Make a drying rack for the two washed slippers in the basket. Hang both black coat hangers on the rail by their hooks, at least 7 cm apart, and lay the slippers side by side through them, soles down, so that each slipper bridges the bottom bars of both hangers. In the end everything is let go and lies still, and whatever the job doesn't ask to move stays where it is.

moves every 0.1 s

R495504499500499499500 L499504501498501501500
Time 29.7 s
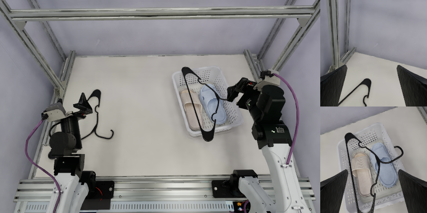C560 R573669368498533595595531491085 L415664361477470593597481518084

R490508498499498497500 L497507503496503501500
R479518496499495495490 L495515506491506503491
R471521495500493492490 L494521509487509504491
R478517496501495492493 L500519510488511503493
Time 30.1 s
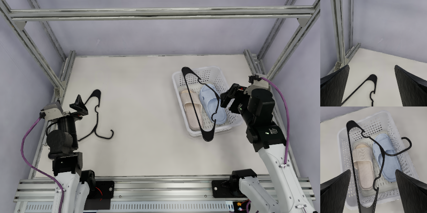C560 R565678366491538592596528497075 L410670362477477595597485520076

R479513498503496491490 L505519511487514503492
R479510500505496490491 L507514510488516503492
R473515499505495489493 L505511510489516504494
R471517499505494489490 L501512510488516505491
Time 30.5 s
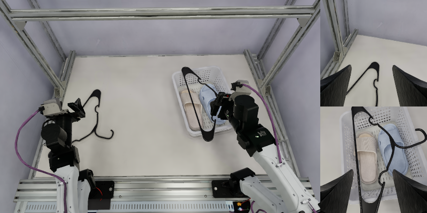C560 R555686364486541590598520506064 L408678365486492599598488513068

R473517500505495489491 L503514510488517506492
R474517502505495489493 L503513510488517507494
R472518502504495489493 L502515511487518508492
R471519502504495489493 L501517512485518509492
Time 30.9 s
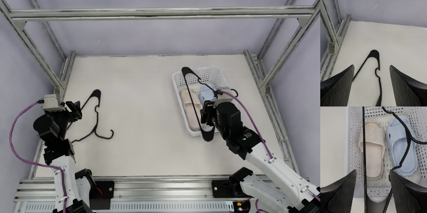C560 R545695362482544588598509516052 L406686369498508600600492503057

R478511503505497492495 L501512509489516508494
R484506504506499494500 L498518510487516509494
R489501505506500496500 L495524510485517509494
R492497505506500497500 L491527514485518510493
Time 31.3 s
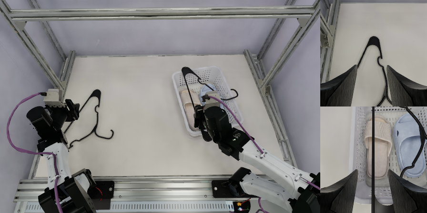C560 R539701361481545587598503520050 L403695372509526596600495492048

R496495505505501498500 L489530515485518510500
R500493505504501499500 L492530511487516509500
R500493504504501499500 L491527511489516509500
R500494504504501499500 L489525513491515509500
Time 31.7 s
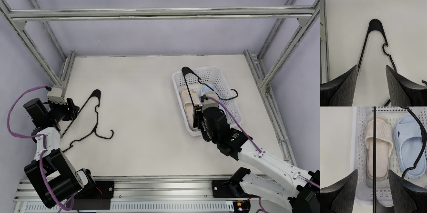C560 R538701361481544588598502520050 L399708376519543588598498480046

R500494504504501499500 L487527514491515508500
R500495503503501499500 L493519508494511505500
R499497502 L495514507495511505500
L495509507497510504500
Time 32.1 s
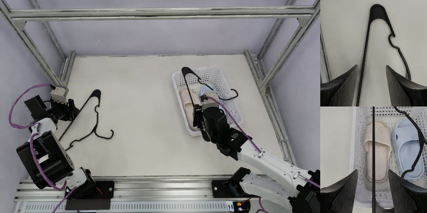C560 R538699362482542589598500519050 L396717379524553581596499472046

L493509510496510504500
L495511508496509503500
L497508505497508502500
L498504505498506502500
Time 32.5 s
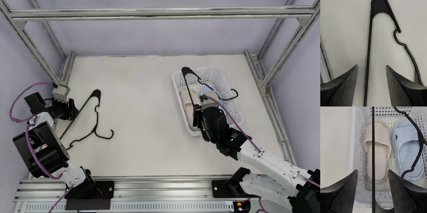C560 R538699362483542589598500519050 L394722381527559576594500467046

L498502505499506502500
L498501505499505501500
L498502505499505501500
L498503505498505501500
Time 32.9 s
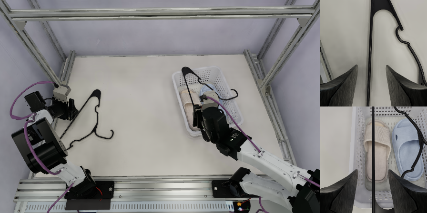C560 R538699362483542589598500519050 L393724382529561574593500464046

L498502505499504501500
L499499504500504501500
L500497503501503501500
L500495503501503501500
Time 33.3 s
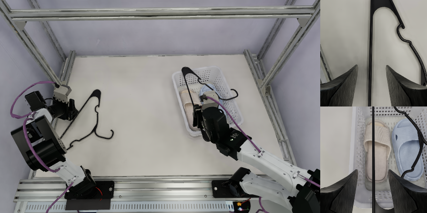C560 R538699362483542589598500519050 L393726382529562573593499463046

L500495503
L500495503
L500496503
L501498501
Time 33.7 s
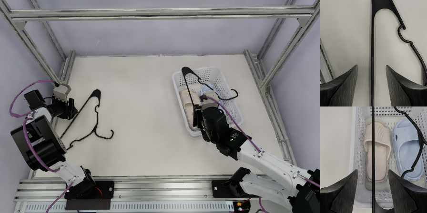C560 R538699362483542589598500519050 L392725383529562573592501462046

L502499500
L502499500
L502499501
L502499501
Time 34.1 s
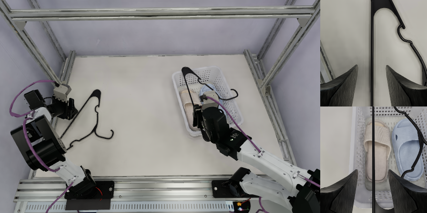C560 R538699362483542589598500519050 L392725382530562572592501461046

L501499501
hold
hold
hold
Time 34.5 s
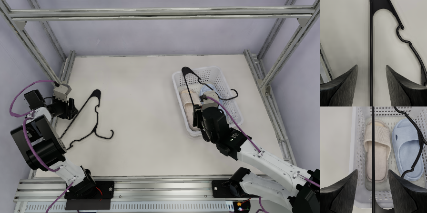C560 R538699362483542589598500519050 L393725383531562572592500461046

hold
R500503501 L500504502
R500508502 L500508503
R499519505500500500495 L501517507
R499529507500500500495 L501525510
R500538508 L502530510
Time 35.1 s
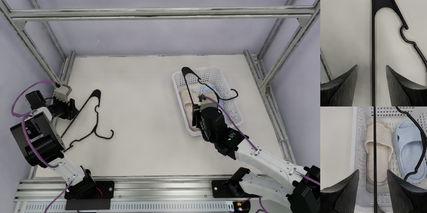C560 R537703364482542589598500520045 L392729384531562572592500460046

R502541507 L504533508
R502531506 L504529504
R502523505 L502524503
R502515503 L501516501
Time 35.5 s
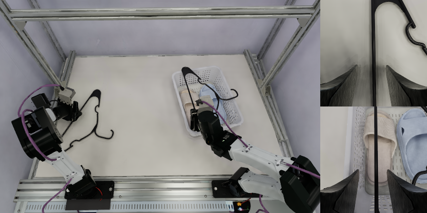C560 R536712365482543588598500520045 L393737386532561572591500459046

R503512502 L502513500
R504510501501500500479 L503509498500498501477
R505510500500500499479 L503508497499498500477
R506511499499500499485 L503508496498498500483
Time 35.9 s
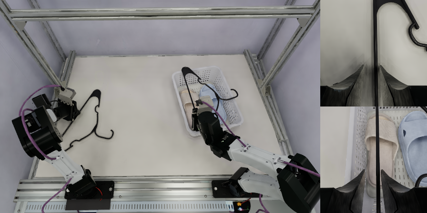C560 R536712365481541589598501520025 L392737387532560573591501460024

R507511498 L503508496
R507511498 L503508496
R507511498 L503508496
R506510498 L503507496
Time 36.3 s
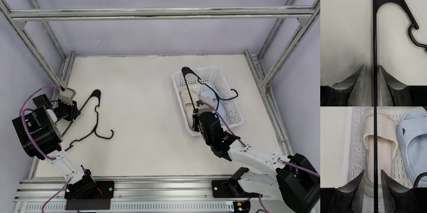C560 R537714365482542589598501519024 L393738387531560574592501460023

R503506499500500499476 L502507496498499500476
R501502500500500499476 L502507495498499500476
R500500500501500500486 L501507494497499501485
R500500500500500500495 L500507494497499501494
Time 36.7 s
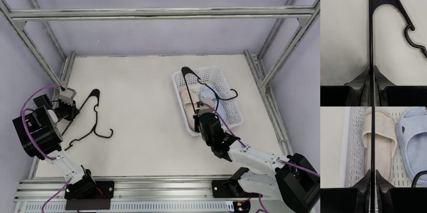C560 R537715365482542589598501520007 L393738388531559574592501460006

R500500500500500500495 L500507494497499501494
R500501500500500499495 L500507494497499501494
R500497500 L500503494497499501494
R500493500 L500500494497500501494
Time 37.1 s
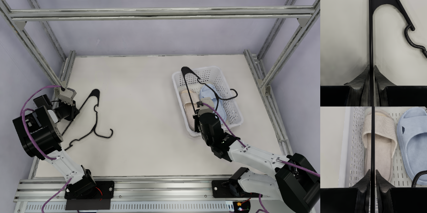C560 R537715365482542589598501520007 L393738388531559574592501461006

R501485500 L500491494497500501494
R501476500 L500482494497500501494
R501467500 L500473494497500501494
R500460501 L500465496
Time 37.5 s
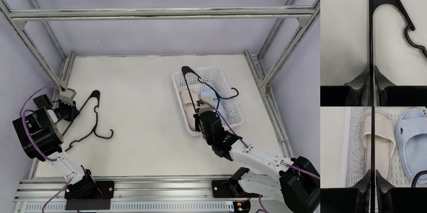C560 R538711365482543589598500520007 L394737385531562572592498462006

R500464501 L498463500
R501472500 L497463504502501502494
R501482499 L497469505503501502494
R502487500 L497475505503501502494
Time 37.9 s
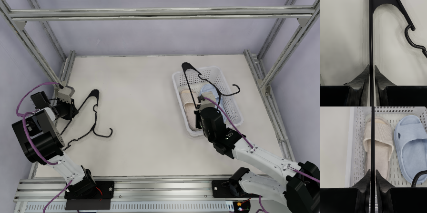C560 R538706365482544588598499520007 L394733384531564570593496462006

R501486501 L497478506504501503494
R500484502 L496478507505501503494
R499483502503501502495 L496477508506502503494
R499482503503501502495 L496476508506502503494
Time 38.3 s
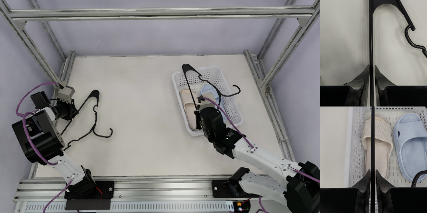C560 R538706365483544588598499520007 L394732384531564570593496462006

R499484503503501503495 L496478508506502503494
R500489502 L497484506505502502494
R501497500 L499493502
R501502500
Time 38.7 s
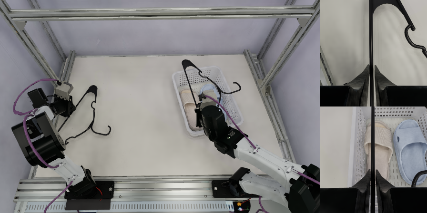C560 R537702365482542589598500520007 L393727386530562573592502461006

R501502500 L502502499
L502502500
L501502501
L500502500
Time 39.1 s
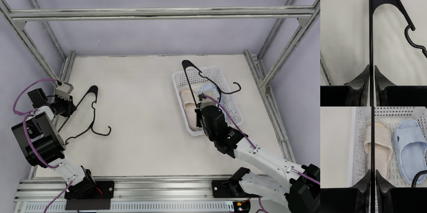C560 R538702365482542589598500520007 L394727386531561573592501460006

L500502500
L499502500
L499503500
L499502500
L499503500
R499499501500500497495 L502499501499499497494
R499497502501501495495 L506496502498498495494
R498492504503502489495 L514487504497497489494
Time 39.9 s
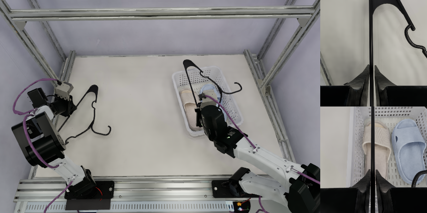C560 R538702366484542589598499518007 L394726387532561573592500460006

R495487505504502484495 L523480505496496483494
R494483507506502478495 L532473505495495476494
R497481508506503475495 L540468506494495472494
R502487506505503479495 L532474503495496478494
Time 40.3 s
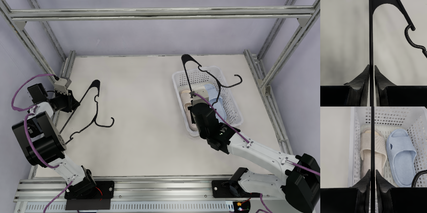C560 R535697368492539592597483516007 L400720389539557572592482464006

R503487505505504478495 L533469503495496477494
R503485505505504475495 L534465503495495476494
R500488504504503479495 L528469502497496480494
R500485505504503478495 L532463504497496479494
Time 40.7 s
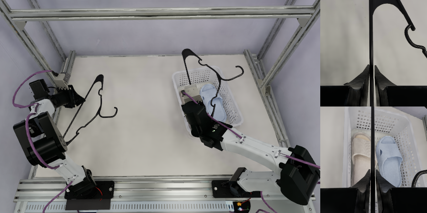C560 R534693370500535594594467512007 L407715390546552571588465469006

R502484505505504476495 L533461504497495477494
R501486504504503480495 L527466505498496481494
R499485504505503478495 L530462506499496480494
R499482505506503477495 L531458508499496478494
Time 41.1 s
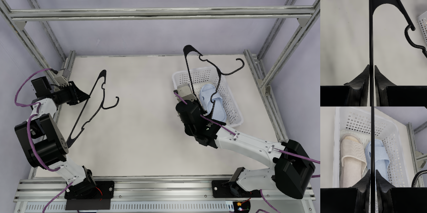C560 R534690372510530595585448508007 L415708391553546571580445475006

R498483505506503481495 L525464508500496482494
R496480506506503480494 L529460508500496480494
R497478507507504478495 L530457509500495478494
R496481505506503483495 L525464506500496482494
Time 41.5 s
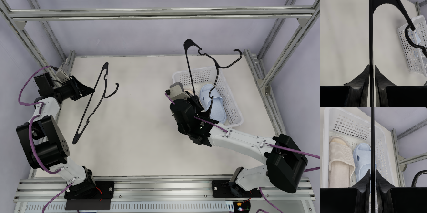C560 R533686374518523596574432502007 L422699394558537572569431480006

R495480505506503481495 L529463505500496480494
R496477505507503479494 L530464504498495478494
R495480505506503483495 L525472502498496482494
R494479505505503481495 L528468503498496480494
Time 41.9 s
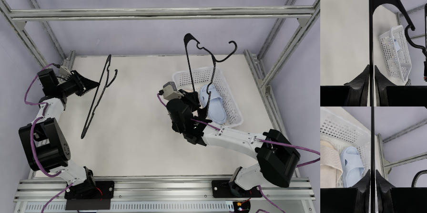C560 R532682376523515596562422497007 L429692396562529573557420484006

R493477504504503479495 L529464505498495478494
R493479503503502483495 L524471503499495482494
R493479501501503481495 L526467504499494480494
R493478500500504479495 L525463506499492478494
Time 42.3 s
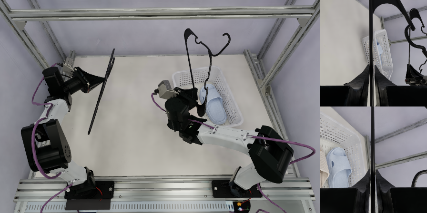C560 R531678377528508596548413493007 L436685397565520573542410487006

R493482500500503483495 L519469506499493482494
R492482499498504481495 L522465507500492480494
R492481498496505478495 L523462508499491478494
R492484498496503483495 L518468506500491482494
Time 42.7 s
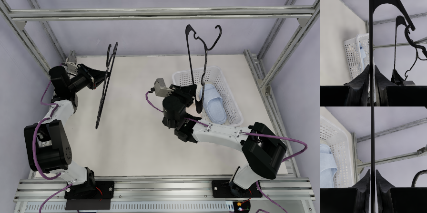C560 R530672378535503593530405492007 L444678400566511575523403493006

R491484498495503481495 L519466506500491481494
R492483498494504478495 L517464506500490480494
R491481504495504478495 L515467506500490482494
R490483508495503480495 L513471504501492484494
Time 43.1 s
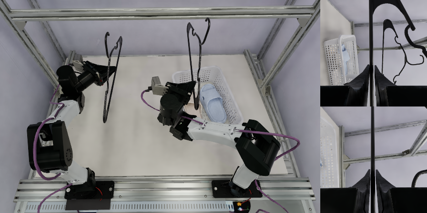C560 R529668378541500591512401494007 L451671401565503576508400498006

R492486507496501485495 L504477503502492489494
R495488509498500490495 L499482502503492493494
R497490510499500493495 L498486500503493495494
R496493512499499495495 L498488499504494497494
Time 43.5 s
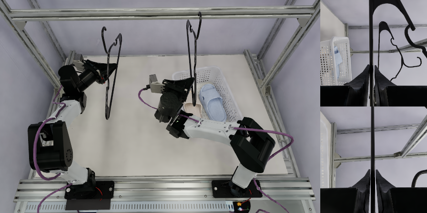C560 R528664379542498591504400496007 L452669402563501578502400499006

R496495513499499496494 L499489498504495497494
R496497511499498496495 L499489497504495498494
R495498512498497496495 L499490498504496498494
R494499513498497495495 L499492499503497499494
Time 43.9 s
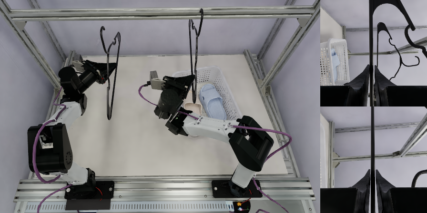C560 R528662381545498589504400495007 L452666402560498580500400497006

R494500512498496495495 L499496501
R493501510498496496494
R492503508498495495494 L500504500
R491503507498495496495 L500503500
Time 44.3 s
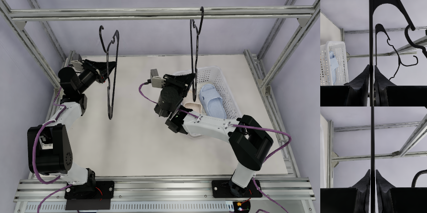C560 R529662382546498589504400496007 L451666402559496581500400495006

R491503507498495496494 L500503500
R491503507498495496495
R493502507499495497495
R495501505499497498495
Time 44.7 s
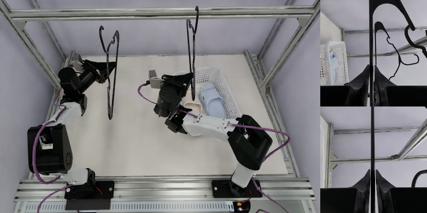C560 R527663384542498590501400497007 L451666402559496581500400496006

R498500503
hold
hold
hold
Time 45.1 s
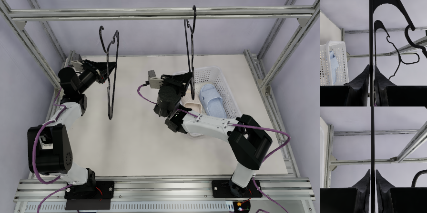C560 R526663384541498591500400498007 L451666402559496581500400496006

hold
R501500504
R502500509
R503499520
R503500529
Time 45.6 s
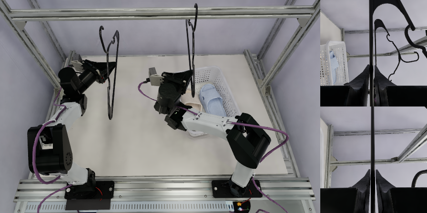C560 R527663387542498591501400497007 L451666402559496581500400496006

R501500533
R500501533
R498501522
R497501514
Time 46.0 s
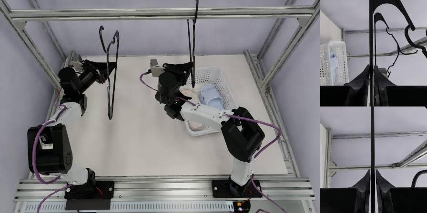C560 R529663397544498590501400498007 L451666402559497581500400496006

R497500510
R497502506
R497504503
R498509500
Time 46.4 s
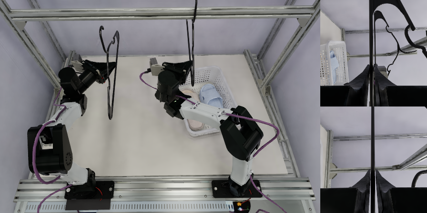C560 R528663399543498590501400498007 L451666402559497581500400496006

R498512499
R498514499
R499516498
R500518497
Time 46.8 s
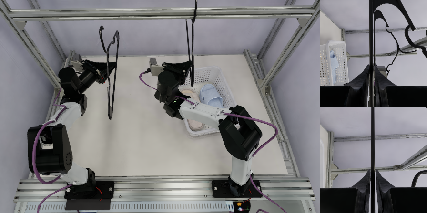C560 R528664400543498590502400497007 L451666402559497581500400496006

R500519496
R500518497
R500517497
R501516497
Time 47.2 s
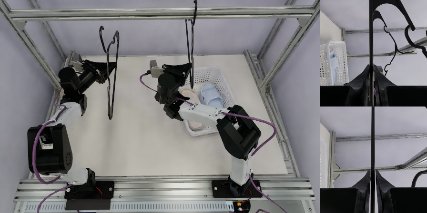C560 R528667400542498590502400497007 L451666402559497581500400496006

R501514497
R501512497
R501510497
R501510497
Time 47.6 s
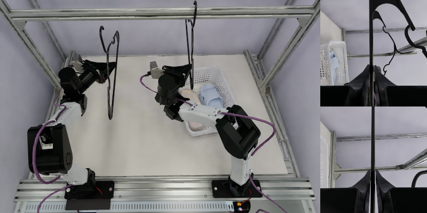C560 R528669399542498591502400497007 L451666402559497581500400496006

R501508497
R500504498
hold
hold
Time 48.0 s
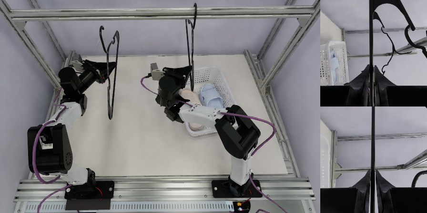C560 R528670399542498591501400497007 L451666402559497581500400496006

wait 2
R500500499500500499538
R500500500500500499538
R496500499500500500533
R492500498
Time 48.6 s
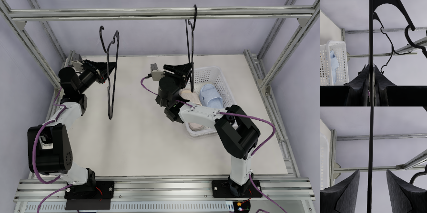C560 R528671399542498591500400498044 L451666402559497581500400496006

R483499495
R474498493
R469494488502499504500
R469491485503500508500
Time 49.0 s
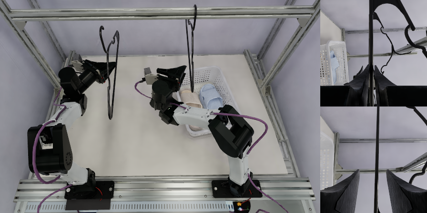C560 R520673397539499592498400499044 L451666402559497581500400496006

R477490478503499514500
R483491475503498519500
R489495471503497523495
R495490467504496528495
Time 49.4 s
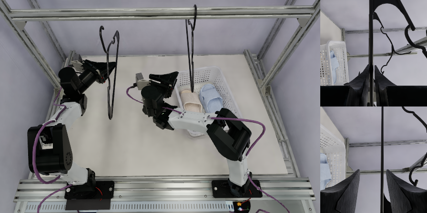C560 R512676391534503594510401500041 L451666402559497581500400496006

R500485463505495532493
R502487462504495532500
R501494462503494531495
R498500464502493529500
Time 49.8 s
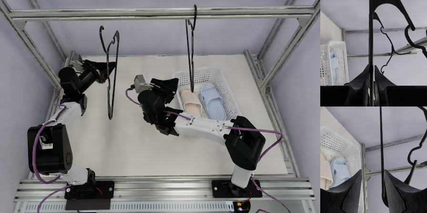C560 R510672380526508596538408497035 L451666402559497581500400496006

R497503464502493529495
R497501465502493529500
R498499465502493531500
R500498465502492531500
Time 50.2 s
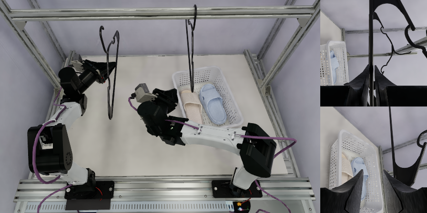C560 R508674370515512598560420501031 L451666402559497581500400496006

R509502467501493531500 L508499501
R517506468500493531500 L516499502
R528509473498494529500 L530498505
R534511476497494527500 L540498507
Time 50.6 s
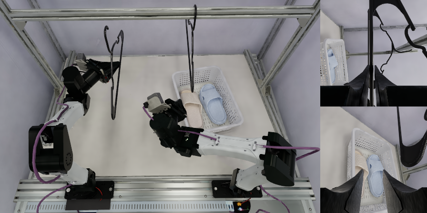C560 R514678361503515599577437507031 L458665402561496579500400495006

R532511481497495524500 L540499509
R531512483497495521500 L538500511499497500494
R530514486496495519500 L536500513499496500494
R532516486495495518500 L538500514499495500494
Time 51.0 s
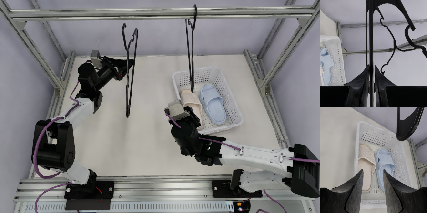C560 R523682355493518598587453515031 L472664404563496577500400495006

R526511490496497515500 L530500512499495500494
R524511494495498515500 L530500511499495500494
R522514498494498514500 L531499512499495500494
R526520500492497514500 L538498513499495500494
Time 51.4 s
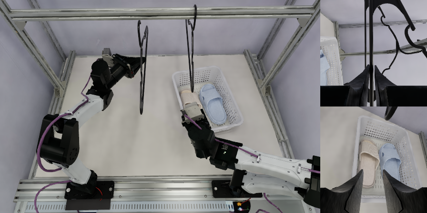C560 R531686354488521597592466519031 L484664406563496578500400495006

R521516499493498512500 L532500510499496500494
R519517508491497513500 L530500513499496501494
R517521516487497514500 L528498517499495501494
R516522517487497511500 L524496517499495500494
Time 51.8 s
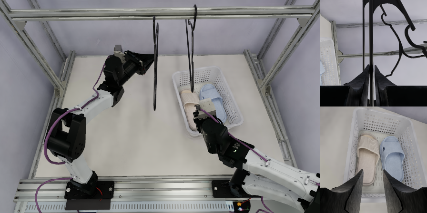C560 R538690357486526596595477520031 L493663409562496578500400495006

R512523519486496513500 L519497516499497500494
R505523520485494514500 L510498517498497501494
R504522520486495513500 L504497519499497501494
R507520525485496514500 L501498516499497500494
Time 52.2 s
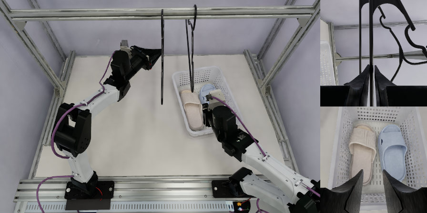C560 R547700365486541590597490520031 L500661414562496578500400495006

R503516527486494517500 L499500512499497500494
R501505526489495517500 L497501510498497500494
R502499531491496518500 L497500507
R498494532493495518500 L497500505
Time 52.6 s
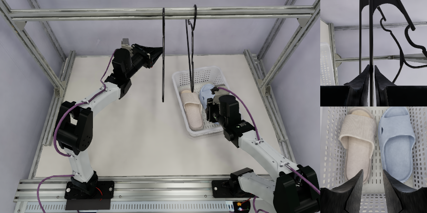C560 R552710371482555582598502520031 L500661416562497578501400496006

R500495533493496517500 L497500503
R502494531495497515500 L497501503
R499490527497497513500 L497500503
R498487523499497512500 L497500503
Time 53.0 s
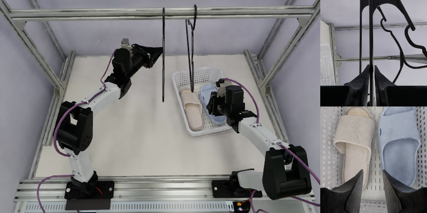C560 R555715379473562573596518520031 L500661416562497579501400496006

R499486521500498510500 L497500503
R500487518500499509500 L498499502
R501487516501500507500
R500487515501500506500
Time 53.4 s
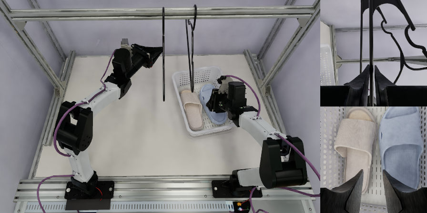C560 R555717382468563571595524521031 L500661417561498580501400496006

R501487515501500506500
R502487516501501505500
R503488515500501505500
R501487512501501504500
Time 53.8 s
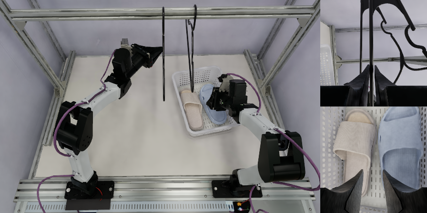C560 R556717385466564569594527521031 L500661417560497580501400496006

R500486509502501504500
R500486507502501503500
R500486507502501503500
R501486507502501503500
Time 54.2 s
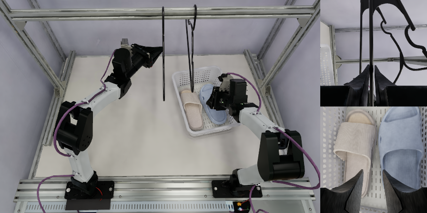C560 R555717385465564569594528521031 L500661417560497580500400497006

R501486507502501502500
R501487506
R500492503
R500497500
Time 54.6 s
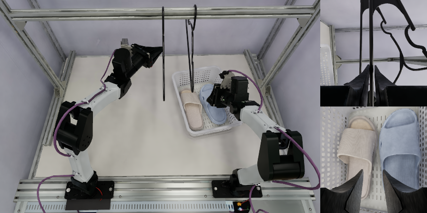C560 R556714387465562570593529521031 L500661417560497580500400497006

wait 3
R500498501
R500498501
R500502502 L500500505
R500506503 L499500510
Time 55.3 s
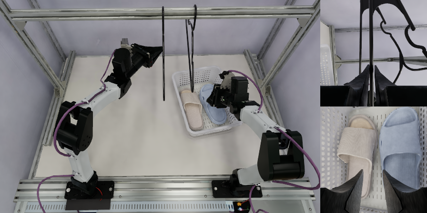C560 R556714386465562570593530520031 L500660417560497580500400496006

R500517505 L499501521
R499527507 L499505530
R499541509 L500507533
R499550508 L501509532
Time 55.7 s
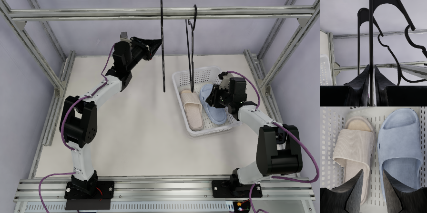C560 R555720389465562570593530520031 L499659427558495581500400495006

R498547509 L502509522
R498538511 L503507514
R498526512503500500500 L504508505
R498520511503500500500 L504508500
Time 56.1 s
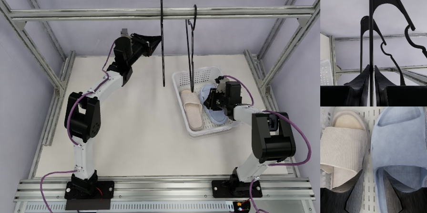C560 R555730392465563569593530520031 L499661433559496581500400496006

R498516507 L503513497
R498513505 L503518497
R499509503501501500494 L503523496
R499507501501501499494 L503528496
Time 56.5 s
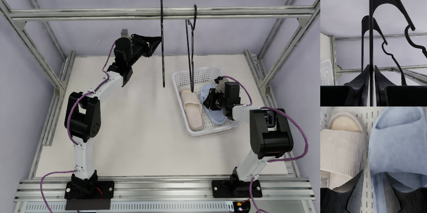C560 R555732394465562570593530520028 L499662433559497581500400496006

R500507500501501499491 L503527496
R500507500501500499495 L503523496
R500507500501500499476 L503517496
R500508499500500499479 L503514496
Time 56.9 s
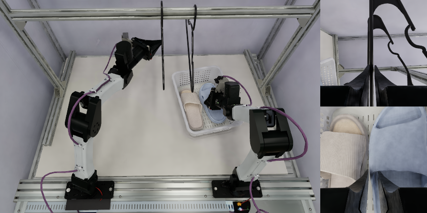C560 R554732395464560571593531521010 L499666432559497581500400496006

R501508497499501499488 L503512496
R502509495498501498494 L503512496
R502509494497501498495 L503511497
R502508494497501498495 L503506498
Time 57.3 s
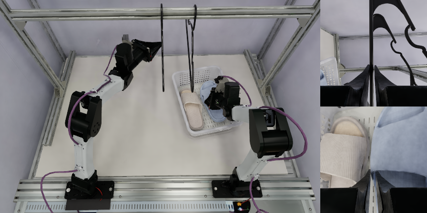C560 R554732395464559572593530522007 L499668432559497580500400496006

R501505494497501498495 L502503499
R501501494497501498495
R500492494497500499495
R500484494496500499495
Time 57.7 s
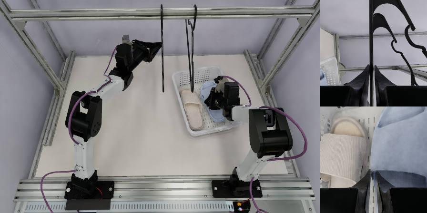C560 R554732395465559573593530521006 L499669432560497580500400496006

R500482494496500499495
R499477495497500499495
R498474499
R497471501
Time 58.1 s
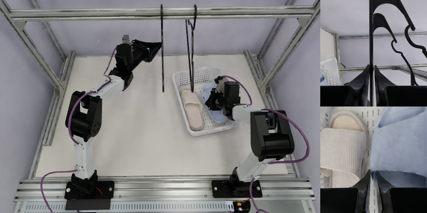C560 R555731392467564569594529518006 L499669432560497580500400496006

R496469504
R496466506504499502495
R495467508505499502495
R495464510506498502495
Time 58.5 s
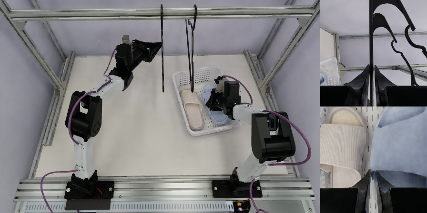C560 R555731391468567567594529517006 L499669432560497580500400496006

R494461512507498502495
R494460512508498502495
R494461513509498503495
R494462514509498503495
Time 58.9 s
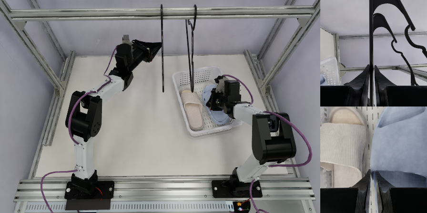C560 R556730390468568566594529516006 L499669432560497580500400496006

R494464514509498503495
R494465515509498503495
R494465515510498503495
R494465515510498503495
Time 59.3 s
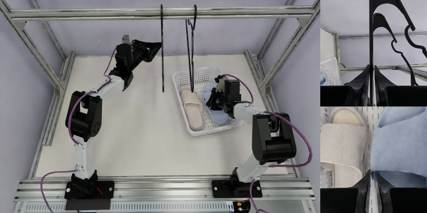C560 R555728391468567567594529516006 L499669432560497580500400496006

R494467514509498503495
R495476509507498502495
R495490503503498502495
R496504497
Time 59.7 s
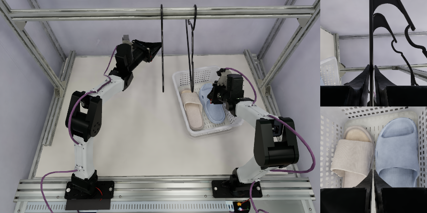C560 R555719395466560572594528520000 L499669432560497580500400496006

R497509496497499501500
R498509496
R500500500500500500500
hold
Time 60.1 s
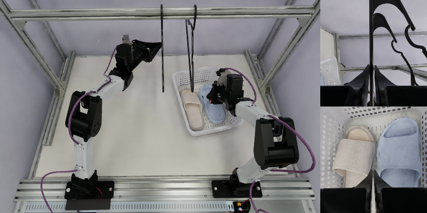C560 R554718395465560572593529521000 L499669432560497580500400496006

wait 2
R501500496500501500514
R501499493499501500509
R502498487499502500518
R503497481498503499509
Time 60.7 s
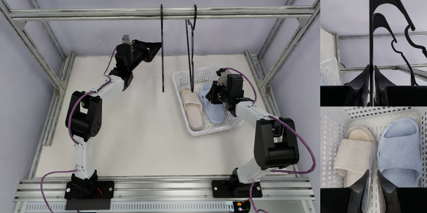C560 R554718395465560572593529521011 L499669432560497580500400496006

R504498478497504499515
R505501479497504498508
R505510485496504498506
R506520490495503498500
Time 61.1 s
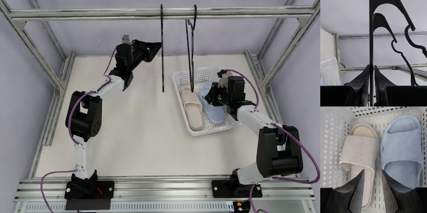C560 R553715391465558573593530521026 L499669432560497580500400496006

R505532497495503498500
R504539501496503498500
R504538503497503498500
R504534504498503498500
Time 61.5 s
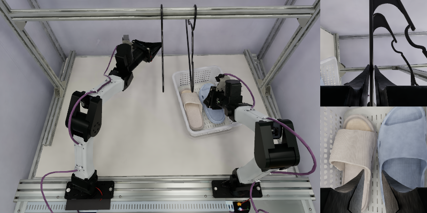C560 R553724390466562571593530519027 L499669432560497580500400496006

R503525508
R503522509
R503522506
R503520504
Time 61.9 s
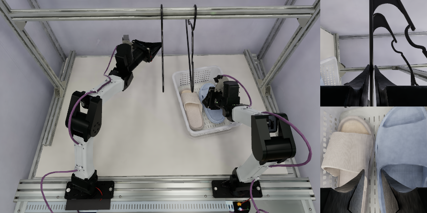C560 R553728393466560572593530519027 L499669432560497580500400496006

R503519504
R504521502498502498500
R504523501496502498500
R505525499495502498500
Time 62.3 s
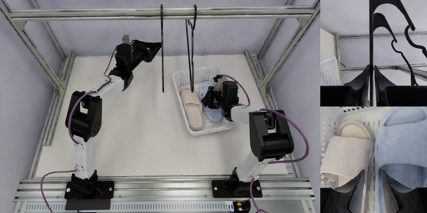C560 R553730395466559573593530519027 L499669432560497580500400496006

R504521500496502498500
R504513501498502498487
R504511500497502498487
R504510499497502498491
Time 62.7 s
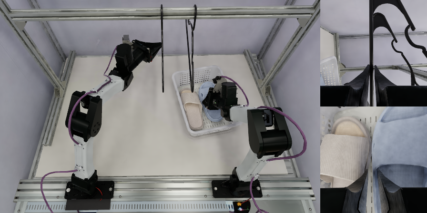C560 R553732395466560573594530519015 L499669432560497580500400496006

R504508500498502498500
R504507500498502498500
R504507500498502498500
R504506500498502498486
R503505500499501499486
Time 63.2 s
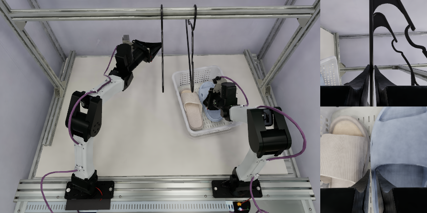C560 R553733395467561572594529518008 L499669432560497580500400496006

R502504500499501499492
R502504499499500499495
R502504499499500499495
R502504499
R502504499
R502504498
R502504498
R502504498
R502504498
R502504498
R502503498
R502503498
R502503498
R501503498
R501503498
R501503498
R501503498
R501503498499501500514
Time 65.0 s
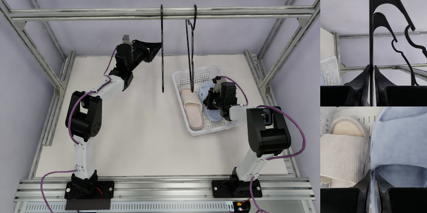C560 R553733396467560573594529518006 L499669432560497580500400496006

R502502498
R501502498499501500510
R502502497
R501501497498501500510
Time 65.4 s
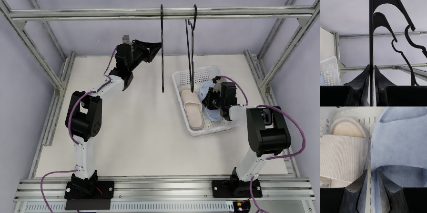C560 R553733396467560573594529519016 L499669432560497580500400496006

R502500497498501500511
R501500497498501500513
R502501496497501500506
R501501496497501500505
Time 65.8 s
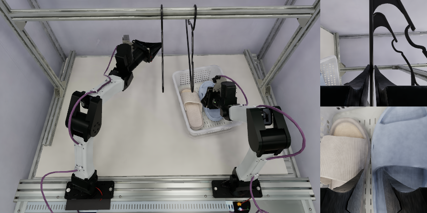C560 R553733397468560574594528519030 L499669432560497580500400496006

R500502496497502501500
R498501499496503501500
R498501501496504501500
R499502504496505500500
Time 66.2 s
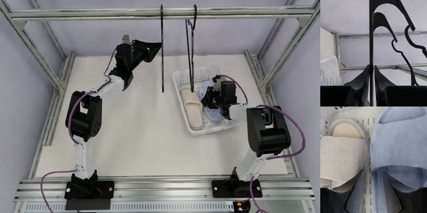C560 R553733397469561573595528517031 L499669432560497580500400496006

R498502506497505500500
R498502507498505500500
R498501506499505501500
R497501504500503501500
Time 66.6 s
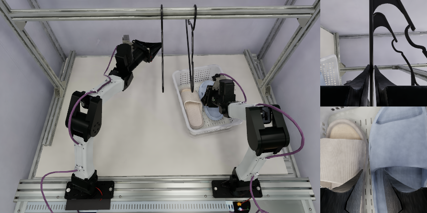C560 R554733398472563573595527513031 L499669432560497580500400496006

R497501502
R497501502
R497501502
R497501502
R497501502
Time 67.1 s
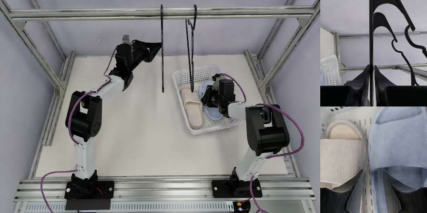C560 R554733398473563573595527512031 L499669432560497580500400496006

R497501502
R497501502
R497501502
R497501502
R497501502
R497501502
R497501502
R497501502
R498501501500501502500
R499501501500500503495
R500501501500500505495
R501501501500500506492
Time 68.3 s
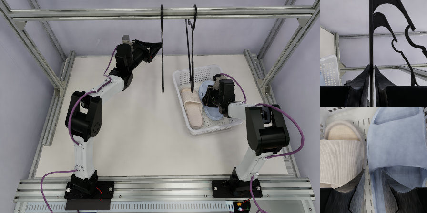C560 R554733399473563573596528511026 L499669432560497580500400496006

R499500500500499507495
R498500500500498507495
R497500499500498507500
R496500500500498506500
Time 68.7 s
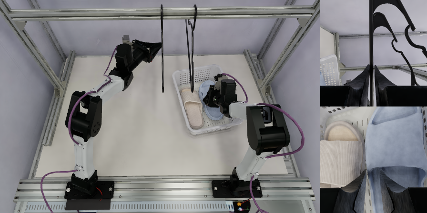C560 R555733399472563573595530511020 L499669432560497580500400496006

R496500500500498505500
R496500502500498504500
R496500503500498504500
R495500504500498504500
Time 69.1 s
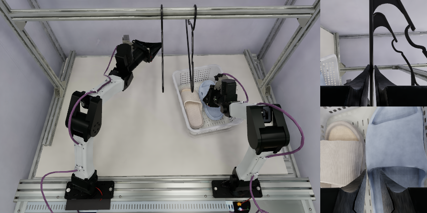C560 R555733399471562573594531511020 L499669432560497580500400496006

R495500505500498504500
R496500504500499503500
R496500503500499503500
R496500501500499503500
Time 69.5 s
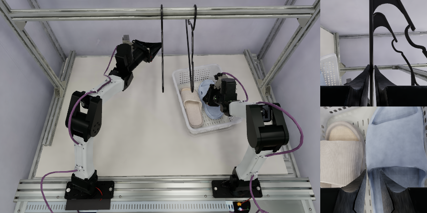C560 R555733400470562573594532511020 L499669432560497580500400496006

R496501501500499503500
R496501501500499503490
R496502501500499503490
R496502501500499503488
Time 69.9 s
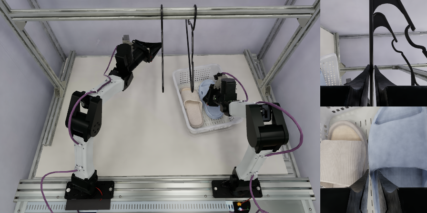C560 R554733400469562572594533512011 L499669432560497580500400496006

R499502501500500502495
R500502501500500501491
R500502501500500501492
R500503500500500500493
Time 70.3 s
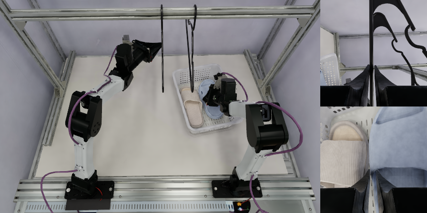C560 R553733400468561572593534512008 L499669432560497580500400496006

R500502500500500500493
R500503500500500500493
R501503500
R501502500
R501502500
R501502500
R501503500
R501503500
R501503500
R501502500
R500502500
R500502500
R501503500
R501503500
R501502501
R501502500
R501501500
R501500500
R501496499
R501492498
R501488497
R501484497
R501483496
R501482496
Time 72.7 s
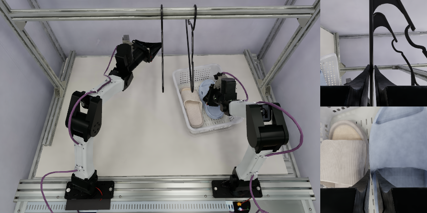C560 R554733400468563571593534511008 L499669432560497580500400496006

R501482497
R500483499
R500483500
R500483501503500501494
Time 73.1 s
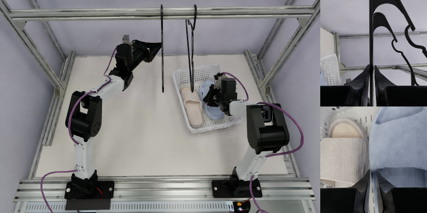C560 R554733399469564570593534511008 L499669432560497580500400496006

R500483501503499501494
R500483502504499501494
R499484505505499501494
R497485508506499501494
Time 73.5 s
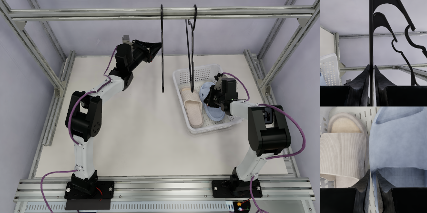C560 R554732397469566568594534509008 L499669432560497580500400496006

R497485510507499501494
R498486510507499501494
R498487510507499501494
R498489510506499501494
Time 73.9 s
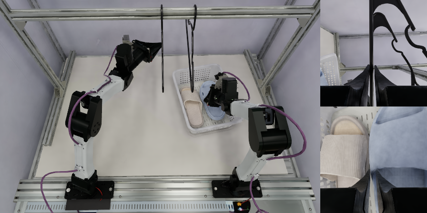C560 R554731398469564570594534510008 L499669432560497580500400496006

R498492508505499501494
R498495505
R498497503
R498498501
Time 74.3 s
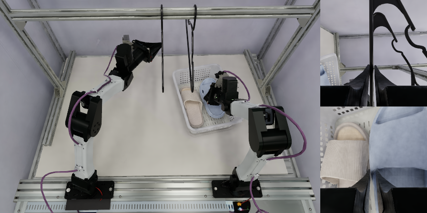C560 R554729399469562572593534512008 L499669432560497580500400496006

hold
hold
hold
hold
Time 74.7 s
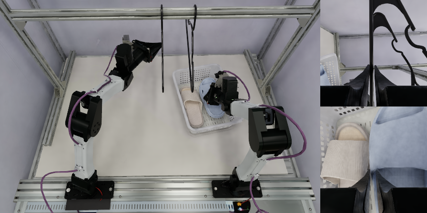C560 R554729399468561572593534512008 L499669432560497580500400496006

hold
hold
R500496500 L500499500500500500525
R499490499 L500499500500500500525
R496477498 L500499500501500500535
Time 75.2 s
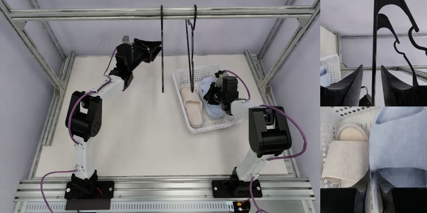C560 R553727400468561573593534513008 L499670432559500581501400499031

R495466496 L501495498502501499515
R494458495 L498493497503502499510
R491457493497501500494 L495494496503502499500
R491471490494501499494 L494494496503501499500
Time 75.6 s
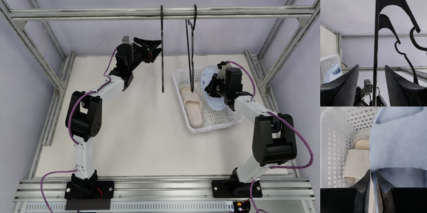C560 R552711401467556576593534516008 L498671432559501581501400500043

R493478487492505500494 L485494493503501499500
R496481486491508500494 L476489492504501499500
R500482486492514501494 L469488484505500498500
R502479489494519502494 L466491477505498498500
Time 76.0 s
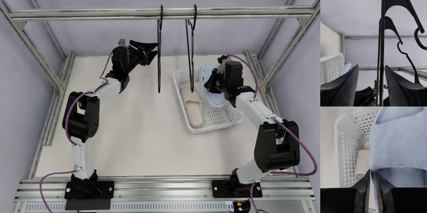C560 R550701399470557576593535511008 L492674430558501581502400500043

R506483490495523503494 L476498466504496498500
R509489492495525503494 L487505461504494498500
R510495494495523502494 L493508463503493498500
R510496495496523502494 L497514465502490499507
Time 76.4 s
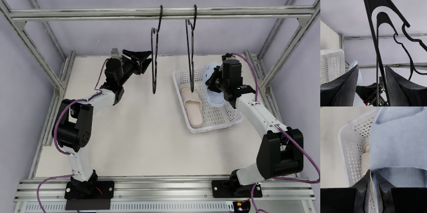C560 R551695398482557580592538494007 L487674419554497584499400496045

R510495496497522502494 L500521465500489499507
R510492496498522502494 L500528463499488500505
R509494497498518501494 L498526473498490501500
R509493497498519501494 L498520474499489500500
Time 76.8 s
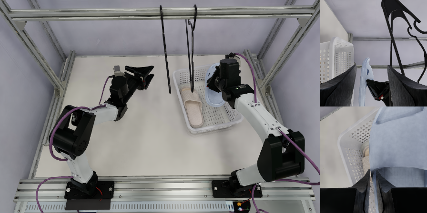C560 R552693397492557582590540481007 L488686408547503588501400503051

R510494496498519501494 L497500472505488498500
R510493495498521501494 L498496463508488497500
R509496495498518501494 L498488470509490496500
R510494494499519501494 L499486472509489496506
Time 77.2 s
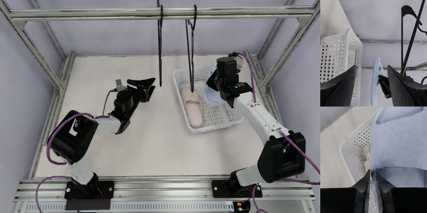C560 R553689397502557582585542468007 L489694397538506592503400505051

R511494494499520501494 L501488472509488496506
R511492494498522501494 L504492466508488496505
R511491494499522501494 L513490465507488497500
R512492494498522500494 L517486469507488497500
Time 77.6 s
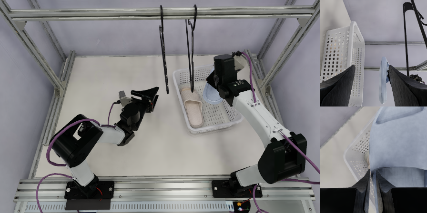C560 R554684397512555582578546457007 L494697386531505595504400504056

R513499493497521499494 L518482475506488497500
R513504493496518499494 L522482478505489498500
R511509494495515498494 L524484482503489499500
R510513495495512497494 L531483484503489499500
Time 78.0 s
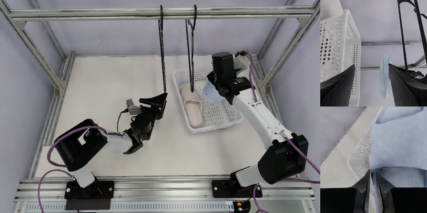C560 R556679396521555581571549449007 L503694377524501597502400500056

R508514496495510497494 L524488491502491500500
R506515497495508496494 L525497491500492503500
R505515498495506496494 L526501490498492505500
R504515499495505496494 L535499486498492505500
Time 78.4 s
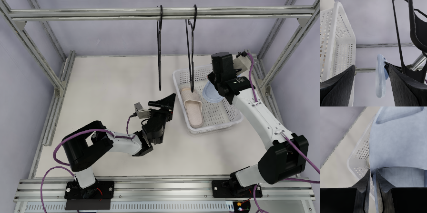C560 R557679395523555580568549446007 L512690373517499598502400499056

R504515499495505496494 L531500486498495504500
R504514499495504496494 L530503486498494505500
R504510498497503497494 L528505487498492506500
R503503498499502498494 L535502484498492506500
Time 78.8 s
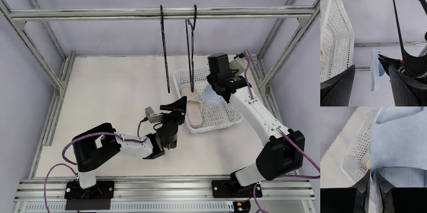C560 R558683395528558577568544442007 L522689368513500599503400500056

R502499499 L530503484498495506500
L525504487498495506500
L519505492498495507500
L521505492498495506500
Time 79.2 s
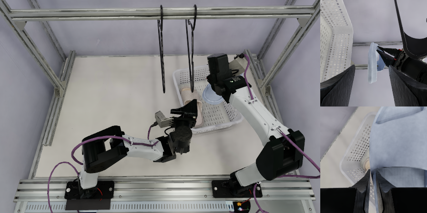C560 R558683395529557577568544441007 L530687364508501600504400501056

L522506489498497506500
L518506490498498506500
L514506493499498505500
L512506495499498504500
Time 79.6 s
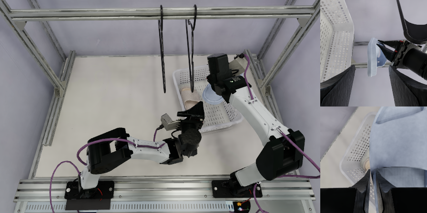C560 R558683395529557577568544441007 L535687361506502600507400501056

L512506495499498503500
L513505494499499504500
L513504494499500504500
L513504494499500503500
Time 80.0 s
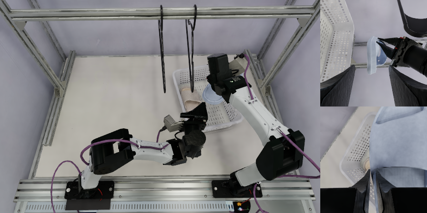C560 R558683395529557577568544441007 L537687360504502600507400502056

L510505495499500503500
L508506496499500503500
L506507497499500503500
L506506498
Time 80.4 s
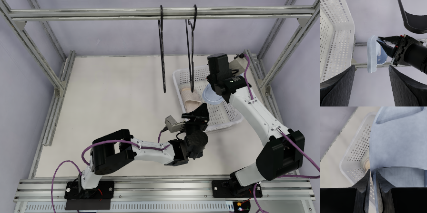C560 R558683395529557577568544441007 L538687360503502600509400502056

L507505498
L507505498
L506504498
L503503498
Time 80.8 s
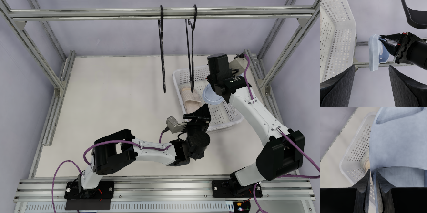C560 R558683395529557577568544441007 L539688359504503600510401502056

L501501499
hold
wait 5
L502499503
L504499505
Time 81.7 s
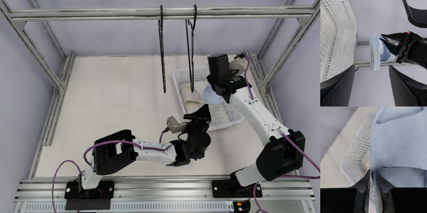C560 R558683395529557577568544442007 L539688359504503600511401503056

L509500511
L513502517499500501500
L515504522
L514504524
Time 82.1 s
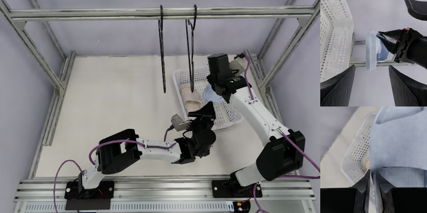C560 R558683395529557577568544442007 L544687362503503600508400503056

L511505524
L507506518499501502500
L506505514499501502495
L505505513499501502495
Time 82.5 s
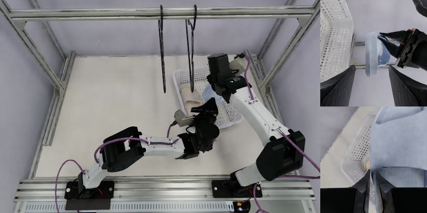C560 R558683395529557577568544442007 L547687366503503600509400503056

L506503514
L505503515
L503504514
L503504513
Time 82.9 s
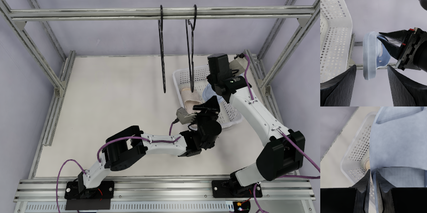C560 R558683395529557577568544442007 L549687368503504600509401503052

L503504513
L502503511499501501475
L501504509499501501475
L499503508499501501481
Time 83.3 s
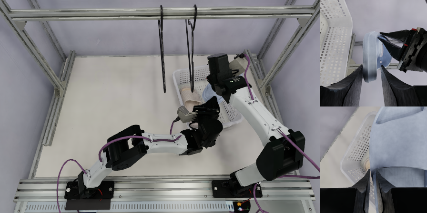C560 R558683395529557577568544442007 L550688370504504600510401504028

L499502507
L499502507
L498501507
L498501506
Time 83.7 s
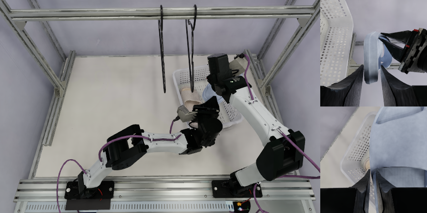C560 R558683395529557577568544442007 L550688371504505600510401504027

L499500504500500500473
L500500501500500500473
L501500499500500500480
L501500499500500500480
L501500499500500500480
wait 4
R500501500500500500522 L500500500
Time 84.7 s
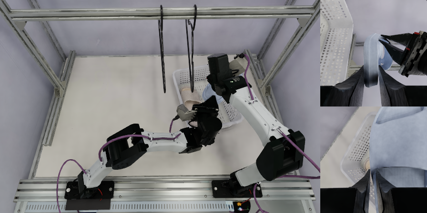C560 R558683395529557577568544442008 L550688372504505600510401504020

R500501500500500500522
R500499498500500500519
R500497496 L499497500
R500491492 L499495500
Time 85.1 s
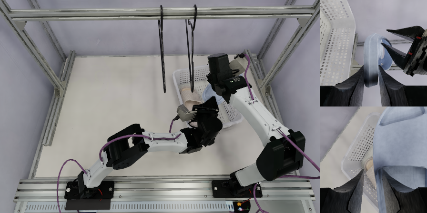C560 R558682395528557577568545442028 L550690372504505600512401505020

R500486488 L499494500
R502477484 L499494499
R504468482 L499495500
R507461484 L499495500
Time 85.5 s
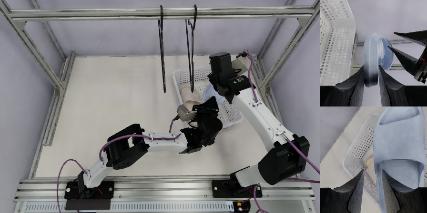C560 R558677392528556578569545443028 L550690372504505600512401505020

R509461485 L499495500
R508471487 L493497502
R508481488496501499500 L486499504501501498490
R507492491495501499500 L472503507500502498490
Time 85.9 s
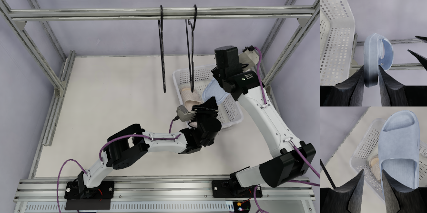C560 R559667389527555579568547444028 L549691372505505600512401505020

R506497493496501499500 L460504511500503498490
R505500496497501499500 L460495513501503496490
R503502497497500499500 L459486514502503492490
R502504498498499499500 L461485512502505490490
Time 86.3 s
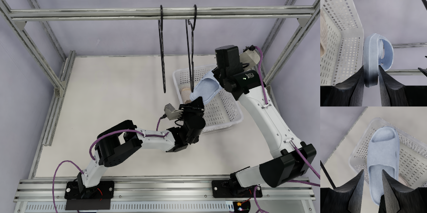C560 R560667388528556578569545443028 L536696376506507600513401506020

R502506498498497498500 L458492510501506492490
R502507498497497498500 L469491507501505493490
R500512498497494497500 L470492508502505492490
R498516500498492497500 L469493507502505492490
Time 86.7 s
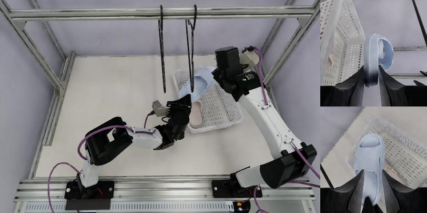C560 R559669387526557578571543445028 L525698380509507599511401506020

R497521499498490496500 L461497508501506492490
R498515501499492497500 L468493508501504493490
R497515503500490497500 L468490509502504491490
R496517504500488496500 L468490507503505490490
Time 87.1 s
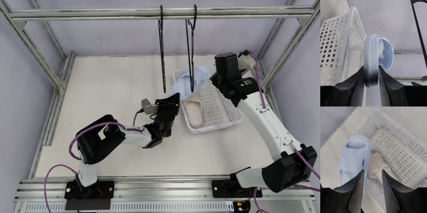C560 R558674387522558579577540449028 L515700384511509599510401507020

R496524502500485495500 L462496507502507491490
R496517503500488496500 L470494506502505492490
R495516504501487496500 L470491507502505492490
R493515506501486496500 L471489506503506491490
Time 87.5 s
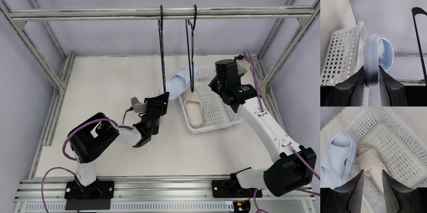C560 R557683386514558580585535459028 L503703387515510598508401509020

R493522504501484496500 L464493506503508491490
R495517504500488497500 L470492506503506492490
R494517504501487497500 L470492506503506492490
R493515505501486496500 L472491503503507491490
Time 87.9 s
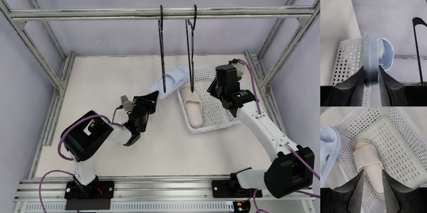C560 R555690386507559580590531470028 L492706391518511598506401510020

R493522503501484495500 L467492504503508491490
R495517503501488496500 L472490504504506492490
R495517504501487496500 L472486505504507492490
R494517505501486496500 L473483504505509493490
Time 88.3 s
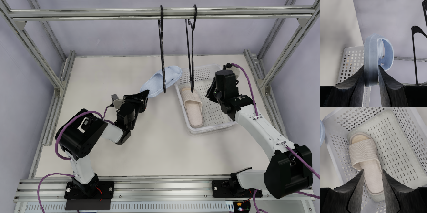C560 R554696385500560580595526481028 L481708394521511597503401511020

R493522504501484496500 L468483505504511493490
R493528503500483495500 L463477508505511495490
R492530504500482495500 L466471508505513497490
R491530505500482495500 L472468505505516498490
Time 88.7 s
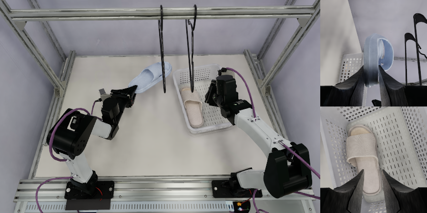C560 R552704384491561579597522495028 L466704400525509596500400510020

R491529505499483495500 L476468505504518501490
R492528505499484495500 L478468507503518503490
R492525504499485496500 L480467509502519504490
R495519504500488497500 L489473503502516504490
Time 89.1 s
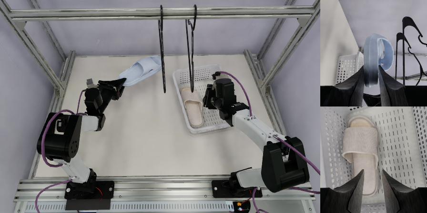C560 R551710385484562577598517506028 L456697404534508594501400508020

R496516504499491498500 L488475503501516504490
R497513504499493499500 L486478503501516505490
R497513504499494499500 L479473507501517505490
R498513502499495499500 L481477505502513504490
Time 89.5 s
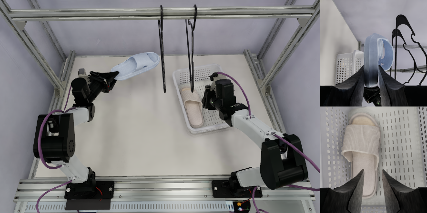C560 R550713385480562576598515514028 L449690408545508589505400506020

R499512501498496499500 L483478504501514504490
R499509502498497500500 L486482504499515504490
R500508502 L483479508498517504490
R500508502 L483474513499517504490
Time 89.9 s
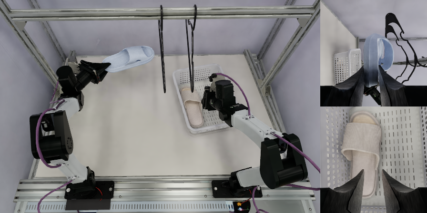C560 R549714385479562575598514516028 L440677412554505584509400500020

R500508502 L489475513498518503490
R500507502 L497480509496518502490
R499503501 L505483506496517501490
L507487504496514501490
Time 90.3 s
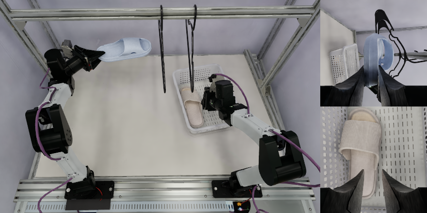C560 R549716385478564574597515517028 L438666417566505575512401496020

R499498501 L507491504496512500490
R500498501 L506494503496509500490
L506497503496508499490
L505499502496506499490
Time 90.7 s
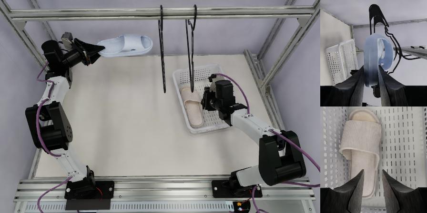C560 R549716385477563574597515517028 L440661418571505570512401495020

L505500503496506499490
L505500503496505499490
L504499503497505500490
L504499503497505500490
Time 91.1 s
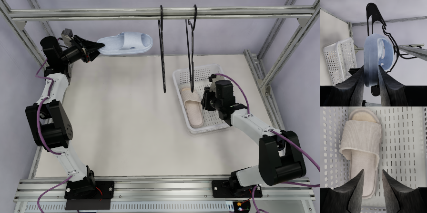C560 R549716385477563574597515517028 L440659419573505568512401494020

L505499503497505500490
L504503502497504499490
L504506501496503499490
L504508500496503499490
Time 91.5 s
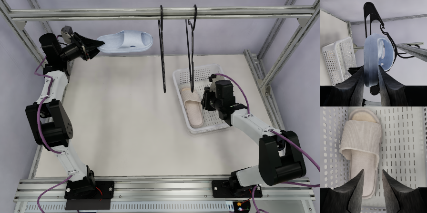C560 R549716385477563574597515517028 L440657420574504567512401493020

L503509501496502499490
L503508501496502499490
L503508501496502499490
L503507501497502499490
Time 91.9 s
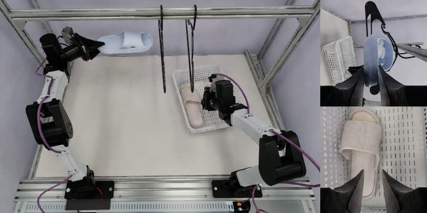C560 R549716385477563574597515517028 L440658420575506566511401496020

L503504500
L503500499
L503498499
L502497499
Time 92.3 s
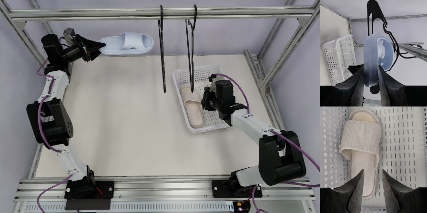C560 R549716385477563574597515517028 L441660420576506565511401497020

L500497499
L500498500
hold
L499498500
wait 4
R500502501 L501499498500499501490
R499504502 L502499496500498501490
R499512503 L506499491500496501490
R499518505 L510498486501494501490
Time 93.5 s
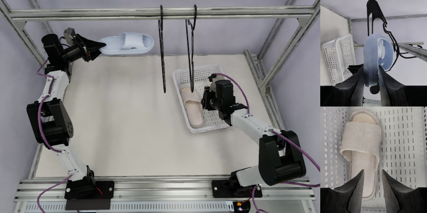C560 R549716386477562575597515517028 L442660420575507565511401498020

R498528505 L518498484501493501490
R499536503 L524494485503493502490
R499540501 L531491492504494502490
R499541501 L535493498504494501490
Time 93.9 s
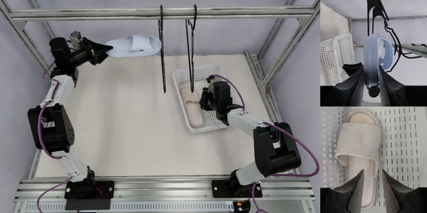C560 R548722389477562575597515517028 L450660416574508567512401499020

R499535502 L538496504503495501490
R499530503 L538498506502495500490
R499525503 L538498507502495500490
R500522502 L537497509502494500490
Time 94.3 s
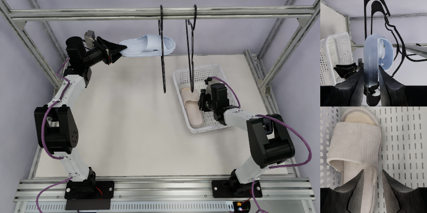C560 R547728391477562575597515517028 L465660416574508567512401499020

R500521501 L537497511503494500490
R501519501 L537497513503495500490
R500517501 L535497517503495500490
R500516501 L533499519503495500490
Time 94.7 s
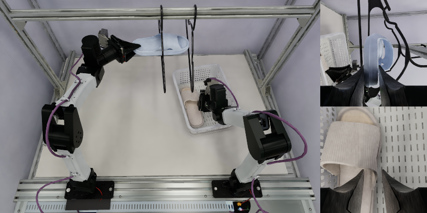C560 R547732393477563575597515517028 L478659418574508567513401497020

R500512500 L527502522502494499490
R500510500 L523502524501494499490
R500508500 L517502527501495499490
R500508499 L514502530502495500490
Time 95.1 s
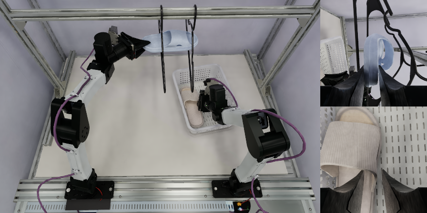C560 R547733393477562575597515517028 L486660422573507568512401497020

R500508499499500499492 L511503528501496500490
R501508498498500499492 L511505526500496500490
R501507498498499499489 L509506519499497500490
R500505498499499499494 L507506515499497500490
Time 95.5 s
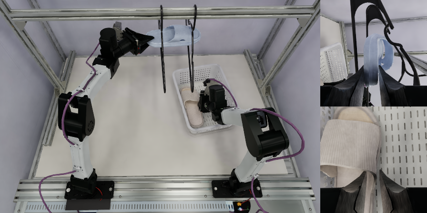C560 R547734393478563574597515517017 L490660430573506569512401496020

R500503499499500500490 L503506509
R500502499500500500494 L501505507
R500501499500500500487 L499508505
R500501499500500500489 L499510505
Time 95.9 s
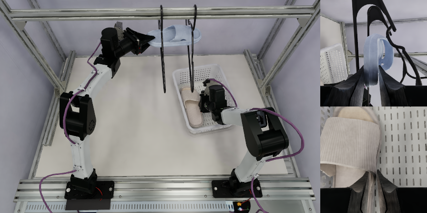C560 R548734393478563574597514517011 L491661431572507569512401497020

R500499498500500500490 L499511505
R500497498499500501491 L500513505
R501492497499500501491 L500513505
R502488496 L499512505
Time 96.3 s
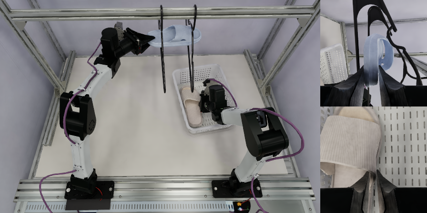C560 R548734393477563574597514517010 L491661431572507569512401497020

R502487496 L499512505
R502484496 L500511505
R501482497 L500510504
R501479498 L500507503
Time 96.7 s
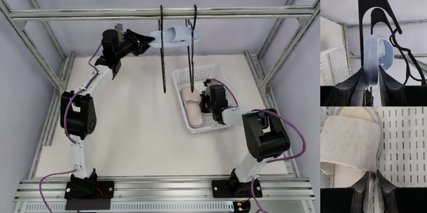C560 R548734392478565573598514517010 L491664432571507570513401497020

R501478499 L500502501
R500476501 L500498500
R499475503503500501492 L500497499
R498476504504500501492 L500498499
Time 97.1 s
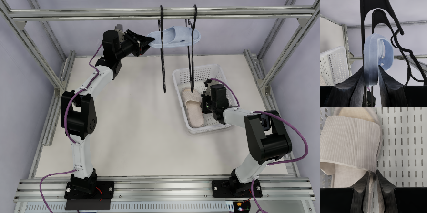C560 R549733390479567571598514516010 L491664433571506571512401497020

R498477505504500501492
R498479505504500502492
R499480506504500502492
R498479506505500502492
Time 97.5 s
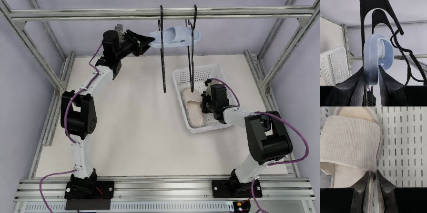C560 R549732390479567571598514516009 L491664433571506571512401497020

R498479506505500502492
R498480506505500502492
R498486505503500501492
R499496502
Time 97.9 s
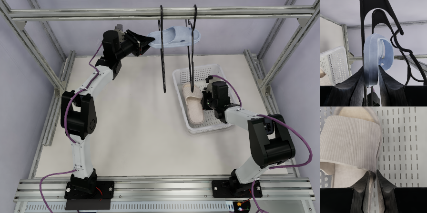C560 R549726392478563575598514517009 L491664433571506571512401497020

R499503499
R500506497
R500505498
R500504498
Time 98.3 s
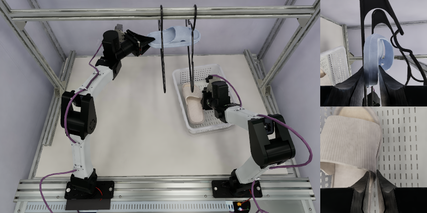C560 R549726392478563574598514517009 L491664433571506571512401497020

R500504499
R500504499
R500504499
R500504499
R500504499
R500504499
R501498499 L500500499500500500537
R502492499 L500499499500500500537
R504478500 L500499499500500500540
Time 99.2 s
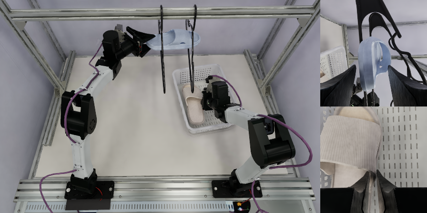C560 R549727392478564574598514517009 L491664433571506571512401497053

R506462502 L500499499500500501527
R508446505 L495501499500500501522
R509437505504501501492 L491501499500500501513
R507450501503500500492 L490501499
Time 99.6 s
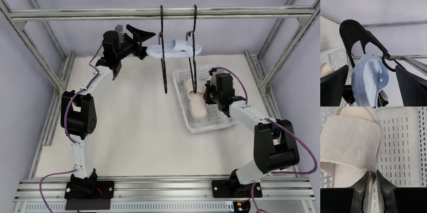C560 R551716393478564574598515515009 L491665432571507570512401498079

R506463497501504500492 L478501499
R506473494499508500492 L466501498
R507479494499515500492 L453502494
R508479497501522501492 L447499492505499501500
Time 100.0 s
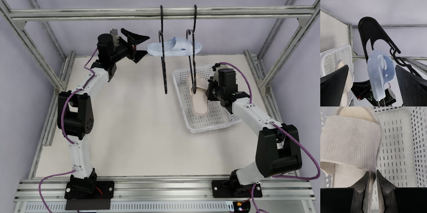C560 R553709393483565574598516508009 L482671432569511571513401503079

R505481499503518501492 L463492491506500500500
R505483500503520501492 L475491479508499501493
R508483501504522501492 L483495469509497502493
R507482501504521500492 L487498469508497502495
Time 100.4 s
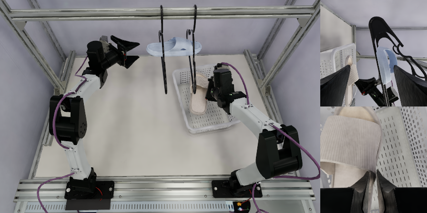C560 R553708392494566575598517494009 L473674428567511573512401504073

R509479500505520501492 L489495469510494502491
R512478499504521501492 L491495470512492503492
R515476498504522501492 L492503464510490503494
R519471496504523500492 L499504463510489504495
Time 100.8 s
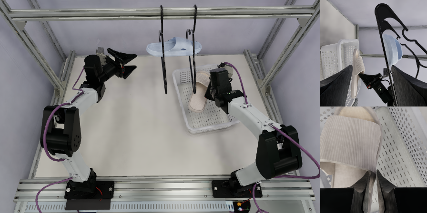C560 R555706392507566575595518475009 L471678413562511577514401503065

R522467493504523500492 L506502464511489504495
R525466491504522500492 L509502467510489503500
R525466489503521500492 L513504471509490503500
R525468489503520500492 L515506475508489503500
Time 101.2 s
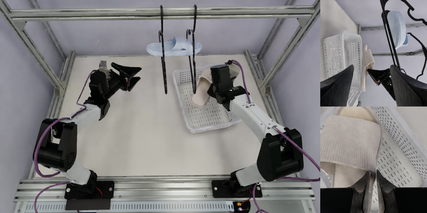C560 R560700391519565574589520459009 L476681400557509582516401500061

R526470488502520499492 L518508476507489503500
R523477490502516498492 L511504485507491502500
R521480490502513498492 L510503486506490502500
R518482491502511498492 L510503485506489502500
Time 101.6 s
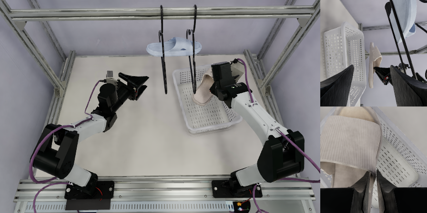C560 R563696389526566570584521450009 L482686392552508585517402499061

R518481492502510498492 L516508478506489502500
R516480495503509498492 L514504482505492502500
R514481496504507497492 L511505485505490502500
R512484496504506497492 L510505485505489502500
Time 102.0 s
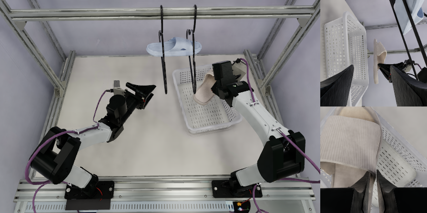C560 R564695388528567569582521447009 L489689384549508587519402499061

R511485496504505497492 L515508478505488502500
R511485496504505497492 L513506483505491501500
R511485496503505497492 L512504487505488501500
R509487497503504497492 L514505490504486500500
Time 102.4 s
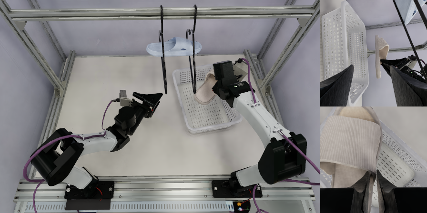C560 R566693387530565569581521445009 L497691375544505590518402497061

R506491499502503498492 L522511486503485501500
R504496500 L530515486501485502500
L530512493501482501500
L532502499502480498500
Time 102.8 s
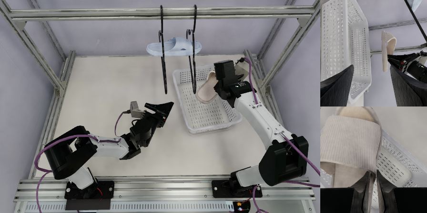C560 R567691387533564570580521443009 L507696367538506592521402498061

L535494501503479496500
L535495501503478495500
L534497501502478496500
L522501503501482497500
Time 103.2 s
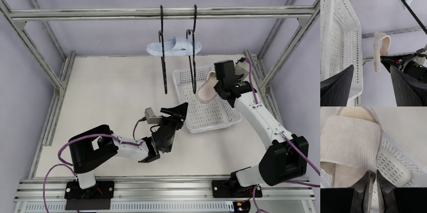C560 R568691387533564570580521443009 L522693364522501597515401497061

L518504503500484499500
R499501501 L515505504500486500500
R499501501 L519505502500487500500
R499501501 L520509500499490501500
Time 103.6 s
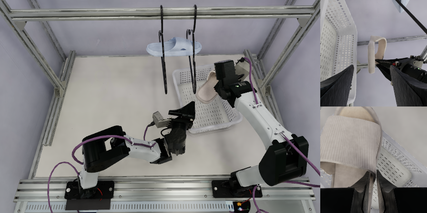C560 R568691387533564570580521443009 L528691364511499599511401498061

R498501501 L516510500499491503500
R498501500 L512511502499493503500
R498502500 L510512502499494504500
R498502500 L511514501498495505500
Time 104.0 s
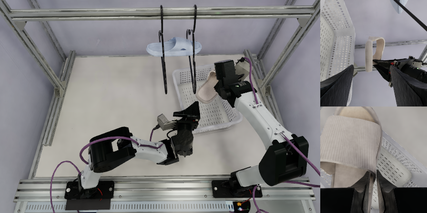C560 R568691387533563570580521443009 L531690363505498600508400498061

R498502500 L512513500499496506500
R499502500 L514512500499496506500
L513515500498496507500
L510515501498497507500
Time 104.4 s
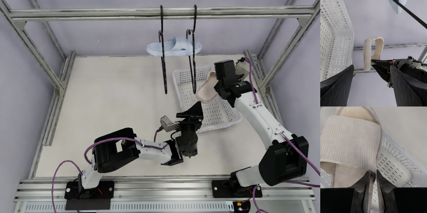C560 R568691387533563570580521443009 L533689363501498600506400498061

R499502500 L507515502498498507500
R499502500 L506516502498499508500
R499502500 L506516502499499508500
L506516502499499508500
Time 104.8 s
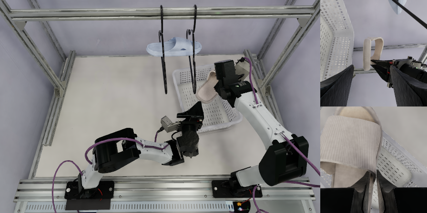C560 R568691387533563570580521443009 L533689363500498600506400498061

L506516502499499507500
L505514502499500506500
L503508501499500505500
L502503501499500503500
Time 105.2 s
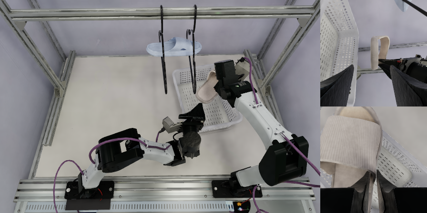C560 R567691387533564570580521443009 L535693363500499600511401499061

hold
hold
hold
hold
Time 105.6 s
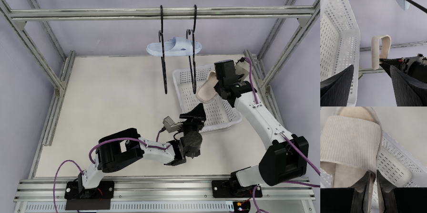C560 R567691387533564570580521443009 L535693363500500600513401500061

hold
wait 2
L501499503
L503498505
L509498513
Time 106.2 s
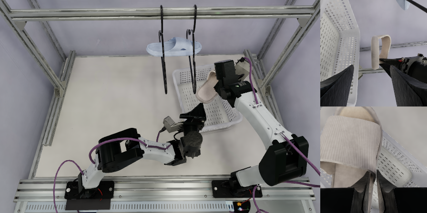C560 R567691387533564570580521443009 L536693363500500600513401500061

L514498519
L517501524500501501494
L515504527500501502494
L513505525
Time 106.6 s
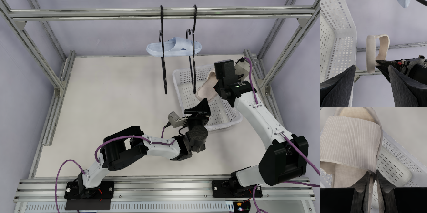C560 R567691387533564570580521443009 L540692369499499600512401500056

L510504517
L509503513
L507502512
L507501513
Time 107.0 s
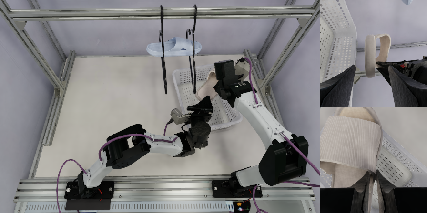C560 R567691387533564570580521443009 L543692372500500600513401500055

L506502514
L505503514
L506503513500501501495
L505502513500501500495
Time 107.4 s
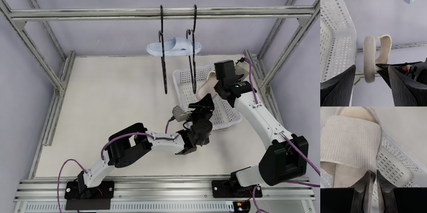C560 R567691387533564570580521443009 L545692375500500600513401500053

L504502511
L502502509500501500475
L501502507500501500475
L501502506500500500482
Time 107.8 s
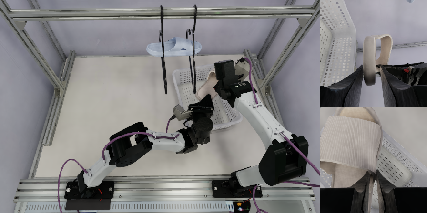C560 R567691387533564570580521443009 L545693376500500600514401500027

L501501505
L500501505
L499501505
L499501504
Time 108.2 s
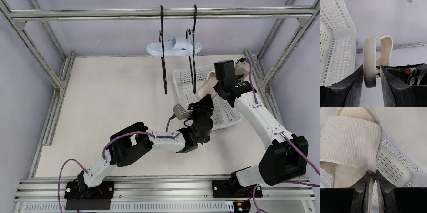C560 R567691387533564570580521443009 L545693377500500600514401500026

L500500502500501500473
L501500500500501500473
L501500499500501500483
L501499498500501499485
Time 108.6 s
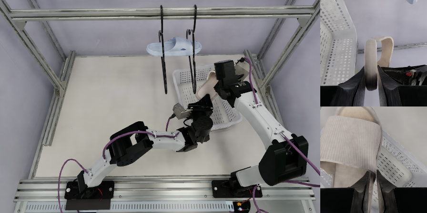C560 R567691387533564570580521443009 L545693378500500600514401500015

L501499498500501499485
L501499499500501499485
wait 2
L501499498
hold
R500500500500500500520
R500500500500500500520
R500497499500500500518
R499495497 L497498500
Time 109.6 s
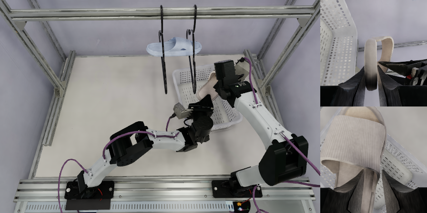C560 R567691387533563570580521443028 L546694378502500600514401500015

R499488493 L496498501
R499481490 L496497501
R501469487 L496497500
R503457486 L497497500
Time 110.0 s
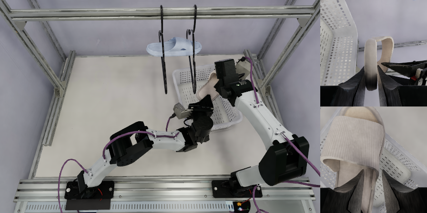C560 R568688387533564569579521442028 L546694378502500600515401500015

R506451486 L497497500
R509452484 L498496501
R510463485 L491496501500500499490
R509473485497499498500 L484495501499501499490
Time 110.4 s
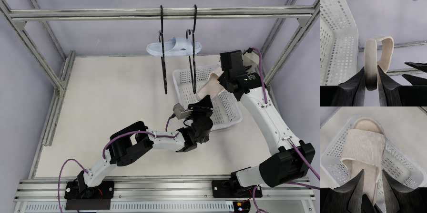C560 R568676386533562571579524443028 L546695378502501600515401500015

R510485485497497498500 L471494500498504499490
R510489486497495498500 L461483502497507497490
R509492488498494498500 L462474504498508495490
R512492487498491498507 L463471504498509494490
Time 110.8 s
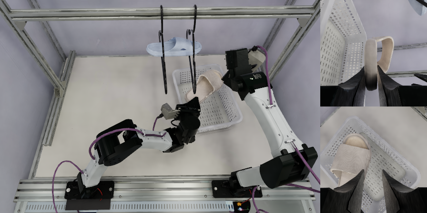C560 R571674384533563571579523443028 L534698377504505600519402504015

R513493487498489498507 L465478502497511495490
R516495487498487498505 L463489499495512498490
R511496490499488499500 L474493499496510499490
R510495491500485499508 L474491500496511498490
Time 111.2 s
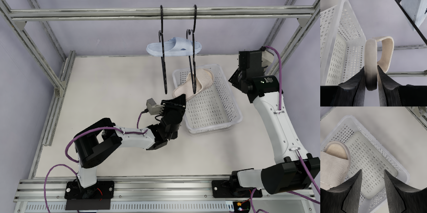C560 R577673382528564572583522448035 L520694379510508599517402506015

R512495491500482499508 L473491499496512498490
R516494490500480498506 L465495497495513500490
R511493491501483498500 L472491500496510499490
R506493493501482498505 L474489499497510498490
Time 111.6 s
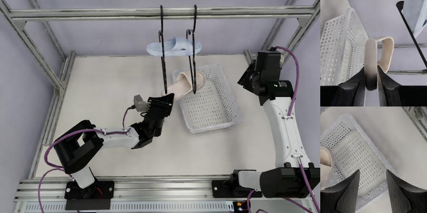C560 R584672379520564574588521457044 L508692380518513597517402510015

R504494494501482499505 L474492497496512498490
R507495493501482499500 L466497496495513500490
R506495494501486499500 L473495498496510500490
R500494494502487499500 L474492498496511499490
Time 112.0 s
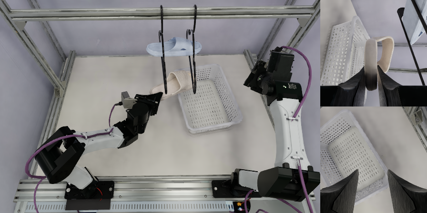C560 R588672378514565575591521465048 L496692380524517596517402513015

R497494495502488499500 L475494496496513499490
R498494494502489499500 L468499494494515501490
R499494494502491499500 L474498496496511501490
R498494495502493499500 L476496494497513501490
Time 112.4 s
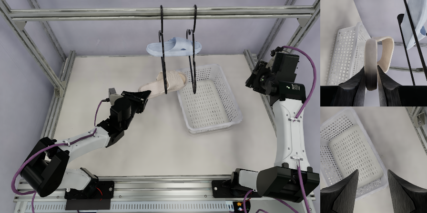C560 R589671378508565576594521472048 L484690381530520593516403516015

R495495496501494499500 L477498493496515502490
R495495496501495499500 L470501492495517502490
R496495496501496499500 L475498494497513502490
R496495496501496499500 L478497491497515502490
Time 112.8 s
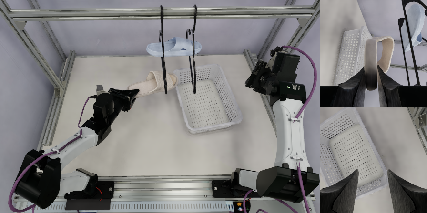C560 R588671378506564576595521475048 L472689382536524590517403519015

R497495496501497500500 L479499490496517502490
R497496496 L471500490495518502490
R499498497 L476497493497514502490
L481492492498516501490
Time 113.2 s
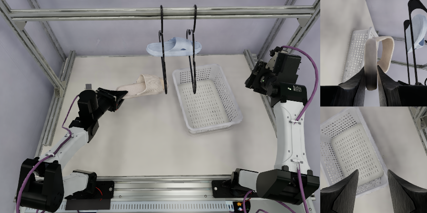C560 R588670377504563577595521478048 L460692382542531585519405526015

L482485492499518500490
L473479495500519500490
L468470503502517498490
L474470504502519497490
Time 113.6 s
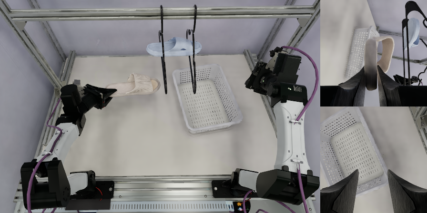C560 R588670376504564577595521477048 L449688382547532582520405526015

L481473504501520495490
L484470504501520494490
L486465506502519492490
L486460508503518491490
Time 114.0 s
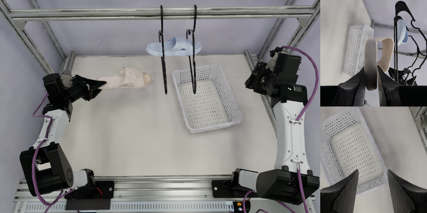C560 R588670376504564577595521477048 L440681387557529577517404524015

L492468504502515492490
L492469504502514492490
L492468506501514491490
L490466509501514491490
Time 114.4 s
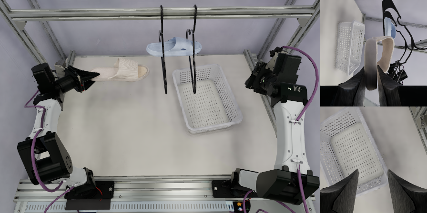C560 R588670376504564577595521477048 L434670392566522572512403519015

L496467510501512491490
L506472507500511491490
L511480502499510492490
L515485502499508494490
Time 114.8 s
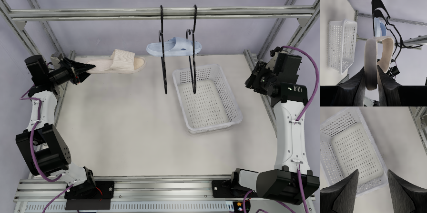C560 R588670376504564577595521477048 L433664395570518569507402518015

L519489501500507496490
L522489501501507497490
L519490502501505498490
L515492503502504499490
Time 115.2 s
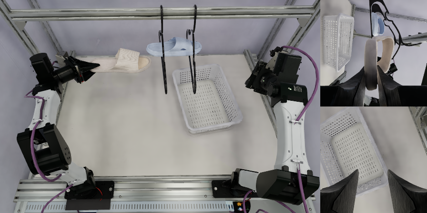C560 R588670376504564577595521477048 L438663395574517566506402519015

L511493503
L510494503
L511494503
L512495503
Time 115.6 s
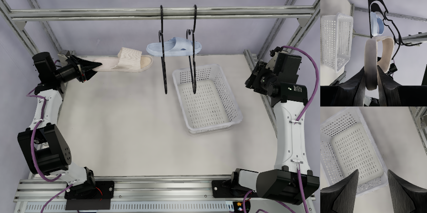C560 R588670377504564577595521477048 L440662396574516565506402518015

L510495502
L507495501
L505496501
L504496501
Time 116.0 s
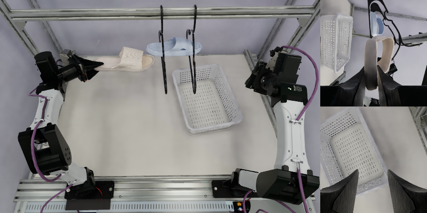C560 R588670377504564577595521477048 L441662396574516566506402518015

L504496500
L504496500
L504496500
L503496500
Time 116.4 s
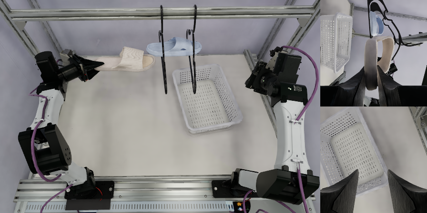C560 R588670377504564577595521477048 L442662396574516565506402518015

L502497500
L501497500
L501497500
hold
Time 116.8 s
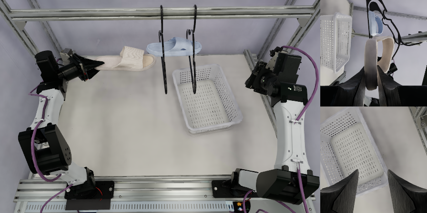C560 R588670377504564577595521477048 L442661396574516565506402517015

hold
hold
hold
hold
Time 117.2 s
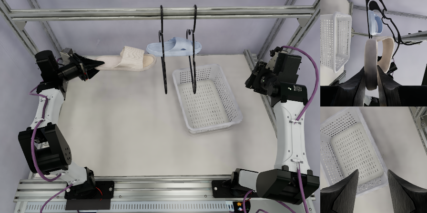C560 R588670377504564577595521477048 L442661396575515564506402517015

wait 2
L502500501499500500490
L504500502498500500490
L510499505497501499490
L514499507495501499490
L519501507494501499490
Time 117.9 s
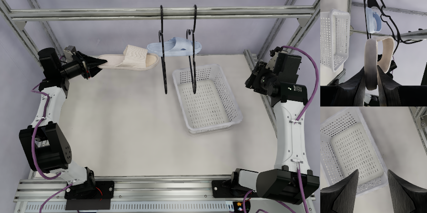C560 R588670377504564577595521477048 L446659397577515561506402516015

L521502508493499500490
L523504506493498500490
L524505506494496500490
L525506506495495500490
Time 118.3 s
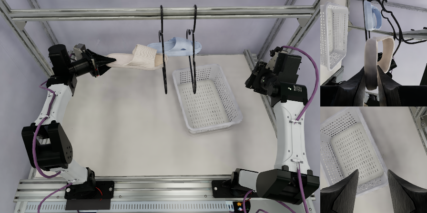C560 R588670377504564577595521477048 L454659397580516558506402519015

L525505506496495500490
L525505506497494500490
L524504506499494500490
L524504507499494501490
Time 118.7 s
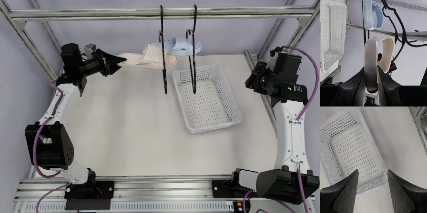C560 R588670377504564577595521477048 L466659398580518557506403522015

L524505506500494501490
L524506506499494501490
L524505507500494501490
L524505508500494500490
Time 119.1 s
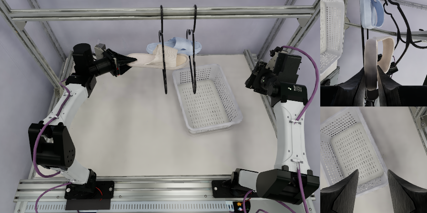C560 R588670377504564577595521477048 L476659397580518557506403522015

L524505509500494500490
L523504509500493500490
L522503508501493501490
L521499505501493501490
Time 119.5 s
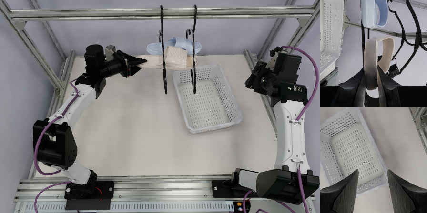C560 R588670377504564577595521477048 L485661397580519557506403524015

L520497503502494500490
L511496504503494500490
L509494504503494500490
L507494504503494500490
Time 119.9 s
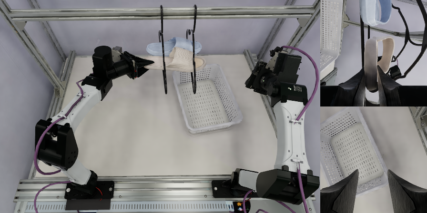C560 R588670377504564577595521477048 L491661395580520557507403525015

L507494504503494500490
L506493503503495500490
L504493504503495500490
L500494505503495499490
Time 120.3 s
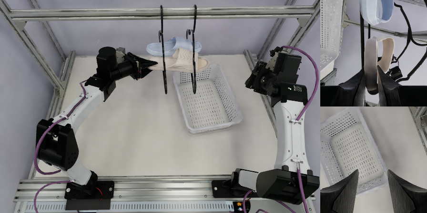C560 R588670377504564577595521477048 L495661394579521557507403525015

L498494505504495499490
L497497505504495499490
L496500504504495500490
L496503503503496500490
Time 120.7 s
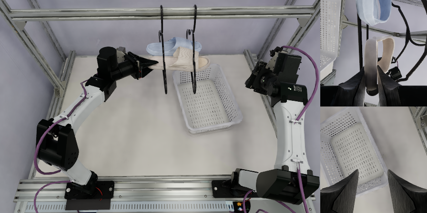C560 R588670377504564577595521477048 L495660395579519558506403524015

L496507502502496500490
L496508501502496500490
L496508501502496500490
L496504501502496500490
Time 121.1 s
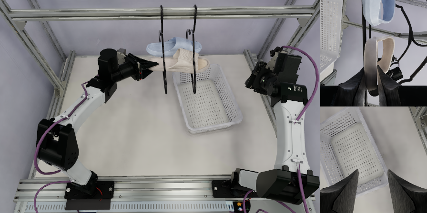C560 R588670377504564577595521477048 L495662395579520558506403524015

L496501502503496500490
L495500502503496500490
L495500502502496500490
L495501502502496500490
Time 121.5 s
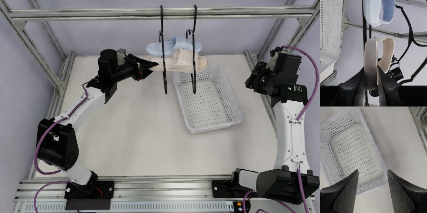C560 R588670377504564577595521477048 L495663395578520559506403524015

L496500501502497500490
L496497500502497500490
L497495499
L498495498
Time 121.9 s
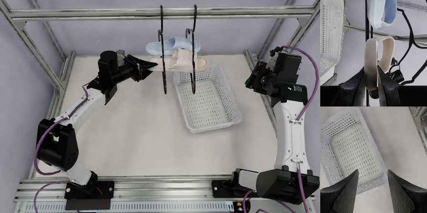C560 R588670377504564577595521477048 L494664396576519562506403523015

L499495498
L500497498
hold
hold
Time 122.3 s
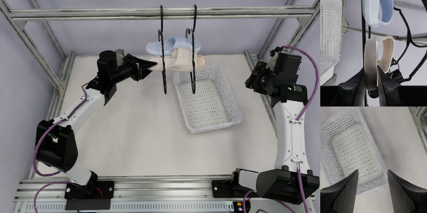C560 R588670377504564577595521477048 L494663395576518562505403522015

hold
hold
L500501500500501500540
L500501500500501500540
L496502499499501500540
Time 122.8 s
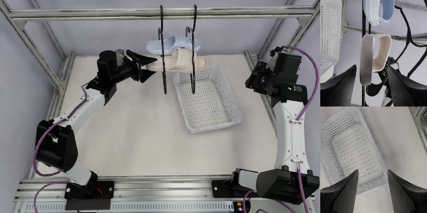C560 R588670377504564577595521477048 L494662395576518562505403522053

L492503499499501500528
L481505498500501500524
L472509498499501501516
L459513499
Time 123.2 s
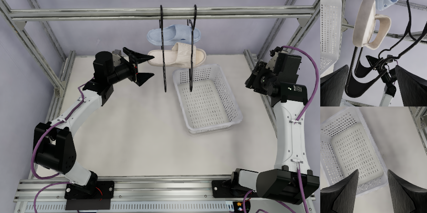C560 R588670377504564577595521477048 L491662394577517561504403522079

L454514498
L467513496
L468512492500503502500
L470511489500503502500
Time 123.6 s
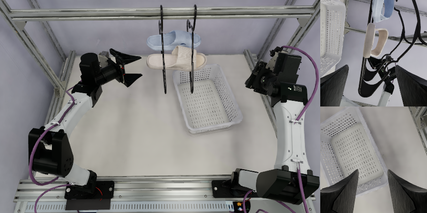C560 R588670377504564577595521477048 L478663394576517563503403523079

L469513488500503502500
L468511490
L475511490500503502500
L480512490499503502500
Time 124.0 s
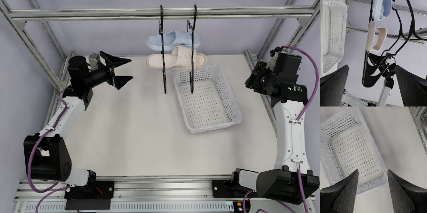C560 R588670377504564577595521477048 L469663391576516563503402521079

L483513491498503502500
L485513492498503502500
L488513494497502502500
L489515494496502502500
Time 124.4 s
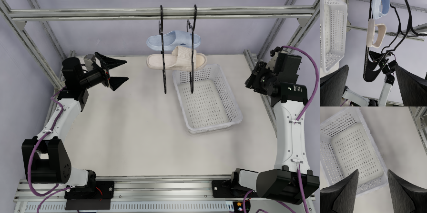C560 R588670377504564577595521477048 L465662389577515562504402519079

L489515495496501502500
L488515495495501502500
L487515495495501502500
L490515496495501502500
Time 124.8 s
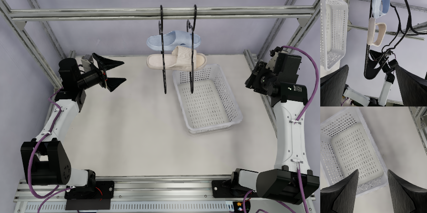C560 R588670377504564577595521477048 L463662388577515562504402519079

L493515497495501501500
L496516498496501501500
L496516499496501501500
L496514499496501501500
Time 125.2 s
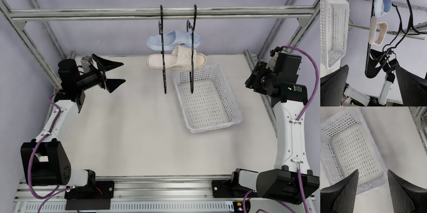C560 R588670377504564577595521477048 L462663387577516562504402520079

L496512500496500501500
L496512500496500501500
L497511501496500501500
L499508501
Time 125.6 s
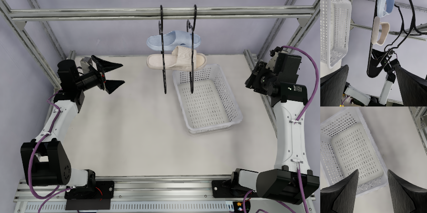C560 R588670377504564577595521477048 L461665387577517561505402521079

L500506501
L500504502
L500503502
L500502502
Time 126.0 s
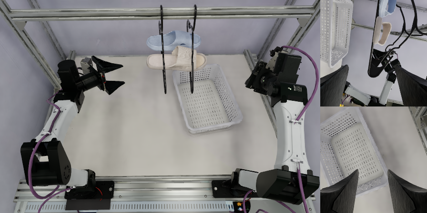C560 R588670377504564577595521477048 L461666387577518561506403522079

L500502502
hold
hold
hold
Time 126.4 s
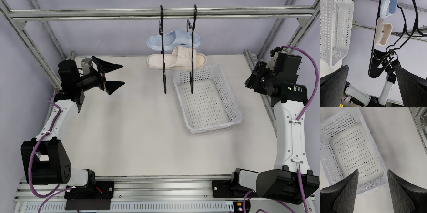C560 R588670377504564577595521477048 L461666387577519561505403523079

hold
hold
hold
hold
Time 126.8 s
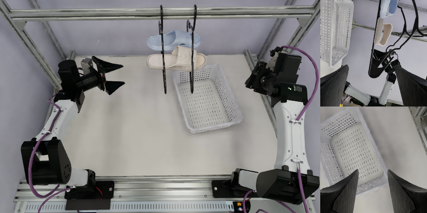C560 R588670377504564577595521477048 L461666387577519561505403523079

hold
hold
hold
hold
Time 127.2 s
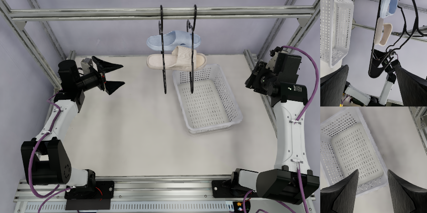C560 R588670377504564577595521477048 L461666387577519561505403523079

hold
hold
hold
hold
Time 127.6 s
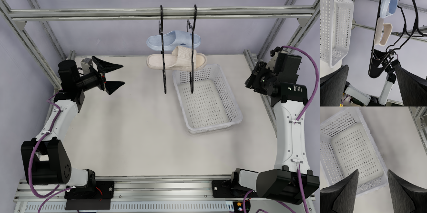C560 R588670377504564577595521477048 L461666387577519561505403523079

done
